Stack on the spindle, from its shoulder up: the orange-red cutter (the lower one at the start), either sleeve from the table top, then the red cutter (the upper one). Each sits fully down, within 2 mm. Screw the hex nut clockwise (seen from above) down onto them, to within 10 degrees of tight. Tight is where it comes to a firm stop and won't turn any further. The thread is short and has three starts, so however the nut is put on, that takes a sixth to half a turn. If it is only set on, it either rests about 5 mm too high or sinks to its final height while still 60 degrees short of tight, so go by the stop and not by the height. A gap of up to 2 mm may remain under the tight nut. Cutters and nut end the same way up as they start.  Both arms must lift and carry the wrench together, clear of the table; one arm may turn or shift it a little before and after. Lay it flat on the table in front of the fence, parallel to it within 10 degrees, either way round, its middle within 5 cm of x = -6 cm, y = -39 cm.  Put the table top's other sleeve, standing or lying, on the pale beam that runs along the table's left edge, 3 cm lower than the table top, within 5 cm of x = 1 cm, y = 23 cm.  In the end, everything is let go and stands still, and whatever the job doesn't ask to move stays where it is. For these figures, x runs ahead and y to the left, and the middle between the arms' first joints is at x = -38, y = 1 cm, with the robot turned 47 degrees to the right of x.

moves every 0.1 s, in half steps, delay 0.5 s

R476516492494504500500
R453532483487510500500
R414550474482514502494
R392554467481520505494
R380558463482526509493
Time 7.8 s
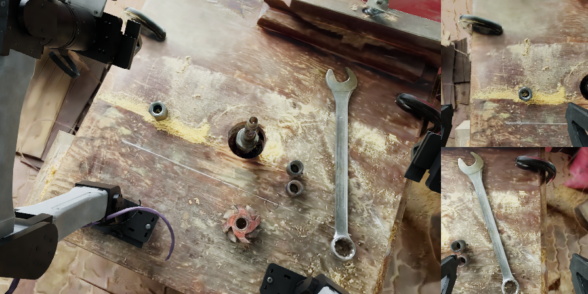C577 R583625276521588543593495464090 L456623328511589543592508462090

R380562463481532511500
R379566465480536514494
R379566467480538514500
R379570465480538516494
R381576465478540516500
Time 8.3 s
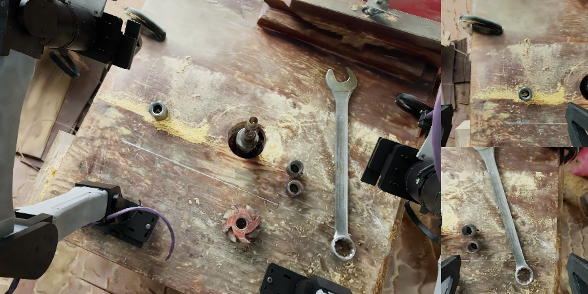C577 R561637273517593532594494466082 L456623328511589543592508462090

R386582456479540518500
R385584455482538520500
R388588445482538521500
R391590440481536524500
R407590444482534521500
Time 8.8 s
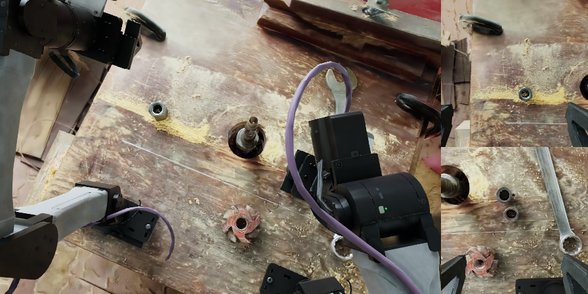C577 R536649268512598518591497459074 L456623328511589543592508462090

R421588452485530518500
R455578465488524509500
R484572474492518501500
R499544485495512498500
R499522492497508497500
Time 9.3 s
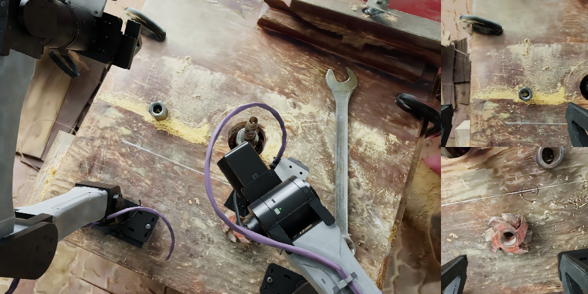C577 R515668257503600504585499447074 L456623328511589543592508462090

R497504497
R500502494
R504500492
R505500490
R505500492
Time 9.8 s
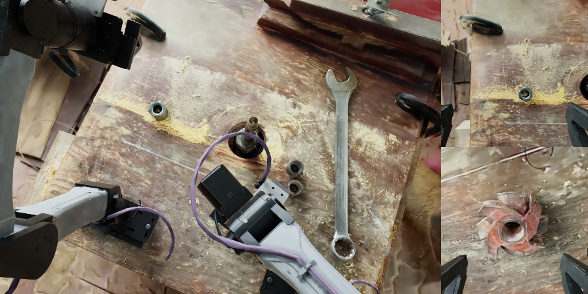C577 R510680252501600499579499439074 L456623328511589543592508462090

R505500492
R506500493
R503498497
hold
hold
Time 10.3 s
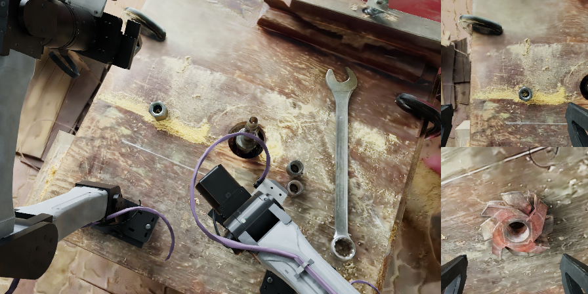C577 R510681252501600499578499438074 L456623328511589543592508462090

hold
hold
hold
hold
hold
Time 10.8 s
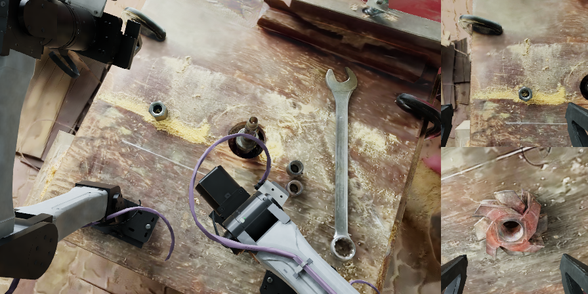C577 R511681251502600497578496438074 L456623328511589543592508462090

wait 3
R492522507504500505500
R487544516507502506500
R490558512506502504500
R495560504
R497550503
R499544503503502503500
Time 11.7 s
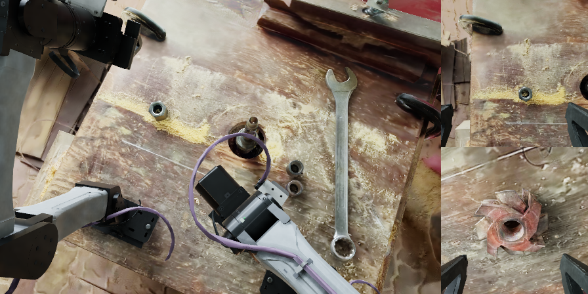C577 R510681252501600498578498438074 L456623328511589543592508462090

R502532499500512500500
R507522495497522499500
R507514495499520498500
R506510493499514498500
R506510493499508498500
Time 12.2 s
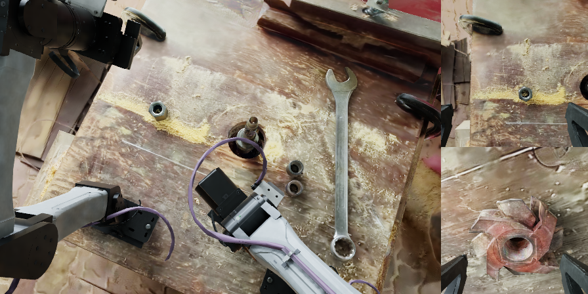C577 R509690252501600499578499437074 L456623328511589543592508462090

R508510493
R509510495
R509510495
R507508495
R504506499
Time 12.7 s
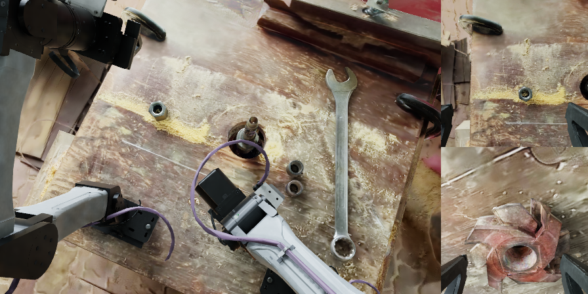C577 R509691252501600499573498431074 L456623328511589543592508462090

hold
hold
hold
hold
hold
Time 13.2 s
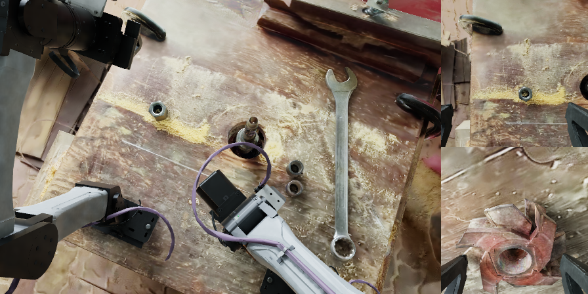C577 R510692251502600498572497431074 L456623328511589543592508462090

R502500499500500500463
R502500499500500500463
R502500499500500500480
R503500501500500500483
R503500501500500500483
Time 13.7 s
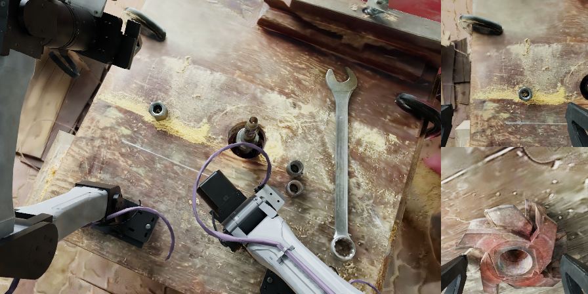C577 R510693252502600498572498430074 L456623328511589543592508462090

R502500499500500500483
R513470495497498497490 L522514484498498505500
R528440490491498493490 L546528468495496508500
R555414522492494495490 L581546443489496510490
R578396561496488499490 L598552430488492509490
R606404574499472503490 L607554425488488507488
R621414564499454504490 L607556425485482505493
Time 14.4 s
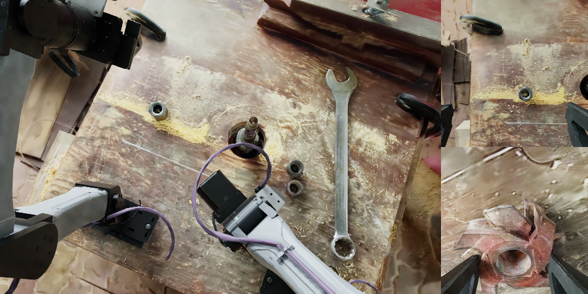C577 R510693251502600498572497430054 L456624328510590543592508462090

R635428542499438503490 L610558428484480504490
R643434531501428504490 L613566429481478505493
R646440526503424503490 L614570427481478507490
R647442523504420505490 L613568425481478507493
R646444526503420503490 L615566424481480507490
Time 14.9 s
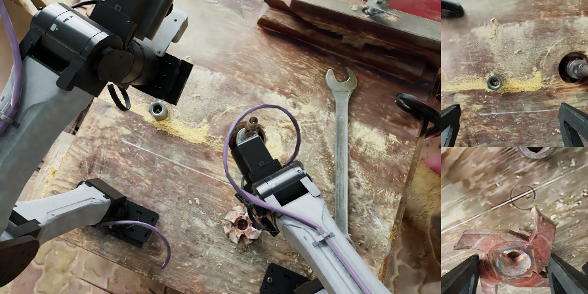C577 R526679263502600496572495430054 L480634312509594533588508453075

R648448527501418504490 L617560425482482504494
R646452528501420504490 L622556426482484502495
R646450526503420503490 L620558420480486503500
R627454526505428502490 L617562419478488504500
R610458526506436500490 L615566418477488506500
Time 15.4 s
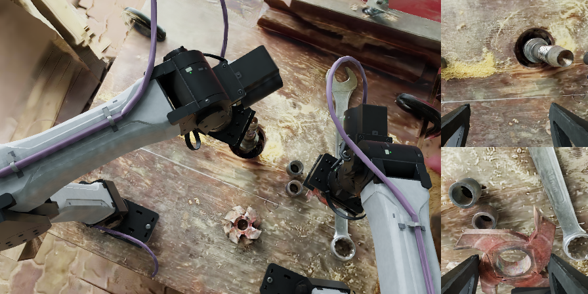C577 R557669269501600497589498454054 L505650295501598518588508454060

R561470516504454501490 L606570423479490506500
R524480508503468503490 L596572431481490505500
R499484503501480504490 L556570454488492507500
R495484504503488503490 L525568474494494507500
R496484508505494502490 L502542489498494507500
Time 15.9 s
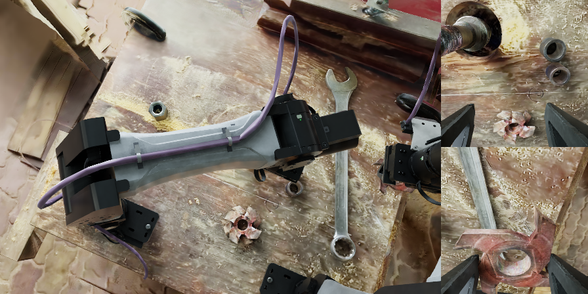C577 R587663274501600498599499489054 L530664281498600507589505456056

R499484509505496502490 L493524492498496507500
R499486509505498502490 L491516493498498507500
R496490508 L486514492499498509500
R495498504 L484514491499500509500
R496500501 L482514492498500511500
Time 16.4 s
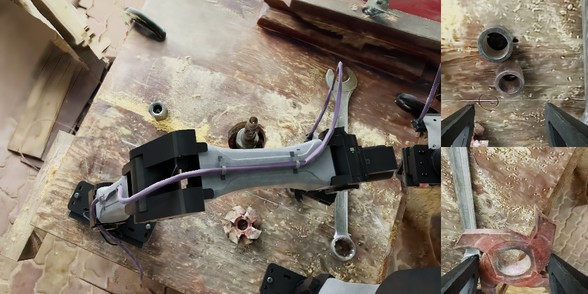C577 R591662273501600497600499501054 L544677273497600500591503458056

L482514492498500511500
L485510495499500509500
L488504496
L493498498
L496498499
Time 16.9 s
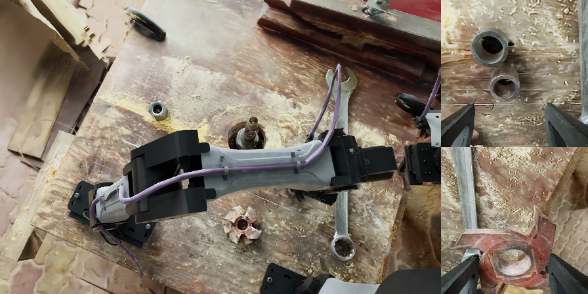C577 R590660274500600499600500502054 L544678273498600500591502459056

hold
hold
hold
hold
L509518501501500496500
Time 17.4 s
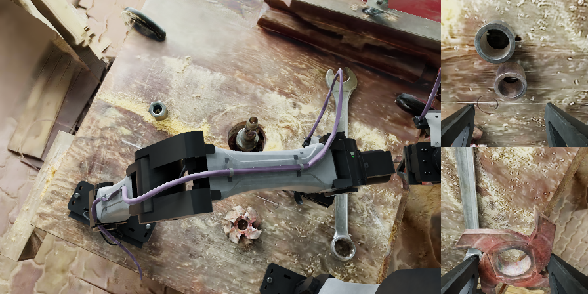C577 R590660275500600499600500502054 L543680272494600500591506459056

L517538500500500494500
L517548500500500494500
L520548501500500494500
L513546500
L510540498501500497500
L511528500
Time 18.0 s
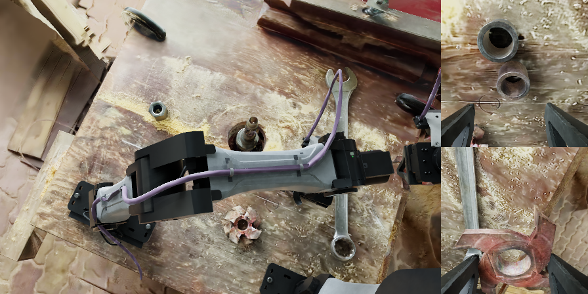C577 R590660275500600499600500502054 L542683272493600500591507459056

L515516501
L513508502
L511506502
L509506501
L509506501
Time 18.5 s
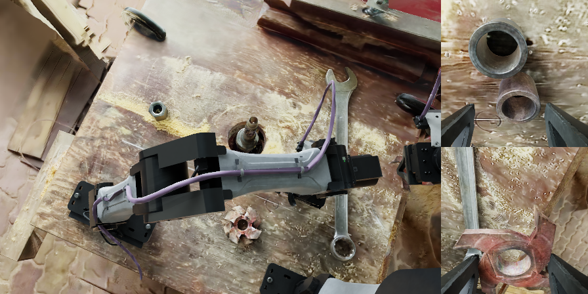C577 R590660275500600499600500502054 L541689272492600499591507459056

L504504501
L503504501
hold
hold
hold
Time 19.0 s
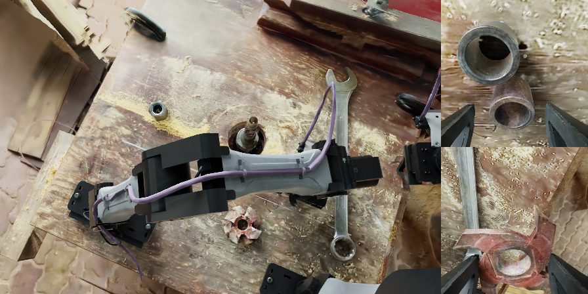C577 R590660275500600499600500502054 L543690272494600500591506459056

hold
L499498503500500500461
L499498503500500500460
L498498501500500500478
L500498500500500500482
L500500500500500500482
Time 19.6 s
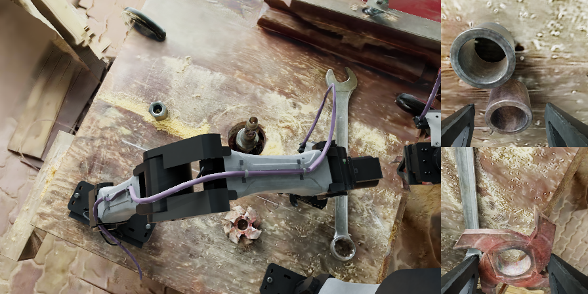C577 R590660275500600499600500502054 L543691272494600500591506459056

L500498500500500500482
L485468501499500504490
L472438500499498509490
L449392506499492509490
L435352513499486503490
L411344530502468493490
L392352548502452489490
L364394565502438493490
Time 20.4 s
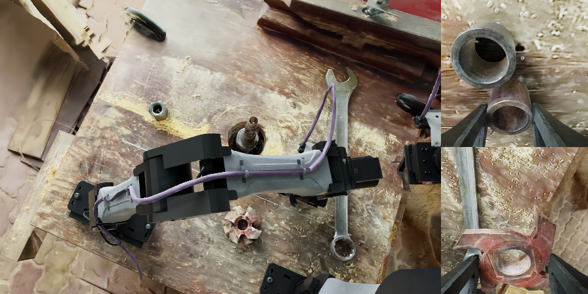C577 R590660275500600499600500502054 L541689271490599499591509459035

L346432569500430500490
L342452564499428503490
L343452559499428503490
L347448558500428500490
L346450556500430500490
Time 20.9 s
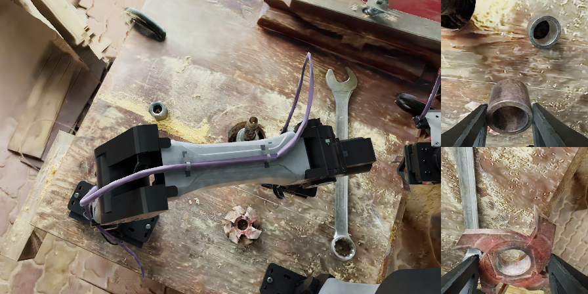C577 R590660275500600499600500502054 L526667277494600499597505477035

L343458555500430500490
L344466551500432500490
L343474549500434500490
L346478545500436500490
L346484545500440500490
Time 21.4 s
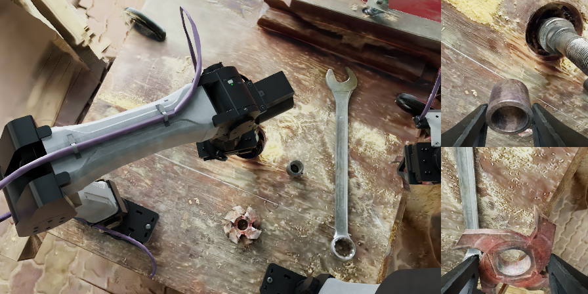C577 R590660275500600499600500502054 L494660292494600495597507525035

L348490545502442499490
L347502537504442499490
L345510529506442500490
L348528511508442499490
L351542501511440500490
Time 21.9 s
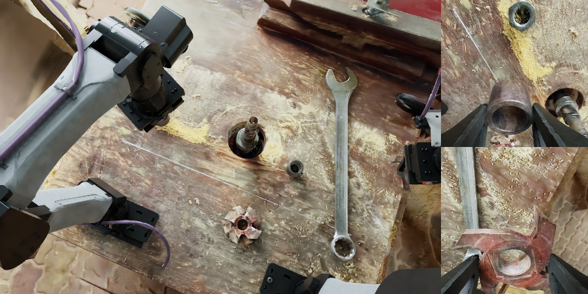C577 R590660275500600499600500502054 L462656306498600494570506571035

L358560479511442502490
L364566471512444504490
L373572468513446506490
L378572470514448508490
L404574488512466509490
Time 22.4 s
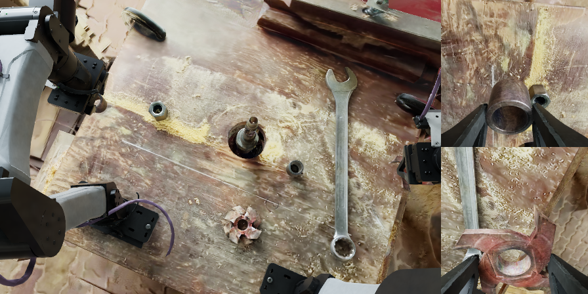C577 R590660275500600499600500502054 L426662308502600493523507597035

L425576504512484509490
L449574519512500509490
L460572523512504509490
L472560517509504507490
L481548513508502505490
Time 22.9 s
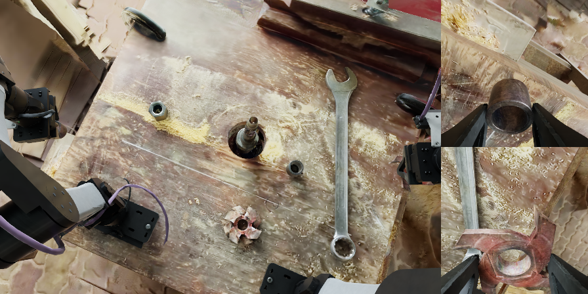C577 R590660275500600499600500502054 L404677297505600494485507599035

L486532509506502504490
L488524507505502502490
L491518503
L496516499503500501490
L497510499
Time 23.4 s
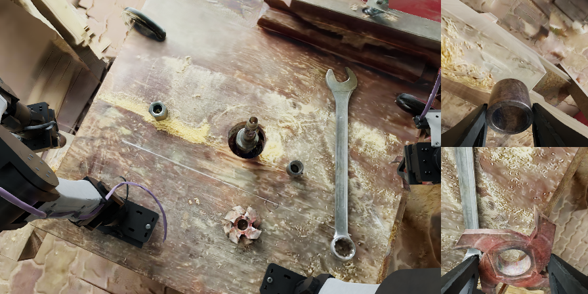C577 R590660275500600499600500502054 L400693298504600494484507599035

L496504501
L494500502
L494500502
L494500502
L494500502
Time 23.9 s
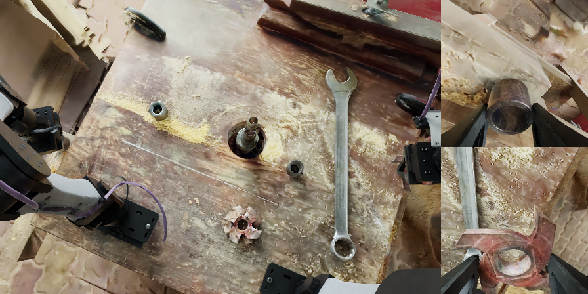C577 R590660275500600499600500502054 L400697298504600494485507599035

L494500502
L494500502
L496500501
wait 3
L497500499501500502521
L498500501501500502521
L498500501500500500517
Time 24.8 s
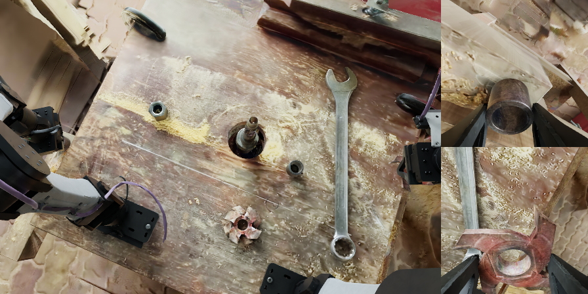C577 R590660275500600499600500502054 L400697298505600494485506599035

hold
L503496497
L503496497
L515468488493502494500
L527438480488502491500
L556410501491516493510
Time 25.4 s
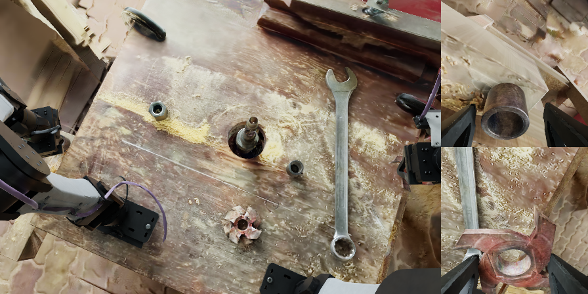C577 R590660275500600499600500502054 L399698298503600496484504599054

L583398523495530498510
L615406541497542497516
L628416541495544498511
L635432532495542498512
L639440526497540499507
L646456510500538500500
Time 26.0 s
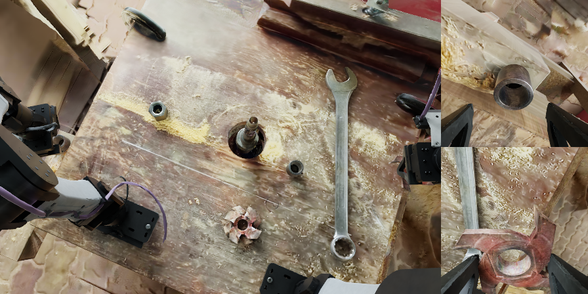C577 R590660275500600499600500502054 L404687300504600494493507600063

L649468501502538499500
L649480484502536499500
L647484472504536499500
L643486454504536499500
L637486439504536499500
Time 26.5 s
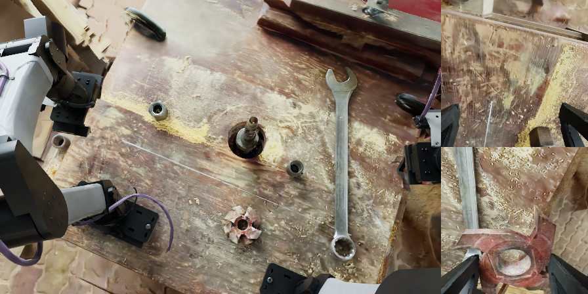C577 R590660275500600499600500502054 L432675310501600492531507595079

L629488421503534497500
L620488407501534497500
L610488398501534497500
L607488391501534497500
L602490384501532497500
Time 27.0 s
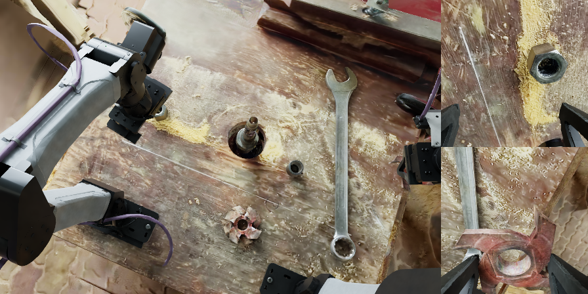C577 R590660275500600499600500502054 L464674304498600493564507577079

L599494381499532498500
L593496377499532498500
L593496377499534496500
L593502381500534494500
L591508388500534494500
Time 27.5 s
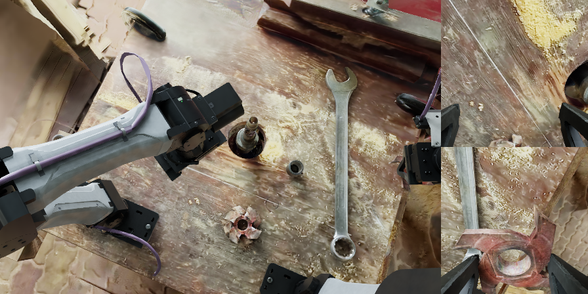C577 R590660275500600499600500502054 L488673283496600495586506550079

L561530422499520496500
L532546454499506498500
L510536481
L503524490
L504510492
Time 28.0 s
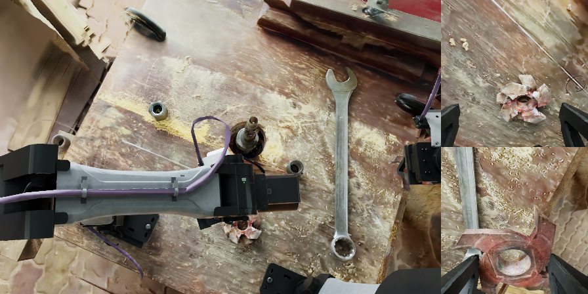C577 R590660275500600499600500502054 L506674258494600497597507521079

L502508493
L498508494
L498508494
L496508495
L496506495
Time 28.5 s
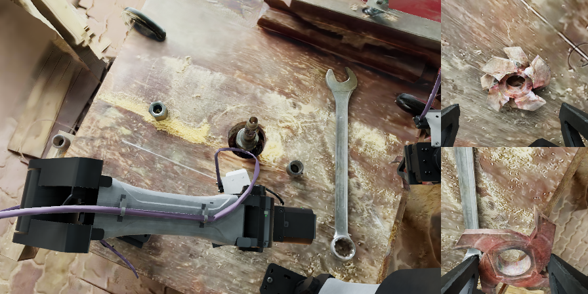C577 R590660275500600499600500502054 L510679253495600497598505518079

L497502497
hold
hold
hold
L511512494499502498500
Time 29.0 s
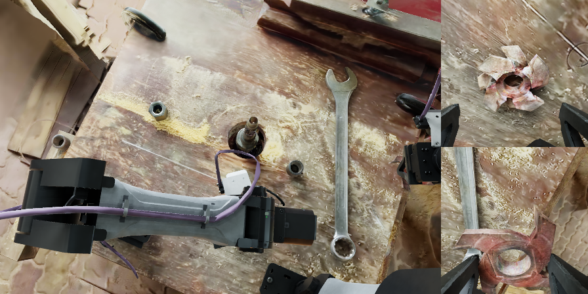C577 R590660275500600499600500502054 L510680252495600497598506519079

L522524490
L523532492
L517534494
L512528498
L510528498
L504530499
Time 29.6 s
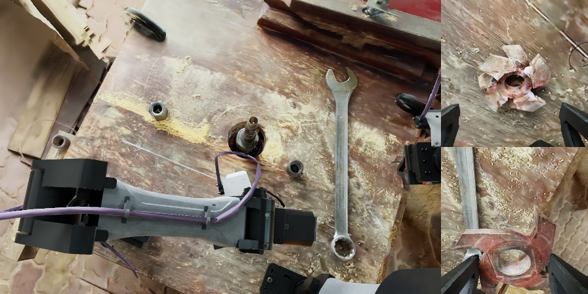C577 R590660275500600499600500502054 L511681252495600497598506519079

L500532500499502498500
L500522500
L506510498
L508502499
L506500498
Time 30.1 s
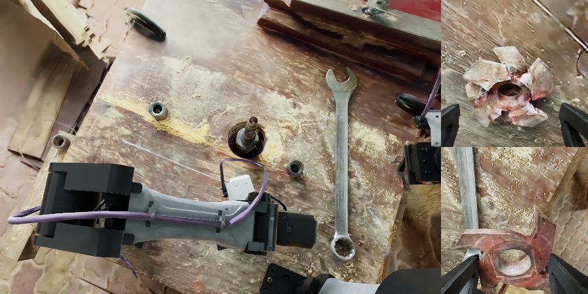C577 R590660275500600499600500502054 L512688251494600497598506518079

hold
hold
hold
hold
L500500500498500501467
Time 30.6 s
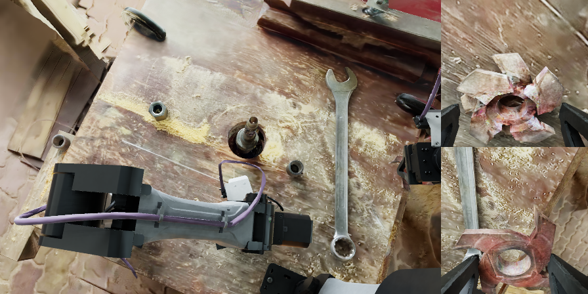C577 R590660275500600499600500502054 L512691251495600497598506518079

L500500500498500501467
L500500500498500501481
L500500500498500501482
L500500500498500501482
L500500500498500501482
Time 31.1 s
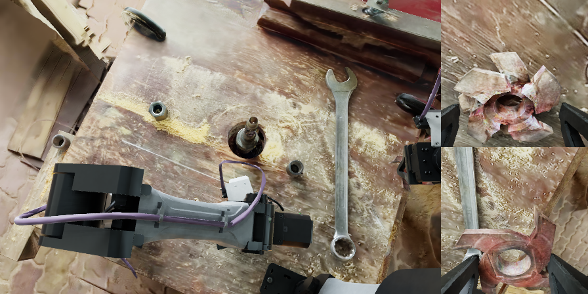C577 R590660275500600499600500502054 L512691251495600497598505518066

L487470505500500506490
L471440508500500513490
L456400537500502513490
L454364561499504509490
L453348592498506501490
L445350605497510499490
L434364605499516503490
L431372602498520505490
L449382600498522501490
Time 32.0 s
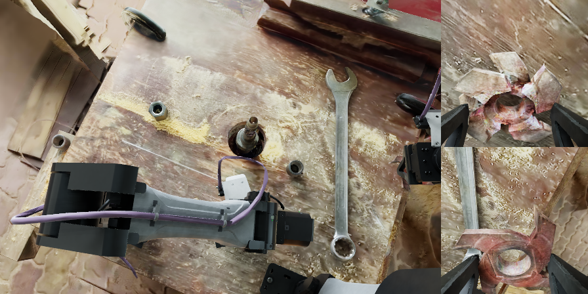C577 R590660275500600499600500502054 L508683255489599496598512517065

L469390601501522497490
L501420585502522493490
L530452570504520494490
L527480539502516499490
L516486520502510499490
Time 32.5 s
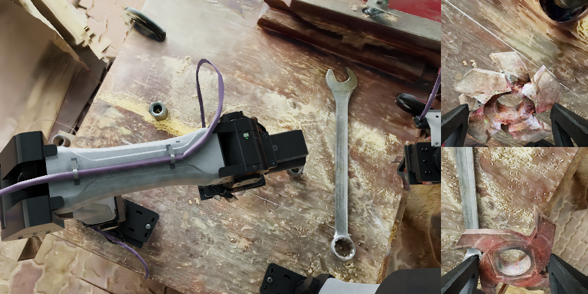C577 R590660275500600499600500502054 L501660278491599494598510516065

L501480508503506497490
L499474504504502494490
L499474504504500494490
L499474504504500494490
L499476504504500494490
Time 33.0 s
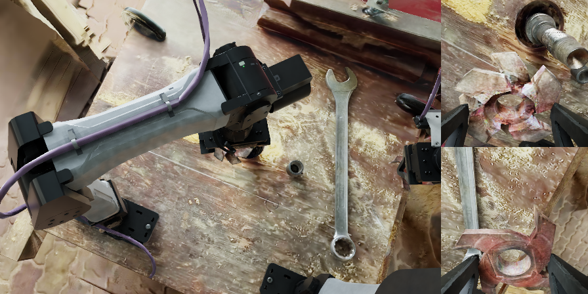C577 R590660275500600499600500502054 L505653290492600495599508507065

L497482503505498496490
L496486501
L497490503
L497494503
L499498504
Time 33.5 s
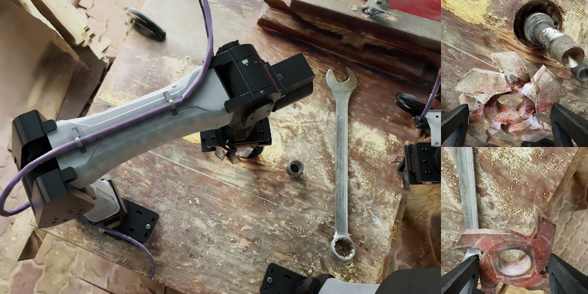C577 R590660275500600499600500502054 L505651291493600495600507506065

hold
hold
hold
hold
hold
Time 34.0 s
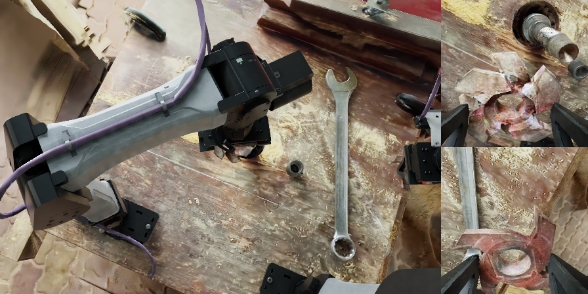C577 R590660275500600499600500502054 L505649291494600496600506506065

L519502517
L535502532
L551504545
L553514547495502504490
L543520537494506507490
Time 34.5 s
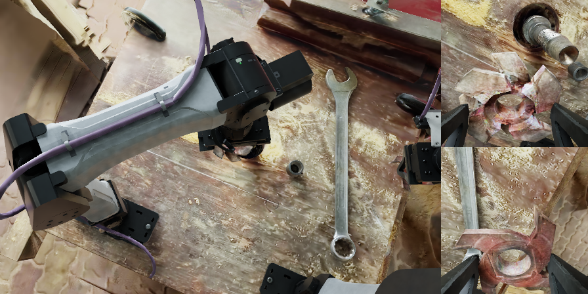C577 R590660275500600499600500502054 L504649291494600497600506507065

L534520528496506506490
L521520516496506506490
L514520508496506506490
L508522504496506506490
L507524502496506506490
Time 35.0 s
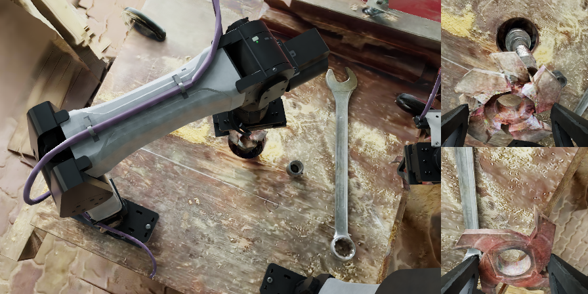C577 R590660275500600499600500502054 L513648299497600498599503510065

L504526501495506504490
L504528501497504503490
L506532500497504503490
L506536500495504504490
L506534500497504503490
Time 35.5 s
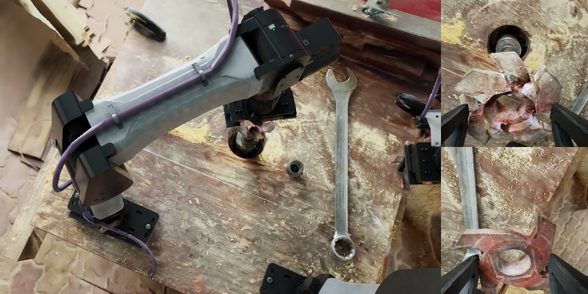C577 R590660275500600499600500502054 L516648301497600498600503509065

L506534500497504503490
L504536499497504503490
L504534499497504503490
L504534499497504503490
L506532500
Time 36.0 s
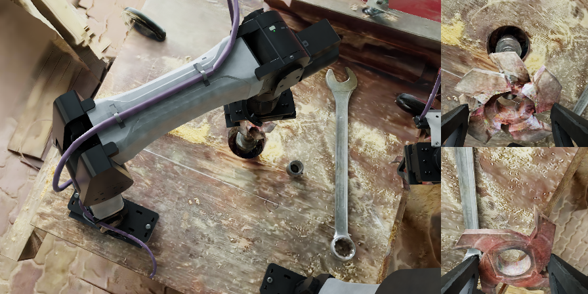C577 R590660275500600499600500502054 L516650302497600498600503509065

L504534499497504503490
L501536497497504503490
L501534496497504503490
L501528497497504503490
L504520499
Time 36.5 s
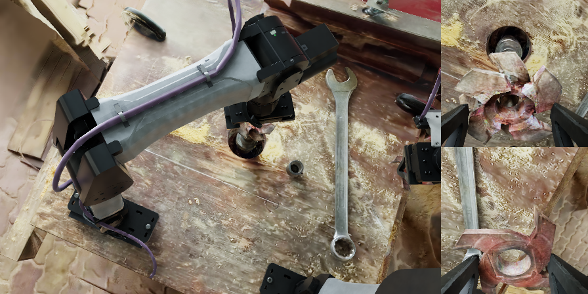C577 R590660275500600499600500502054 L516653302496600498600504509065

L504516499
L501516497
L501516497
L501516497
L501514497
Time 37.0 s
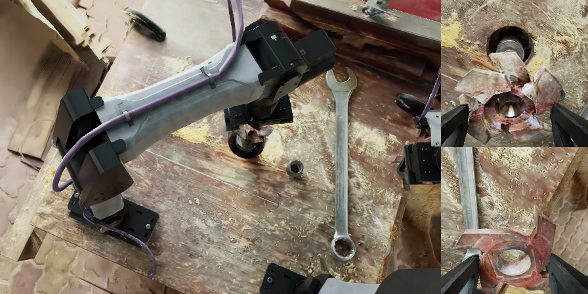C577 R590660275500600499600500502054 L516655302496600498600505508065

L501510497
L501510497
L501508497
L501504497
hold
hold
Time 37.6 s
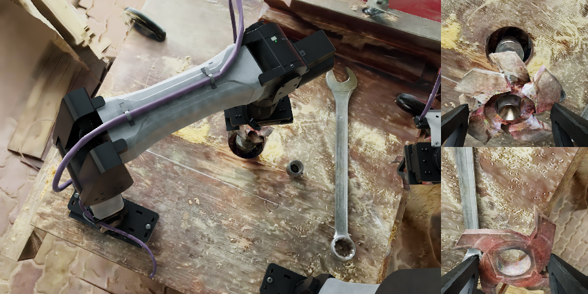C577 R590660275500600499600500502054 L516656302495600498600505507065

hold
hold
L510522503501500496490
L518548508504500492490
L516572509504500492490
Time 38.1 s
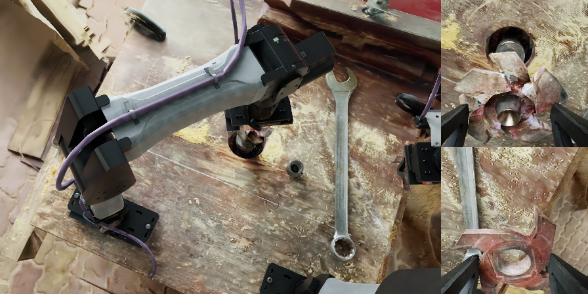C577 R590660275500600499600500502054 L516658302495600497600506507065

L517580511505500492490
L516572509504500492490
L514564508504500492490
L508550504501500497490
L500540500500500500490
L503522501500500500516
L501512502500500500516
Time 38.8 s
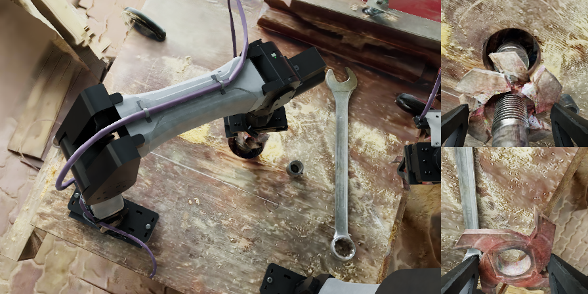C577 R590660275500600499600500502054 L515671301494600497600506507065

L503504501501500497513
hold
L500504500
L497504499
L488474491498500505500
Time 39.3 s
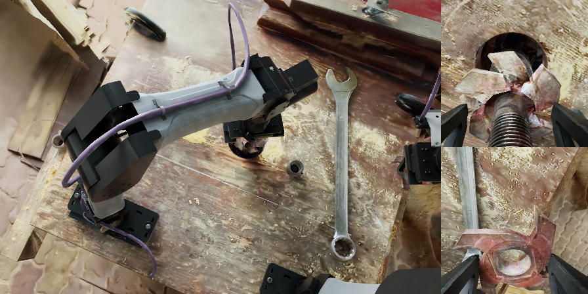C577 R590660275500600499600500502054 L515678301494600496600506507079

L482444485495500508500
L522426466496500508476
L564416449499500503476
L604456428500500500486
L618506414499496503500
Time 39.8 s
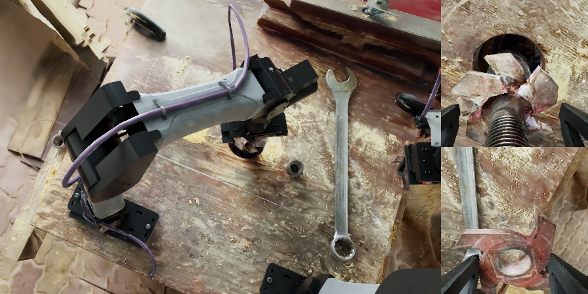C577 R590660275500600499600500502054 L516678301495600497600506507079

L641540425500494489500
L634550436502492487500
L575556462501488496500
L540558481501488497500
L515538495502490499500
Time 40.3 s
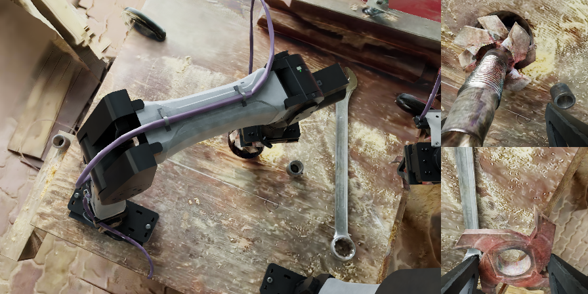C577 R590660275500600499600500502054 L526668292490599497599510503056

L508524499500492500500
L507514502
L503512501
L502512499
L500510500
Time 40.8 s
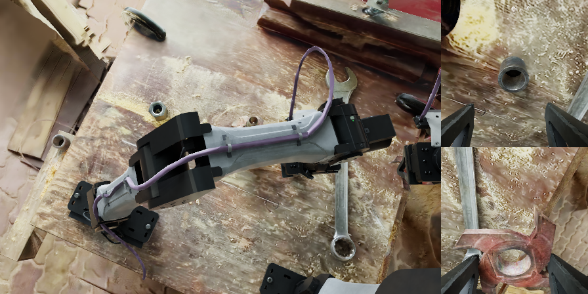C577 R590660275500600499600500502054 L542678283494600496600506504056

L500510500
L500506500
hold
hold
hold
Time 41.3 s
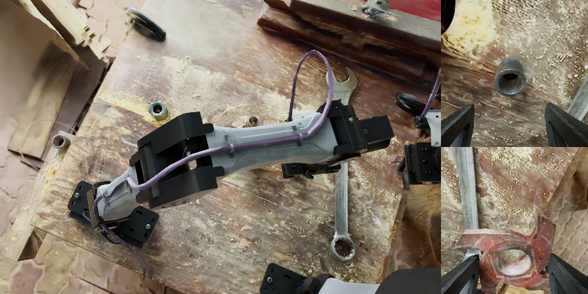C577 R590660275500600499600500502054 L543679283495600496600505506056

L510518503501502497500
L517536505502502495500
L512548504
L501552502
L494546500501502502500
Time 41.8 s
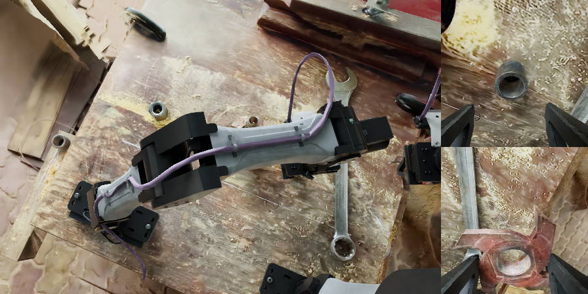C577 R590660275500600499600500502054 L543680283494600496600506508056

L493540498501502502500
L496526499
L496518499
L498508501
L496506499
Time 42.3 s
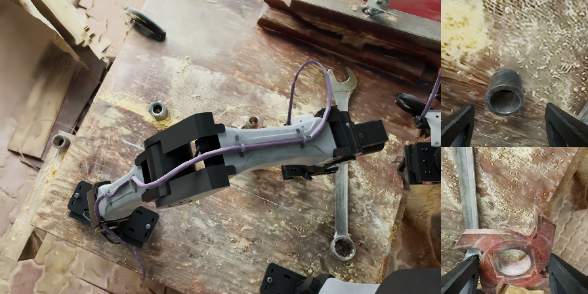C577 R590660275500600499600500502054 L543687284495600496600505508056

L494506500
L493506498
L493506498
L496504499
hold
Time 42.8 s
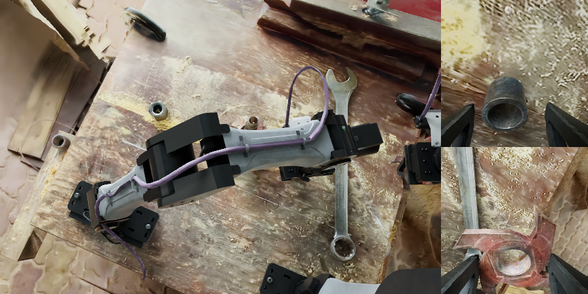C577 R590660275500600499600500502054 L544689284496600497600505508056

hold
hold
L500500500501500502460
L500500500501500502460
L500500500501500502478
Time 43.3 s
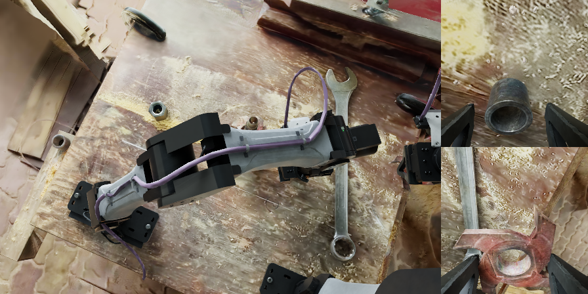C577 R590660275500600499600500502054 L543690283495600496600505508056

L500500500500500500482
L500500500500500500482
L500500500500500500482
L487468498499500504490
L473438497499500509490
L444394499499500509490
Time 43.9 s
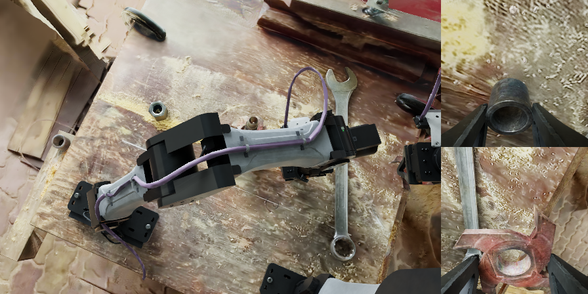C577 R590660275500600499600500502054 L543690283495600496600506507035

L422360501
L391340506
L373332508502500493490
L349358512
L338386512
L340404511
L347410513
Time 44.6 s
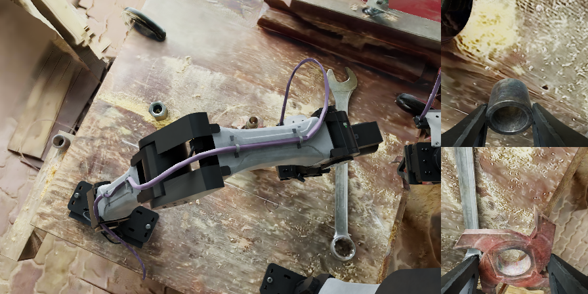C577 R590660275500600499600500502054 L535677282490599496599510506035

L415432531499502498490
L474456546501502496490
L507480536
L512488521502504495490
L502488506502502495490
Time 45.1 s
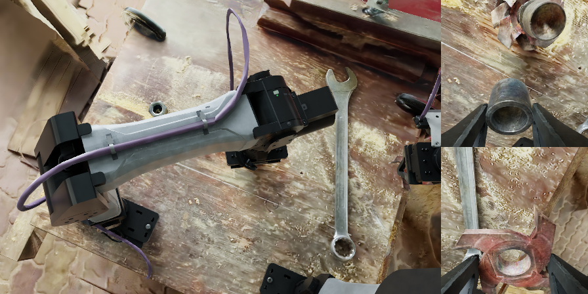C577 R590660275500600499600500502054 L508655286493600496599508508035

L499482504502500493490
L499482504502500493490
L501482504502500493490
L501484504502500493490
L499486503502498493490
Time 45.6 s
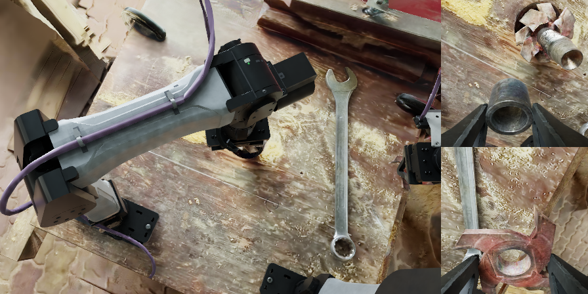C577 R590660275500600499600500502054 L505651291492600496599509507035

L498488501
L499490498
L499494498
hold
hold
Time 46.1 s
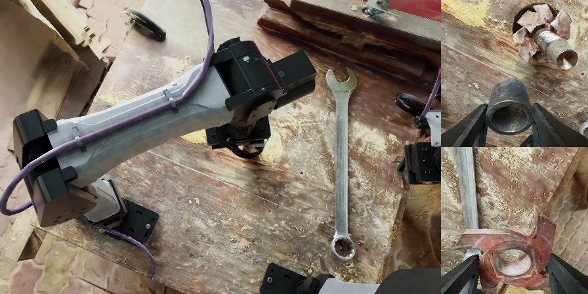C577 R590660275500600499600500502054 L505650292493600496600508506035

hold
L517502513
L534502528499500503490
L547502540
L551512545498502505490
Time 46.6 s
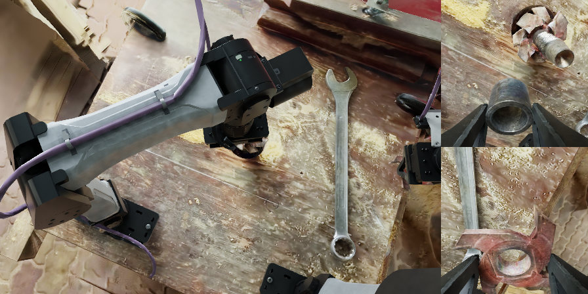C577 R590660275500600499600500502054 L505649292495600497600505507035

L538520535496502508490
L529518528496502508490
L521518516496502508490
L513520512498502505490
L507524506498502505490
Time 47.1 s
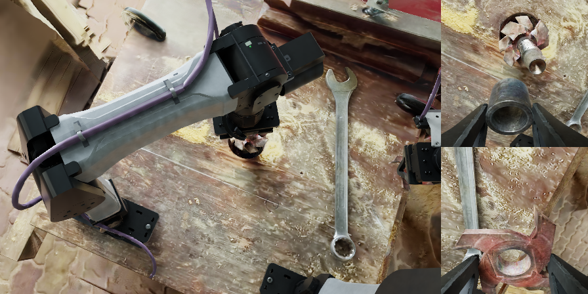C577 R590660275500600499600500502054 L512647297498600498600503508035

L503526503498502505490
L503528503498502505490
L503532503498502505490
L503534501498502505490
L503534503498502505490
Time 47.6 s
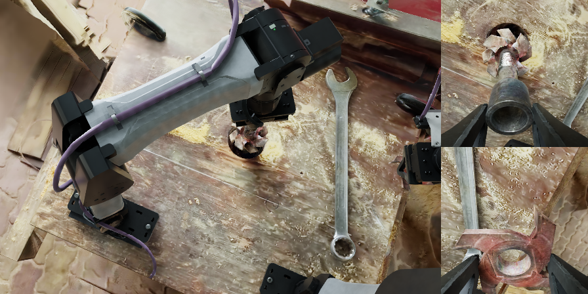C577 R590660275500600499600500502054 L516648301497600498600503508035

L503534503
L505532502
L503534501
L503532501
L503532501
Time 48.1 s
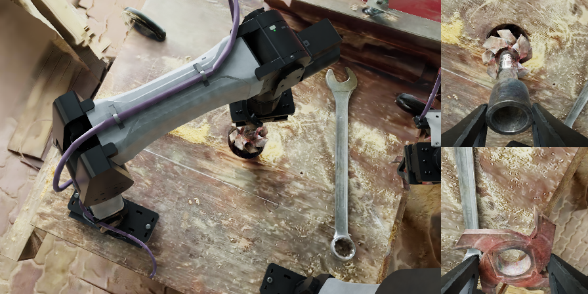C577 R590660275500600499600500502054 L516649301497600498600503507035

L505532502
L503534501
L500536500498500505490
L499530498
L500522500
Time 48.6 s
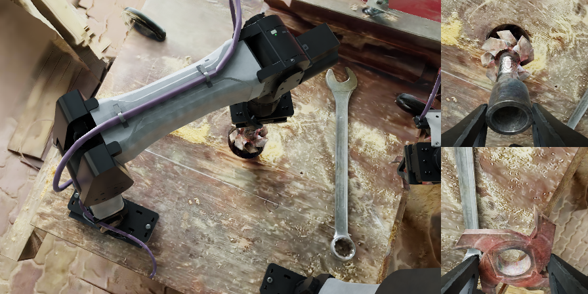C577 R590660275500600499600500502054 L516652301497600497600504507035

L500520500
L500520500
L500520500
L500520500
L500518500
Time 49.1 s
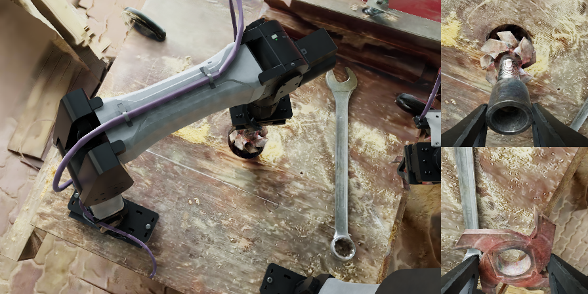C577 R590660275500600499600500502054 L516655301496600497600504507035

L500514500
L500512500
L500508500
L500504500
hold
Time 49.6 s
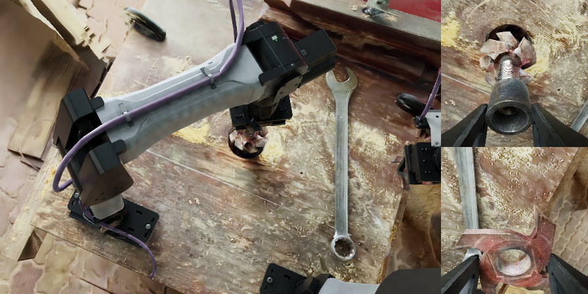C577 R590660275500600499600500502054 L516656301496600497600504507035

hold
hold
hold
L508520504503500497490
L516540509504500492490
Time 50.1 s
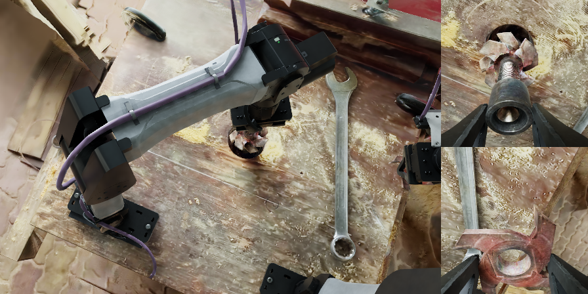C577 R590660275500600499600500502054 L516657301494600496600506507035

L514562508504500494490
L514566508504500492490
L513558506504500494490
L510548505502502495490
L507538502
L501534497500500500490
L501522497500500500521
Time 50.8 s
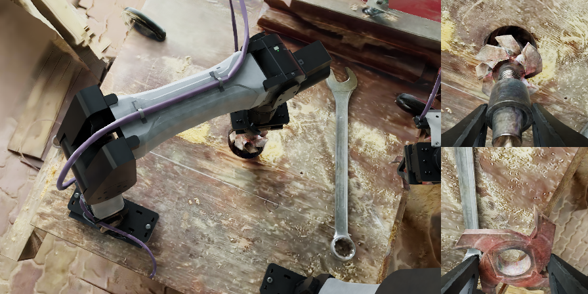C577 R590660275500600499600500502054 L516666301494600496600506507035

L502510499499500498521
L502504499499500498517
L499504498
L499504496
L499504496
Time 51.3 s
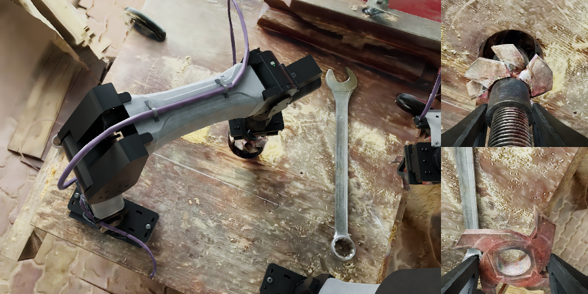C577 R590660275500600499600500502054 L516674301494600496600506507037

R468498501500508500490 L489474493497500503500
R436494504500518500490 L480442492496500506500
R391488504500530500490 L454426532497486503500
R363478505502540499490 L432422570500472500500
R352472503501550497490 L397438597503458497506
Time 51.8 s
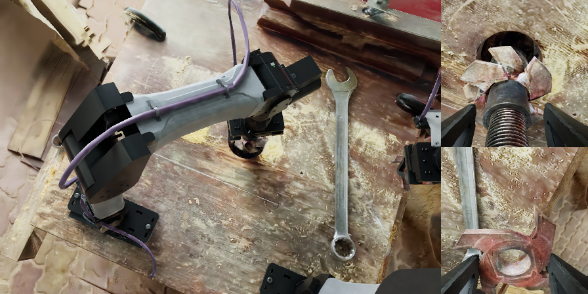C577 R590660275500600499600500502054 L516674301494600497600506507054

R353474498500558500490 L383450600505454496506
R354480498498562501490 L374474574507454495500
R356484495498566501490 L364500547507456495500
R356482495498568501490 L357524516506458498500
R356480497500568500490 L362532508509458495500
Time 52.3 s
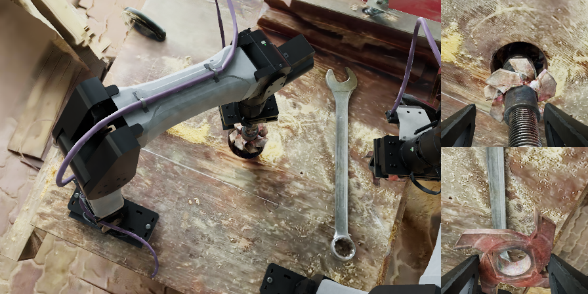C577 R571659278501600499600499491054 L507667310494600494597507521056

R373480512502568499490 L379538508511462494500
R386480533502564499490 L393542509513464495500
R418492549500556500490 L432548506509478497500
R443502555500546500490 L461552499504492499500
R472502534499534498490 L487532505
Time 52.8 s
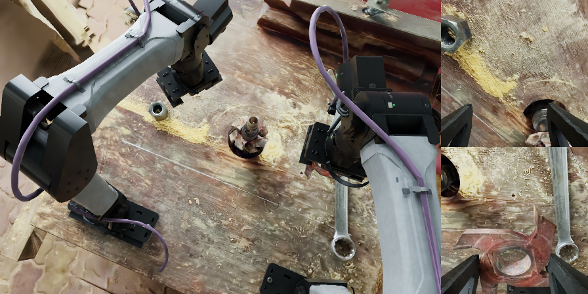C577 R540656279502600497594497465054 L477669319496600492584508553059

R487498517501522497490 L498512511508504497500
R495494504502512499490 L502500512508502499500
R498494501 L501498508
R498496501 L499498504
R498496501 L499498503
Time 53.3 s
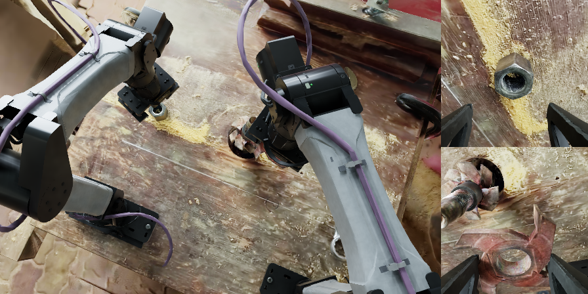C577 R523655288501600497580498440054 L461680316497600491574508567059

R498496501 L499498503
R498496501 L498496501
L496496501
L496496501
L498496501
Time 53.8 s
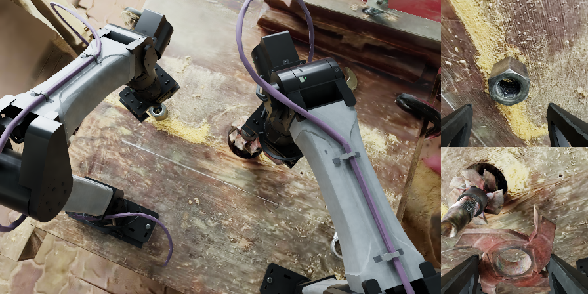C577 R523655288501600498577498436054 L461681317498600494575506566059

hold
hold
hold
hold
R490498519499498498490 L502520506502506499500
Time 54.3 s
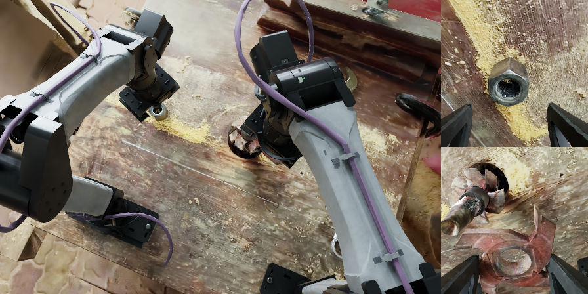C577 R522654288500600498577498436054 L461680317498600494575505566059

R477498536 L505542513505512496500
R467502550 L502552512503512497500
R463512552 L503552509502512499500
R472514540493502498490 L502548506497508499500
R476512534495502498490 L500546500496504499500
R487514522 L500534500
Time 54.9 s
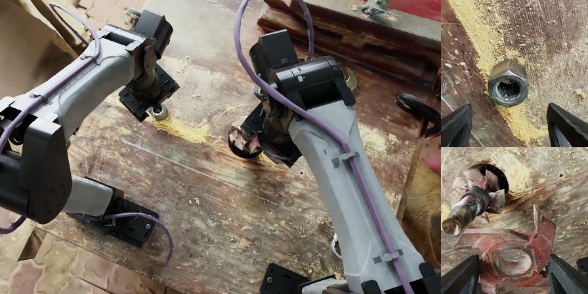C577 R521652291501600499577499437054 L461682317498600495576505565059

R492516514497502499490 L501522502
R498518505 L501512504
R499520504 L501510502
R499524504 L500510500
R499528504 L500510500
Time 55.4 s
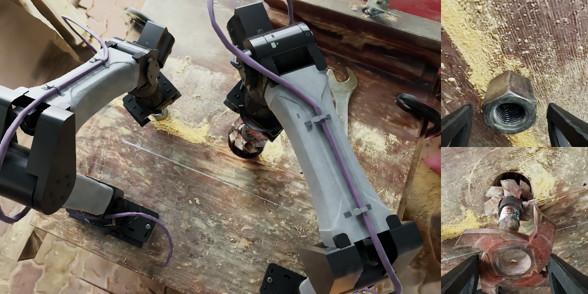C577 R514653300501600500578499437054 L461690317497600495579505562059

R499532504 L500510500
R501532502 L502508499
R501532502 L502504499
R501532502
R501528502
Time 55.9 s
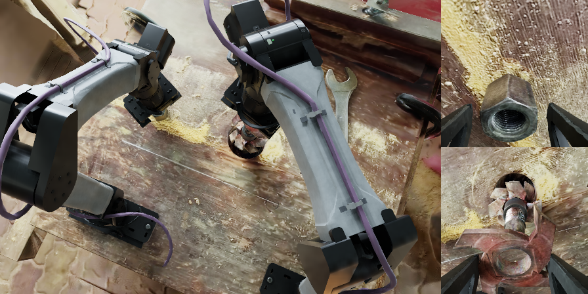C577 R514654301501600500578499437054 L461690317497600495579505562059

R499526504
R499528504
R501528502
R502532499
R503532497
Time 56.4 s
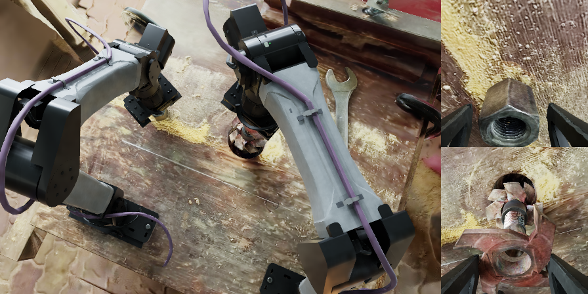C577 R514657301501600499578498437054 L461691318498600494579505561059

R501524497
R500514500
R501506502
R501504502
R502504499
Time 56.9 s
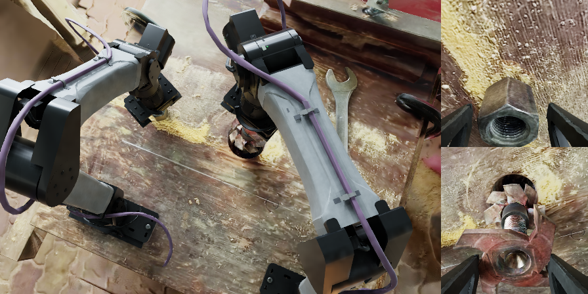C577 R514661301502600498578497437054 L461691317498600494579505561059

R501504497
R501504497
hold
R500496500
R500494500
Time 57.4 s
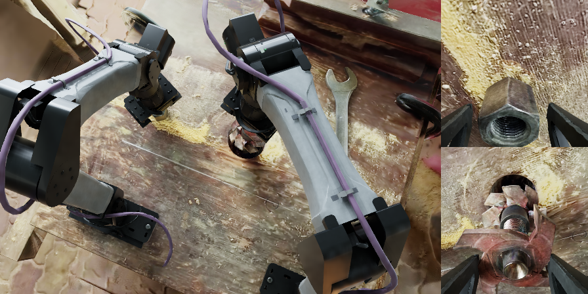C577 R514662301502600498578498437054 L461691317498600494579505561059

R502494499
R502496499
hold
hold
hold
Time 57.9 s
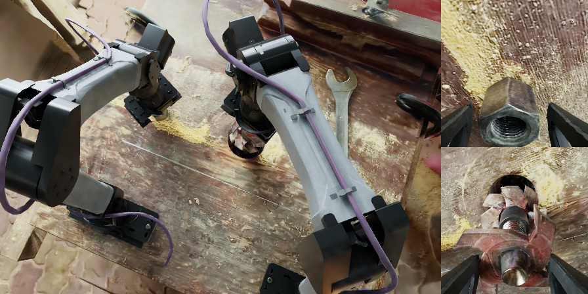C577 R514664301502600498577497437054 L461691317498600494579505561059

hold
R498520505
R496538512503500501490
R497546510
R497544510
R498534507503500501490
R499528503500500500490
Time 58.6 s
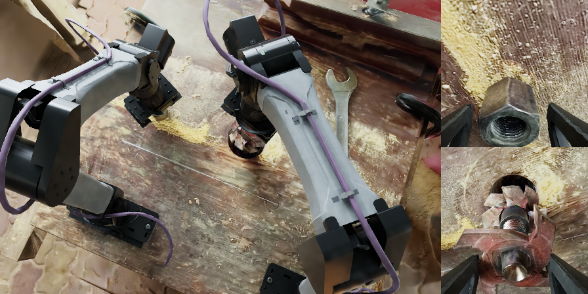C577 R514664301501600498577498437054 L461691317498600494579505561059

R499516503500500500519
R499510503500500500519
R499506503500500500515
R501506502
R500506500
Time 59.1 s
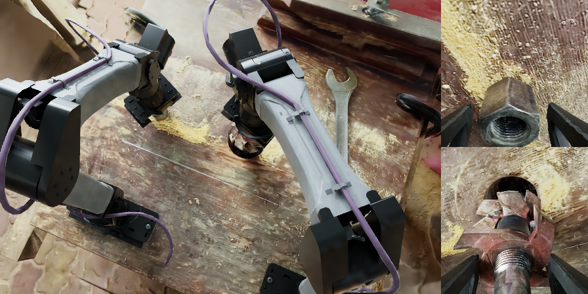C577 R514671300502600498577497437054 L461691317498600494579505561059

R500506500
R500506500 L500500500500500500461
R500504500 L500500500500500500461
R500504500 L500500500500500500477
L500500500500500500482
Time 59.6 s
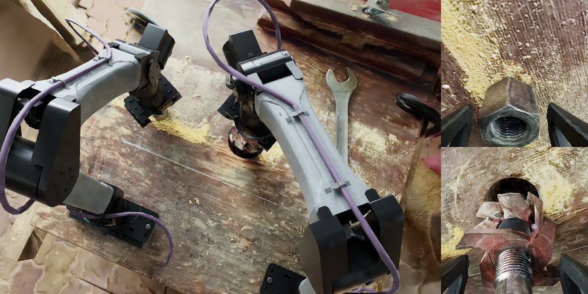C577 R514672301501600498577498437072 L461691317498600494579505561059

L500500500500500500482
L500500500500500500482
R506474487493500498500
R513446476490500497500
R539418462493494498493 L497472486494500502490
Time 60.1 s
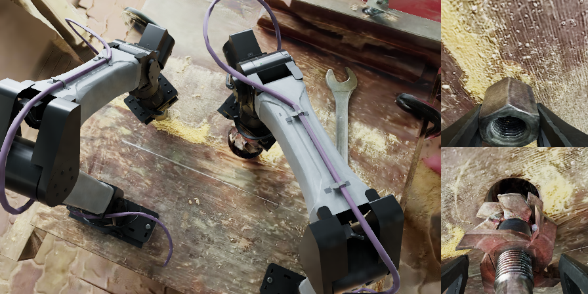C577 R514672301501600499577498437072 L461691317498600494579505561039

R566404453498486501493 L494446472489500506490
R595438440504474501477 L513410455489502506490
R613474437509464501481 L537376450495502504490
R611528432504456501490 L563362445503502501490
R600556447506452500500 L572366433503500503490
R592568456506450500500 L569378421499498504490
R589566459508448499500 L567384416498496505490
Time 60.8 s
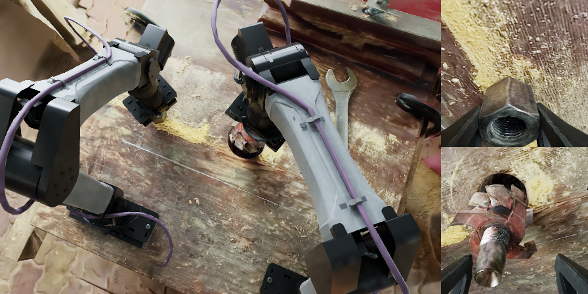C577 R521660296501600499579499439056 L460689314496599488578511561039

R591562463511448500500 L567382420499494504490
R593562462513448500500 L570380423503494501490
R594564459510446498500 L581406449506492498490
R593564458510446498500 L590438473505490496490
R579558459506448500500 L582474498502490499490
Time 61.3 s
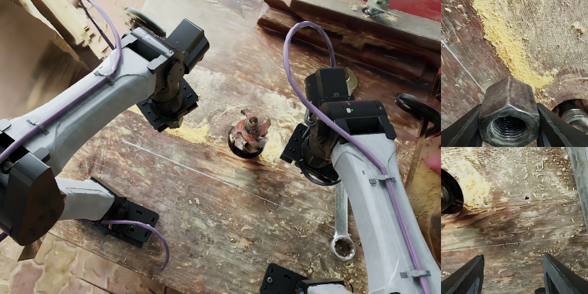C577 R543670278501600497590497457047 L476666304494599491583510555039

R568550458503452501500 L574490511502492499490
R539528479504462501500 L544486510501494497490
R518512498504472501500 L523480504503494497490
R505500509506480500500 L510478498504496494490
R500498511505488502500 L508478497505498496490
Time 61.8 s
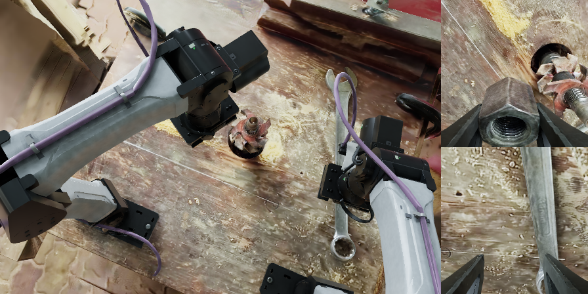C577 R562684264501600497597499478047 L495652296496600493584507554039

R498498507503492503500 L508480497
R498498505503494503500 L508480497
R498498505 L506482498
R498498505 L500488500
R498498505 L497492499
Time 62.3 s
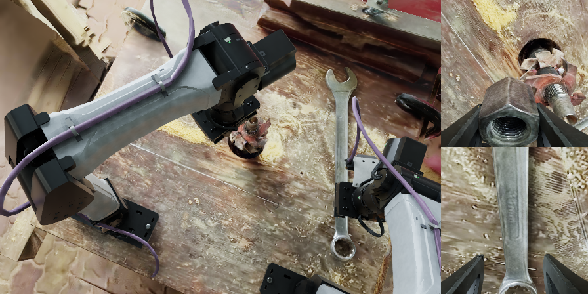C577 R567688261502600498600498492047 L500653297495600493582508556039

R497498503 L496494501
L498494501
L501494502
L500494500
L500496500
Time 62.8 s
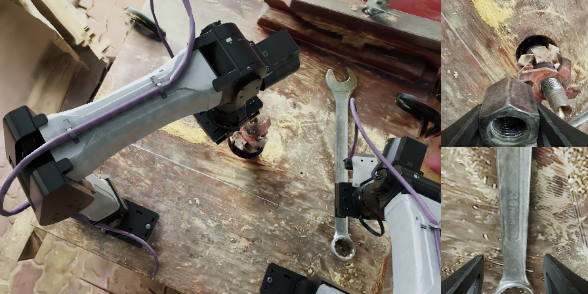C577 R567688261502600498600498495047 L501651297496600494582507556039

hold
hold
hold
hold
hold
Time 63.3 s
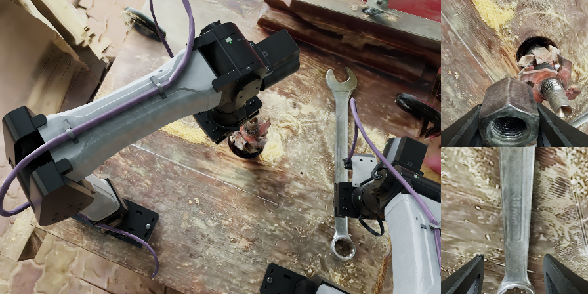C577 R567688261501600499600499495047 L501650297496600494582506556039

R508518510503502497500 L532502507
R515536518507502495500 L565502515498500501490
R513550512505502496500 L582504521
R506562500498502501500 L580516522
R501558491494502502500 L550526514496498506490
R500548489494502502500 L531526508495498504490
R498538488494502502500 L513528502
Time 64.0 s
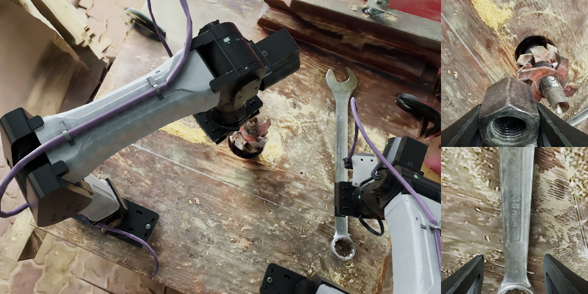C577 R568688263502600502600498495047 L504648297498600496583504556039

R496534482492502503500 L510532503
R496528482492502503500 L510536503
R496524482492502503500 L507540502
R496520484492502503500 L506540500
R496518484492502503500 L506538500
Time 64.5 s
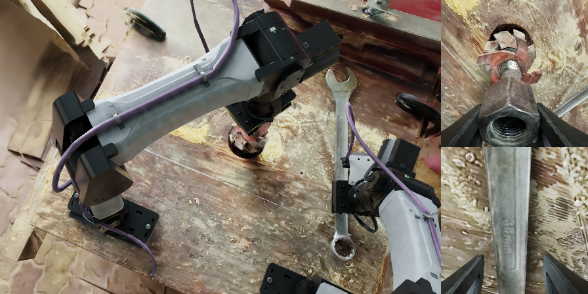C577 R568696264502600502600498494047 L515649300498600496583504555039

R496518482492502503500 L507536502
R496518482492502503500 L507538502
R495514485492500503500 L504540499
R497510491 L501540497
R497506492 L501534497
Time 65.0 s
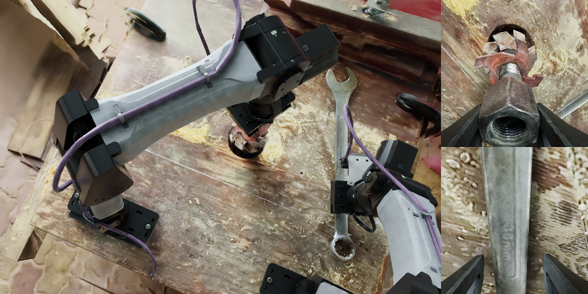C577 R568697264502600502600498494047 L515652301498600496583504556039

R497506492 L504522499
R497506492 L504516499
R497506492 L502514499
R497506492 L502514499
R497506492 L502514499
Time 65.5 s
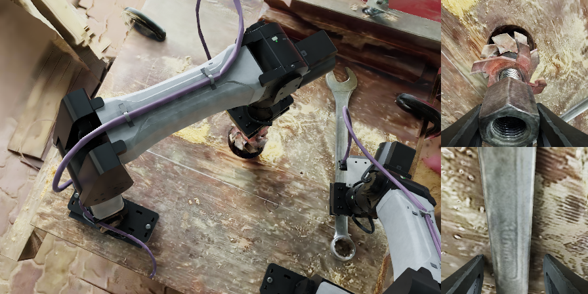C577 R568698262501600500600499494047 L515656301497600495583505556039

R497506492 L502514499
R497506492 L502512499
R497506492 L502508499
R497506492 L502506499
R497506492 L502506499
R497506492 L502506499
R497506492 L500506500
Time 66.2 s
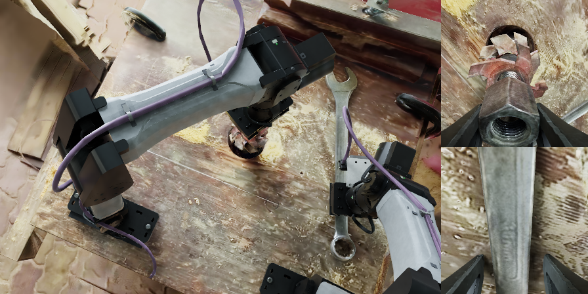C577 R568698262501600500600499494047 L515657301497600495583505556039

R497506492 L500504500
R497506492
R497506492
R497506492
R497506492
R497504492496500501490 L499510498
R497500492496500501490 L499520498
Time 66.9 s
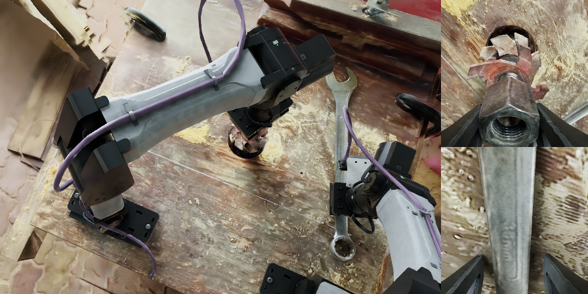C577 R568698262501600500600499494047 L515658301497600495583505556039

R497500492496500501460 L499528498
R497500492496500501463 L499528498
R498502494498500501474 L499524498
R500502494497500499474 L499522498
R500502494497500499474 L499528498
R500502494 L499528498499516503490
R498502494 L499528498498532505490
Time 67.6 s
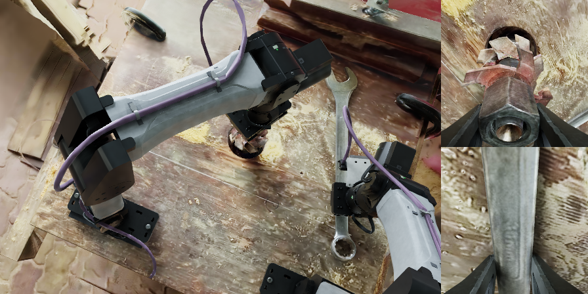C577 R568698262501600500600499494027 L515662301497600495583506556039

R498502494 L499528498498548505490
R498502494 L497526499498556505490
R498496494 L499526498498558505490
R498490494 L499526498498556505490
R498486494 L499526498498550505490
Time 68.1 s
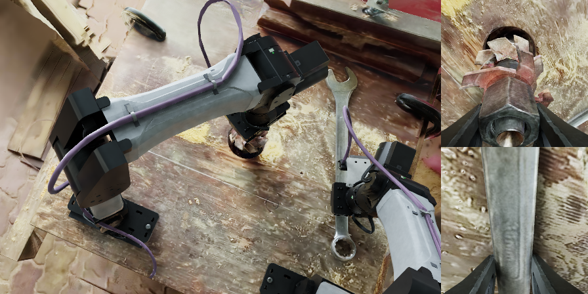C577 R568698262501600500600499494028 L515662301498600496585504553039

R498486494498492501490 L499526498498552505490
R498486494498484501490 L497526499498556505490
R498486494498476501490 L497526499499562504490
R498486494498468501490 L497526499498564505490
R498486494498460501490 L497528499498566505490
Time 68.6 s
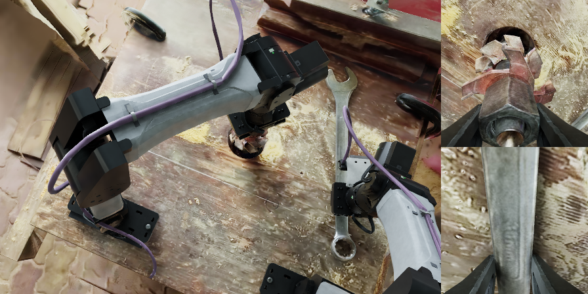C577 R568698262501600500600499494028 L515662301497600497596504527039

R497486497498456501490 L497528499498566505490
R496486499498454501490 L497526499498564505490
R496486501500454500490 L500524500498564505490
R497486503501454502490 L500524500498564505490
R498486505503456501490 L500522500499564503490
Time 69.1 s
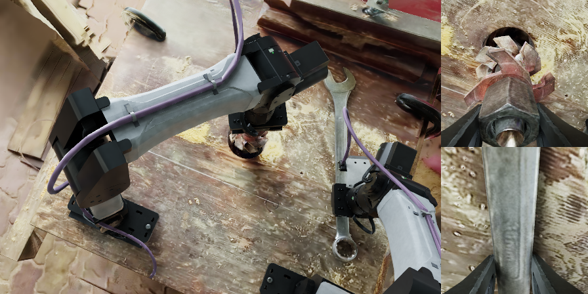C577 R568698261501600500600499501028 L516662301496600499600504491039

R496486508503462501490 L500520500499556503490
R497486510503472501490 L500520500499546503490
R495486510504478501490 L499518498499540503490
R496486512504482501490 L500518500499536503490
R496486512505484502490 L500516500499534503490
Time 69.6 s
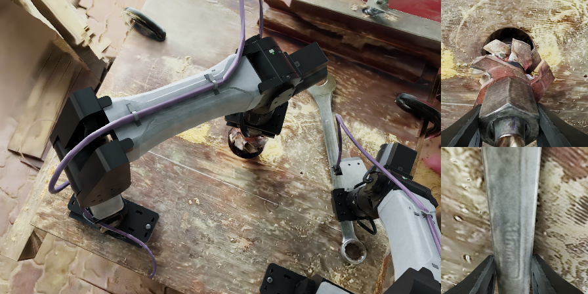C577 R568698260501600498598499519028 L517663301495600501590505456039

R496486512505484502490 L500516500499534503490
R496486512505486502490 L500516500499542503490
R496486512505490502490 L498516501499550503490
R496486512505496502490 L498516501499542503490
R498486513 L500516500499530503490
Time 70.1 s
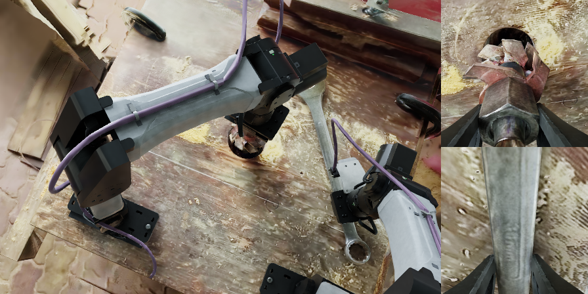C577 R568698259502600497597499523028 L517664301495600502580505440039

R498488513506500500490 L500516500499518503490
R499490515506502500490 L500516500499512503490
R501494515508502499490 L500516500499508503490
R504496516508504499490 L500516500499508503490
R506496517508504499490 L500516500499508503490
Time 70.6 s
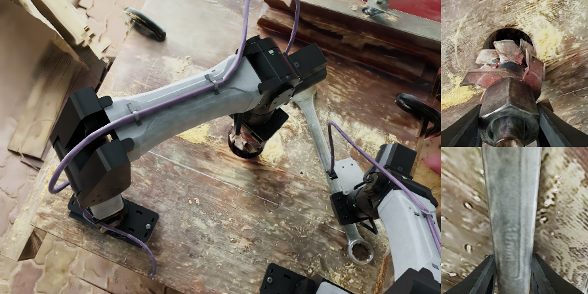C577 R568698258501600496595500530028 L517664301496600503566505425039

R506496517508504499490 L500516500499508503490
R505498515508504499490 L500516500499508503490
R505496515508504499490 L500516500499508503490
R505498515506504498490 L500516500499508503490
R504498511506504498490 L500516500499508503490
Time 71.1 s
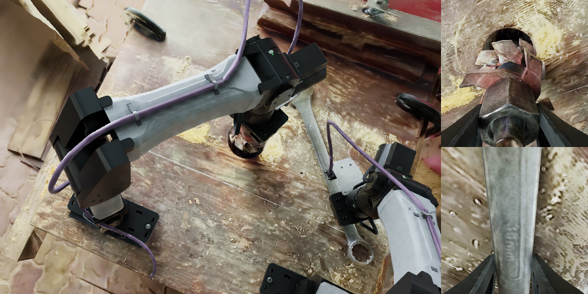C577 R567697258500600496595501531028 L517664301496600503565505424039

R506498511 L500516500499508503490
R505498509 L500516500499508503490
R505500509 L500516500499508503490
R505500507 L500516500499508503490
R505500507 L500516500499508503490
R504500505 L500516500499508503490
R503500503 L500516500499506503490
L500516500499506503490
L500516500499506503490
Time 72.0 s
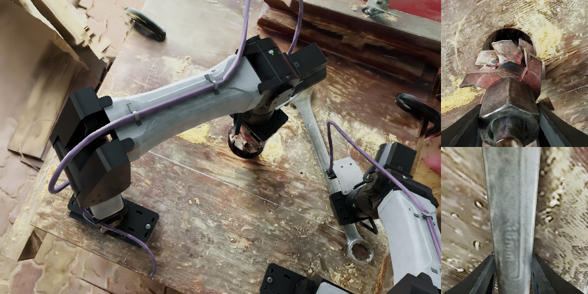C577 R567697259500600497595501531028 L517664301496600503564505424039

L500516500499506503490
L500516500499506503490
L498516501499506503490
L498510501499522503490
L497506499499538503490
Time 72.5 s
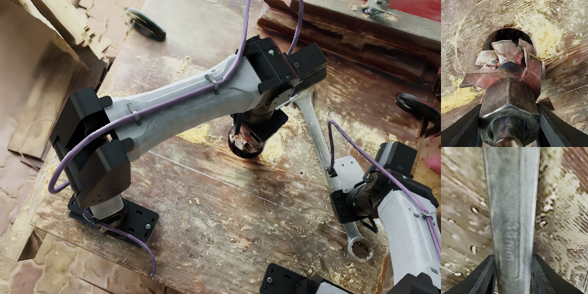C577 R567697260501600499595500530028 L517664301496600503564505424039

L497506499499552503490
L500506500499556503490
L500506500499560503490
L500506500499560503490
L500506500499560503490
L500506500499562503490
L500506500499562503490
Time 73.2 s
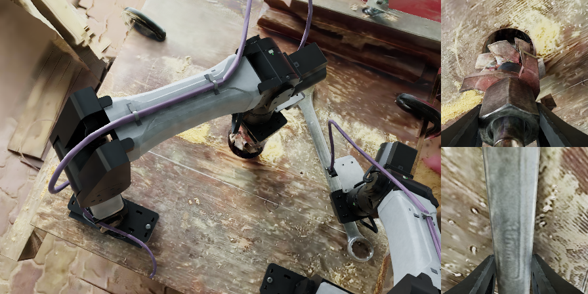C577 R567697260501600499596500530028 L518664300496600504546505411039

L500506500499562503490
L501506502499554503490
L501506502499546503490
L500506500499540503490
L500506500499536503490
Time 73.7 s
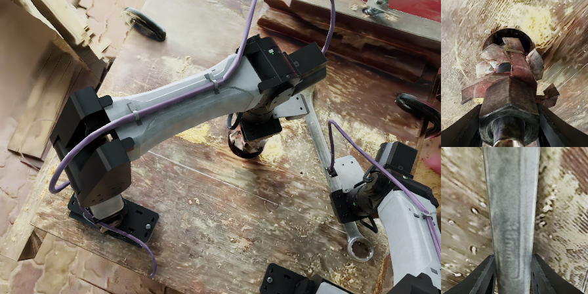C577 R567697260501600499596500530028 L518664300498600505514505401039

L500506500499534503490
L500506500499534503490
L500506500499544503490
L500506500499552503490
L500506500499546503490
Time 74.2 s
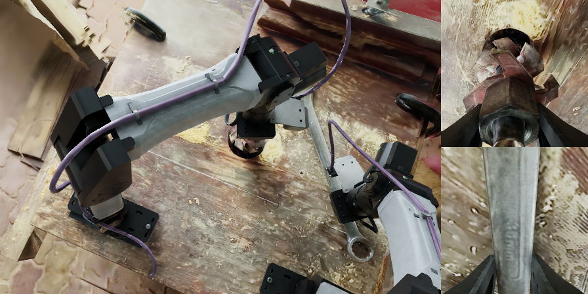C577 R567697260501600499596500530028 L518664299499600505492505400039

L500506500501546502490
L500506500501546502490
L500506500501544502490
L500506500501544502490
L500506500501546502490
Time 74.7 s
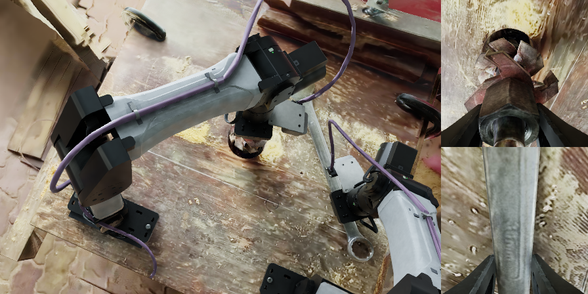C577 R567697260501600499596500530028 L518664299499600505483505402039

L500506500501544502490
L501506502501544502490
L500506500501544502490
L500504500501542502490
L502504499501540502490
L502504499501538502490
L502504499501534502490
L502504499501530502490
L502504499501528502490
L502504499501526502490
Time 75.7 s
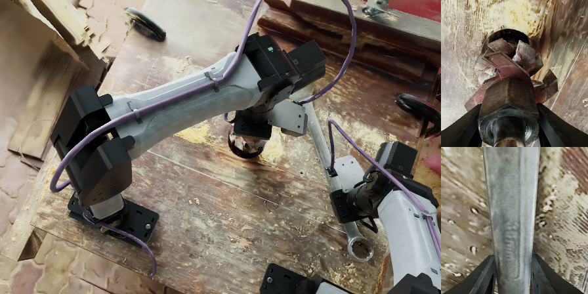C577 R567697260501600499596500530028 L518664299500600504478504403040

L502502499501516502504
L502500499501504502500
L502500499501504502522
L502500499501504502522
L502496499500494500515
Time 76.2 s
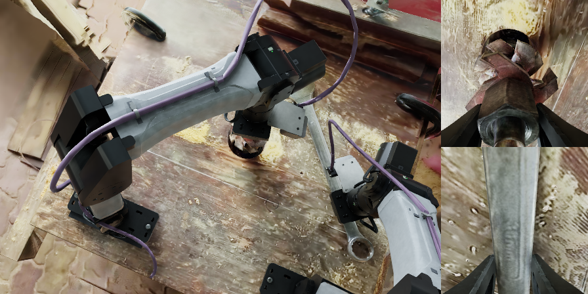C577 R567697260501600499596500530028 L518664299500600504475504403040

L501484502503480497500
L499480503502474495500
L499480503503472497500
L493454498502472499500
L490428495499472503500
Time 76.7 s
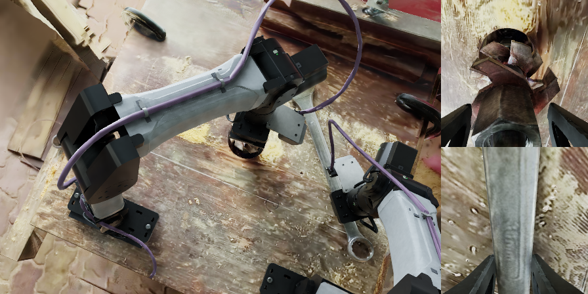C577 R567697260501600499596500530028 L518666298497600504461502408061

L512434504500450500500
L531456510499428498500
L547500513496402499492
L559530515492386503492
L565540515490376502491
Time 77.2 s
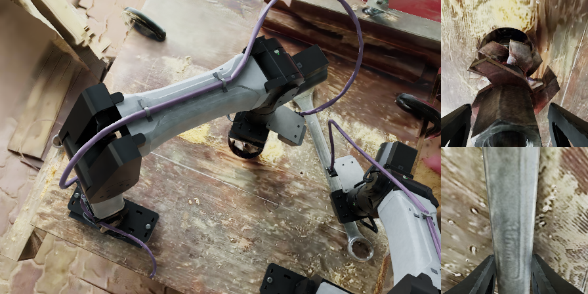C577 R567697260501600499596500530028 L518663299497600504462503408061

L568538516491370499495
L568536516492366496494
L570536517494366496500
L573542518495366493500
L573546518497366492500
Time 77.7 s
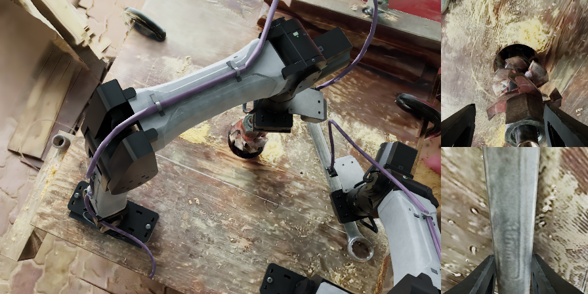C577 R567697260501600499596500530028 L528661304497600505502505400052

L571548519497366492500
L569550520497366492500
L567552520497364492500
L563554520495364493500
L562552518495368493500
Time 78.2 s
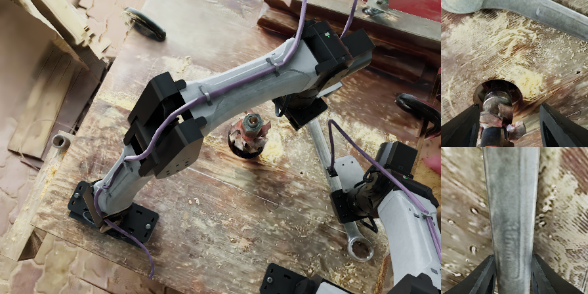C577 R567697260501600499596500530028 L539670309496600501564503423047

L559552517496372495500
L539534509496402495500
L520518503497432497500
L504504499496454499500
L502500499497466499500
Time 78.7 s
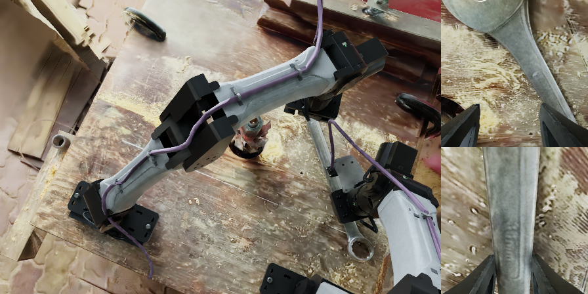C577 R567697260501600499596500530028 L550681314499600499598501480047

L502500499498474501500
L503500501498476501500
L502500499498480501500
L497506499499484503500
L492510496497488503500
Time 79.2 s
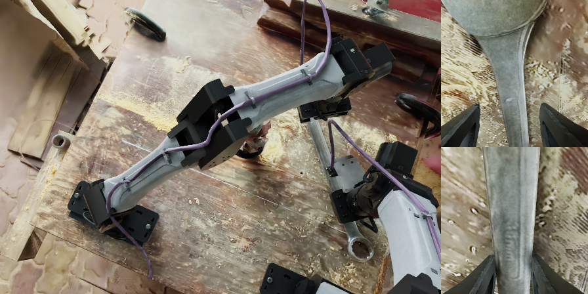C577 R567697260501600499596500530028 L554685315501600498599499512047

L494510496497492503500
L494510496
L494508496
L495506498
L497504497
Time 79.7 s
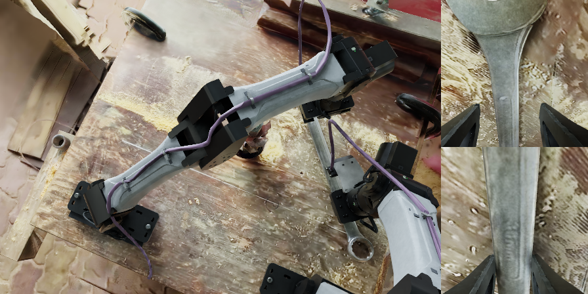C577 R567697260501600499596500530028 L555684315503600498598497521047

hold
hold
hold
hold
hold
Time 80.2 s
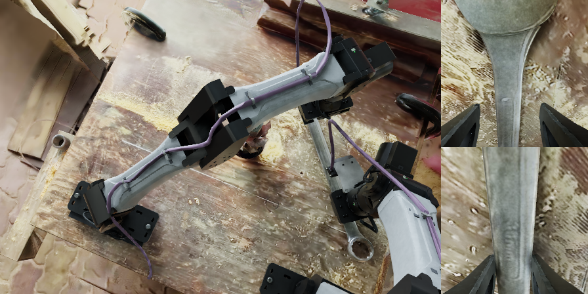C577 R567697260501600499596500530028 L554685315502600498597499523047

L508520505501488497500
L517540511502474495500
L517550511502476495500
L517550511502482495500
L512536509503490497500
L508524505503494497500
L508510505503496497500
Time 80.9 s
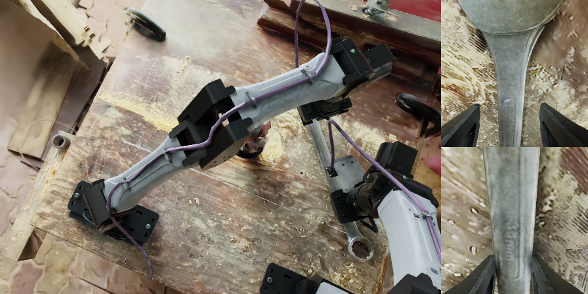C577 R567697260501600499596500530028 L553687314501600497597500526047

L508506505503496497500
L508506505
L508506505
L508506505
L508506505
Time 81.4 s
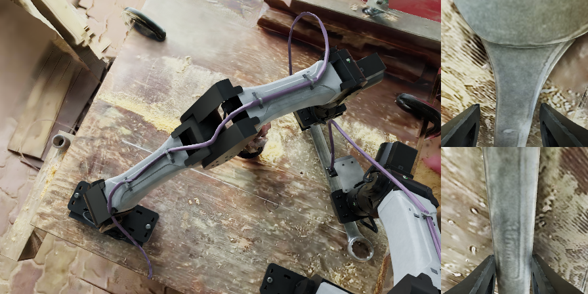C577 R567697260501600499596500530028 L553695314500600496595501532047

L508506505
L506506504
L505506502
L505506502
L505506502
L505506502
L505506502
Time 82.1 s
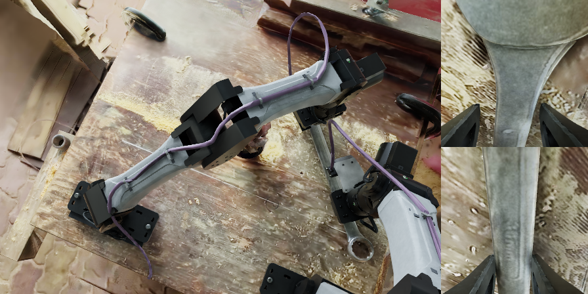C577 R567697260501600499596500530028 L553695314500600496594501534047

L505506502
L505506502
L505506502
L505506502
L505504502501500497489
L505502502501500497489
L505502502502500499460
L503502503502500499463
L501502502500500500467
L498502501500500500467
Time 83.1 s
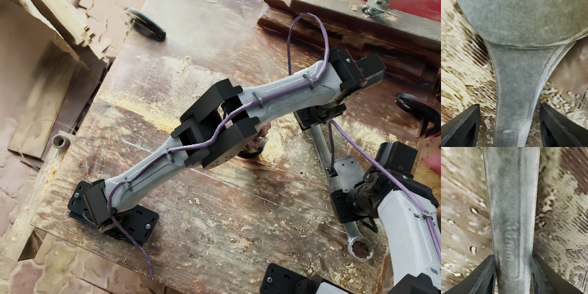C577 R567697260501600499595500530028 L553695314500600496594501534043

L498502501501500502467
R496486495496500501490 L495488498499500503490
R494474489495500504490 L490472495498500505490
R495462491 L487456494498500505490
R495454491 L487444494498500507490
R496450501503500501490 L493432505503500503490
R500450513506498500490 L501424515506498498490
R501464515506496500490 L497434516508498497490
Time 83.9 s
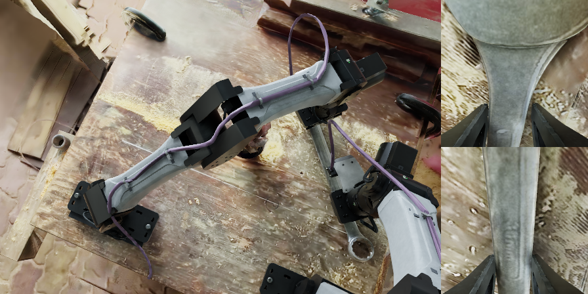C577 R568696260501600498595500530028 L554694314502600496594500534034

R498476513507496502490 L493448515506496498490
R495488510506496504490 L490460512504496501490
R496490512508496504490 L488462513504496501490
R497490514508496504490 L488460513504496501490
R497490514508496504490 L490460512504496501490
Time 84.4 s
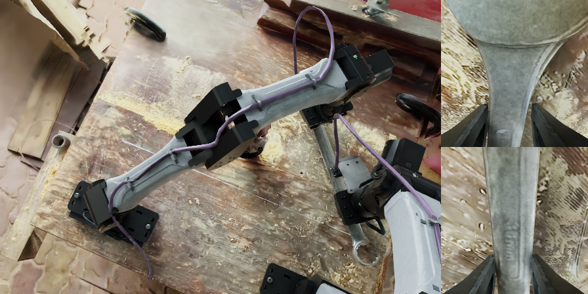C577 R568689259502600496596499528028 L556689313502600495595500532034

R497490514507496502490 L491462510504496501490
R497494510505496502490 L496468506
R499500504 L498482501
L497488499
L501488497
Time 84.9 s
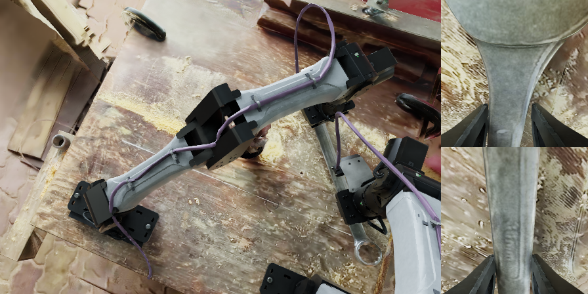C577 R568688259501600496596500528028 L555688314501600495595501532034

L503490497
L503490497
L504490499
L504490499
L504490499
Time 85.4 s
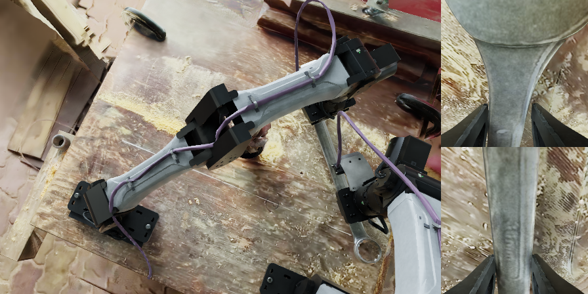C577 R567687260500600498596501529028 L554685315500600498595501533034

L504490499
L502490499
L502490499
L502490499
L502492499
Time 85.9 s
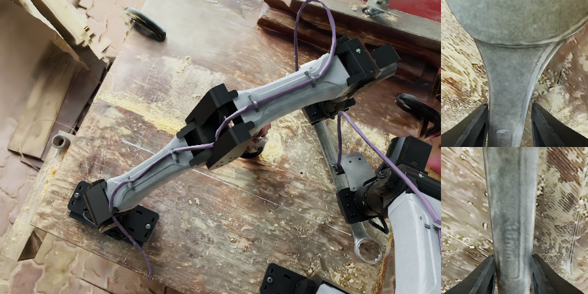C577 R567687260500600499595501530028 L554685315499600497594501533034

L502492499
L504492499
L504492499
L503492497
L503492497
R499502496 L503494497
R499502496 L502494499
R498502494 L502496499
R497502492
R499502492 L501498497
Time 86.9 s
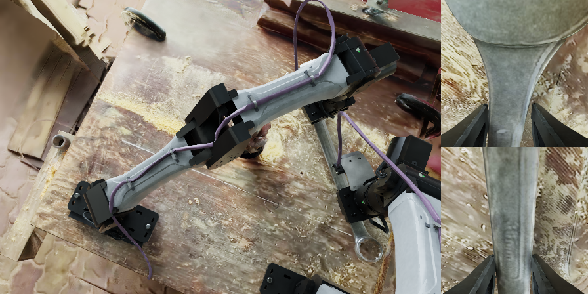C577 R568687261500600499595500530028 L554685315500600498594501534034

R499502492
R499502492
R497502492
R497502492
R498502494
R498502494
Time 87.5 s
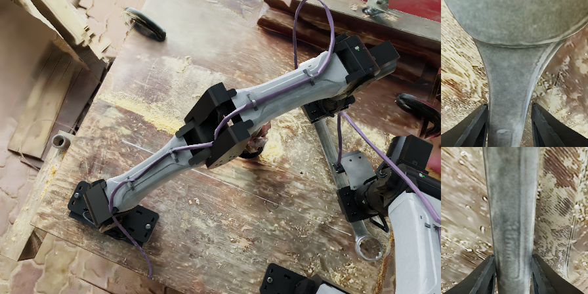C577 R568687261500600500595500531028 L554685315500600498594501534034

R499502496
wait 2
R502502523498492501490 L488498519501490497490
R503502550500482500490 L473498542502480495490
R507500583500470500490 L451496558503468497490
R511496605502462499490 L443490572505460496490
R514492614504458499490 L440488575508456497490
R513494612502458499490 L438492569506456500490
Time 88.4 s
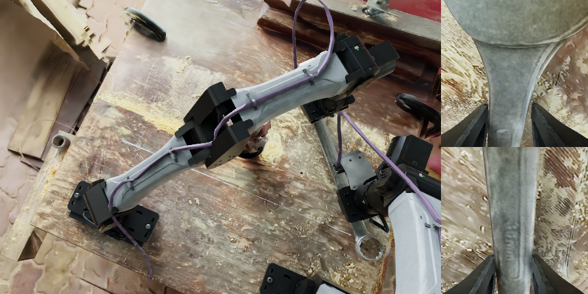C577 R567688262499600499595501532028 L553685316500600497593501536034

R510494609499458498490 L435500562503456503490
R510496609497458499490 L433506556502456506490
R506496609497458499490 L433508554500454506490
R506494611497458499490 L433508554501454508490
R504494611497460499490 L436508551501456508490
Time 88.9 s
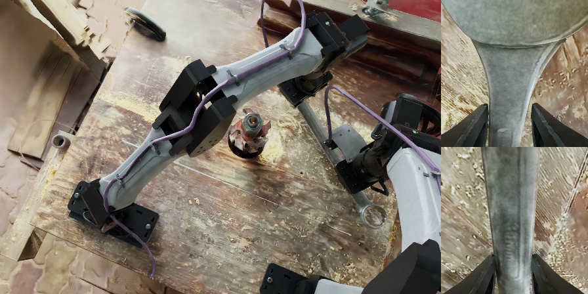C577 R568688280499600499584502554028 L541684328503600497582499557034

R504492609497460499490 L435508549501456508490
R501494608498460501490 L435510545501456508490
R499492609496460501490 L435510545502456510490
R502500604500464500490 L445518541502458510490
R502508599504470499490 L452526539502462510490
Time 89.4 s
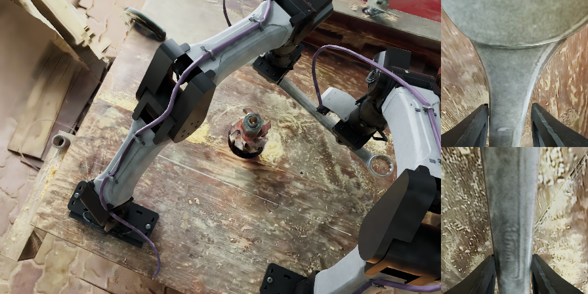C577 R568688302498600496564505577028 L528683340504600498562499578034

R506526570508484497490 L468544522502476510490
R512540551511494496490 L481562511499486509490
R513546523507502495490 L486570497497494510490
R514544516507504495490 L487568494495496510490
R513540512505504496490 L486564492493496511490
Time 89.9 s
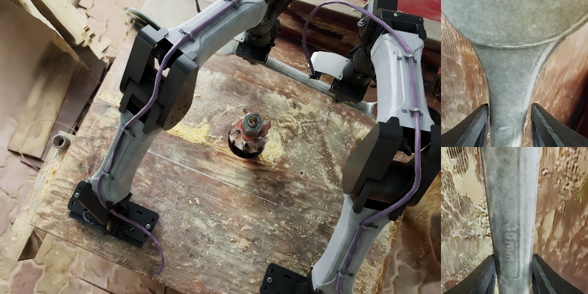C577 R567688325498600496539504592028 L518683350506600501538497592033

R514536510502504495490 L485562488494498513490
R517526511504504494490 L488554491493498511490
R517520511504506494490 L488552491493498511490
R516516509504506494490 L488546491493498511490
R517514511504506494490 L488544491493498511490
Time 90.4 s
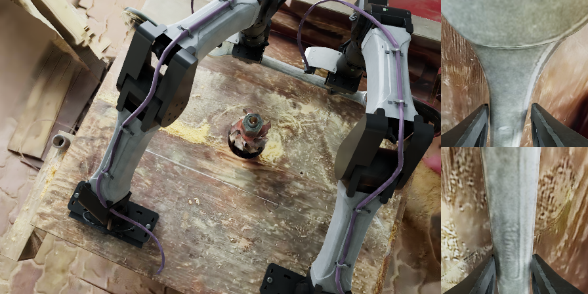C577 R567695329497600497534504594028 L516689351506600502534496594033

R517512511504506494490 L489544493493498511490
R517512511504506494490 L489544493493498511490
R516512509504506494524 L488542491493498511518
R516510509504506494524 L488540491493498511518
R512508509503504497521 L486534490494498513516
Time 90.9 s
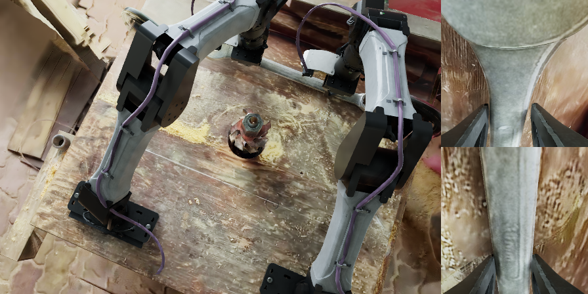C577 R567697329496600497534504594028 L516690351506600502533496594033

R498506490496496501500 L491532499499500509500
R493506486492492503500 L492532503501500508500
R493506486492492503500 L491524505502502506500
R489480481491492505500 L489494500500500506500
R489458476489492506500 L486468492496502506500
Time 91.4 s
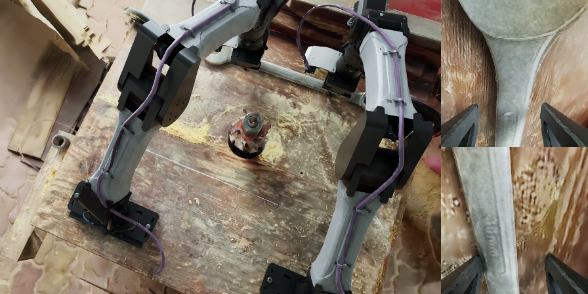C577 R569698332501600502540498592050 L515691350505600499532499595049

R491434480495494504500 L488442490497502503500
R489420483501496502500 L490424489500502500500
R485416471509496501500 L485414482505500496500
R483396466519496499500 L483398476509500490500
R481386454521496499500 L479390471512502487500
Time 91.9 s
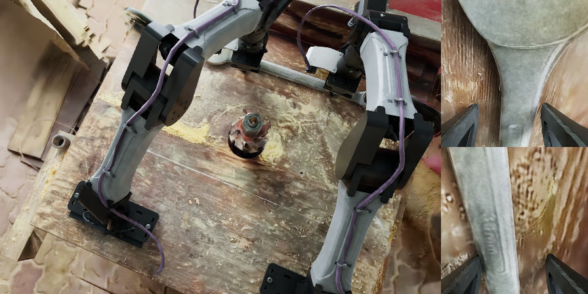C577 R570697332502600501538498592050 L515693349502600498532501595049

R483390459521496499500 L478396468511502490500
R487424475515496499500 L485428478507502491500
R488458485507496502500 L493458486504502494500
R490480491 L497478491
R490482489 L497480492
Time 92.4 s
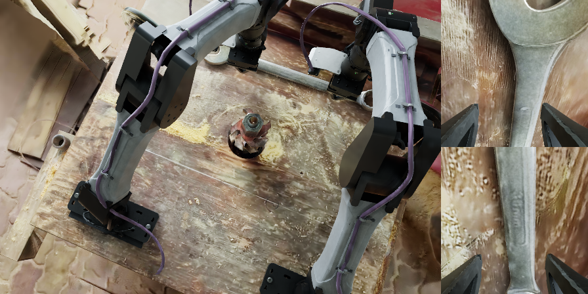C577 R569687326502600503538496592050 L512683346502600498532501595049

R488480490 L500478494
R488478491 L500478494
R490478491 L501476496
R490480491 L504476499
R491484493 L504484499
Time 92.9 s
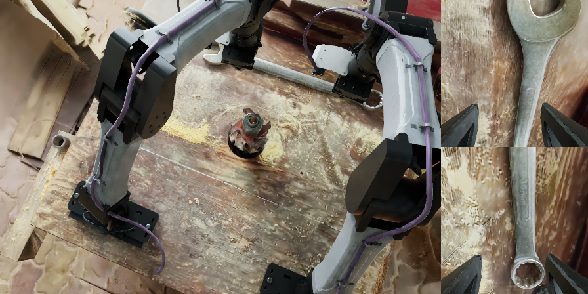C577 R569680324504599510537490592050 L510676344504600500532498595049

R492494495 L503496497
R493502498 L501504497
R496506499 L501506497
R498504501 L500504500
hold
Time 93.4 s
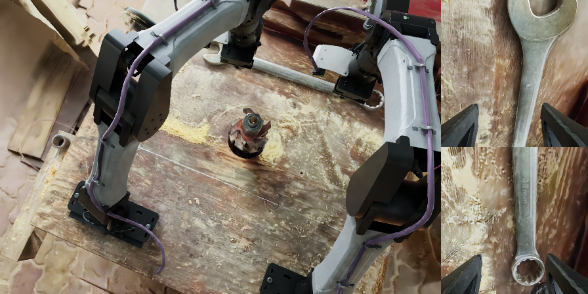C577 R568677323503599511536489592050 L510673343506600502532496595049

hold
hold
hold
hold
hold
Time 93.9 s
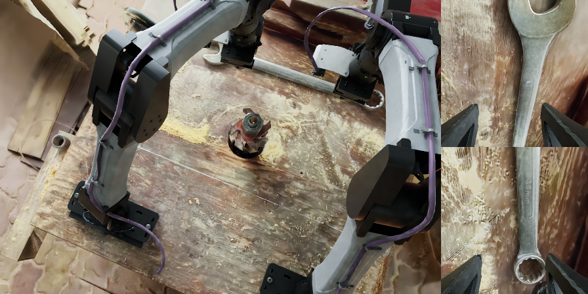C577 R568677323502599510536490593050 L510673343506600502533496594049

hold
hold
hold
hold
hold
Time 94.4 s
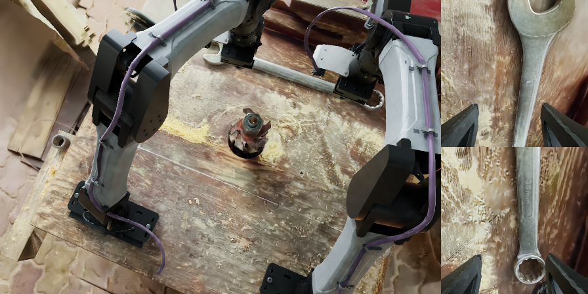C577 R568677323502599510536490593050 L510673343506600502533496594049

hold
hold
hold
hold
hold
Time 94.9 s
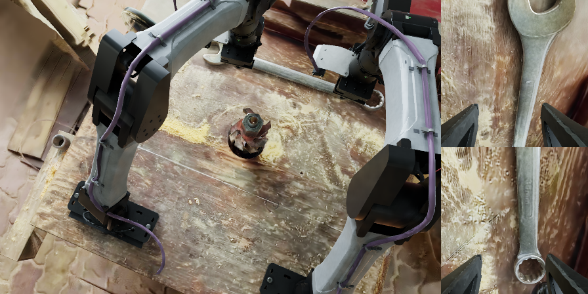C577 R568677323502599510536490593050 L510673343506600502533496594049

done
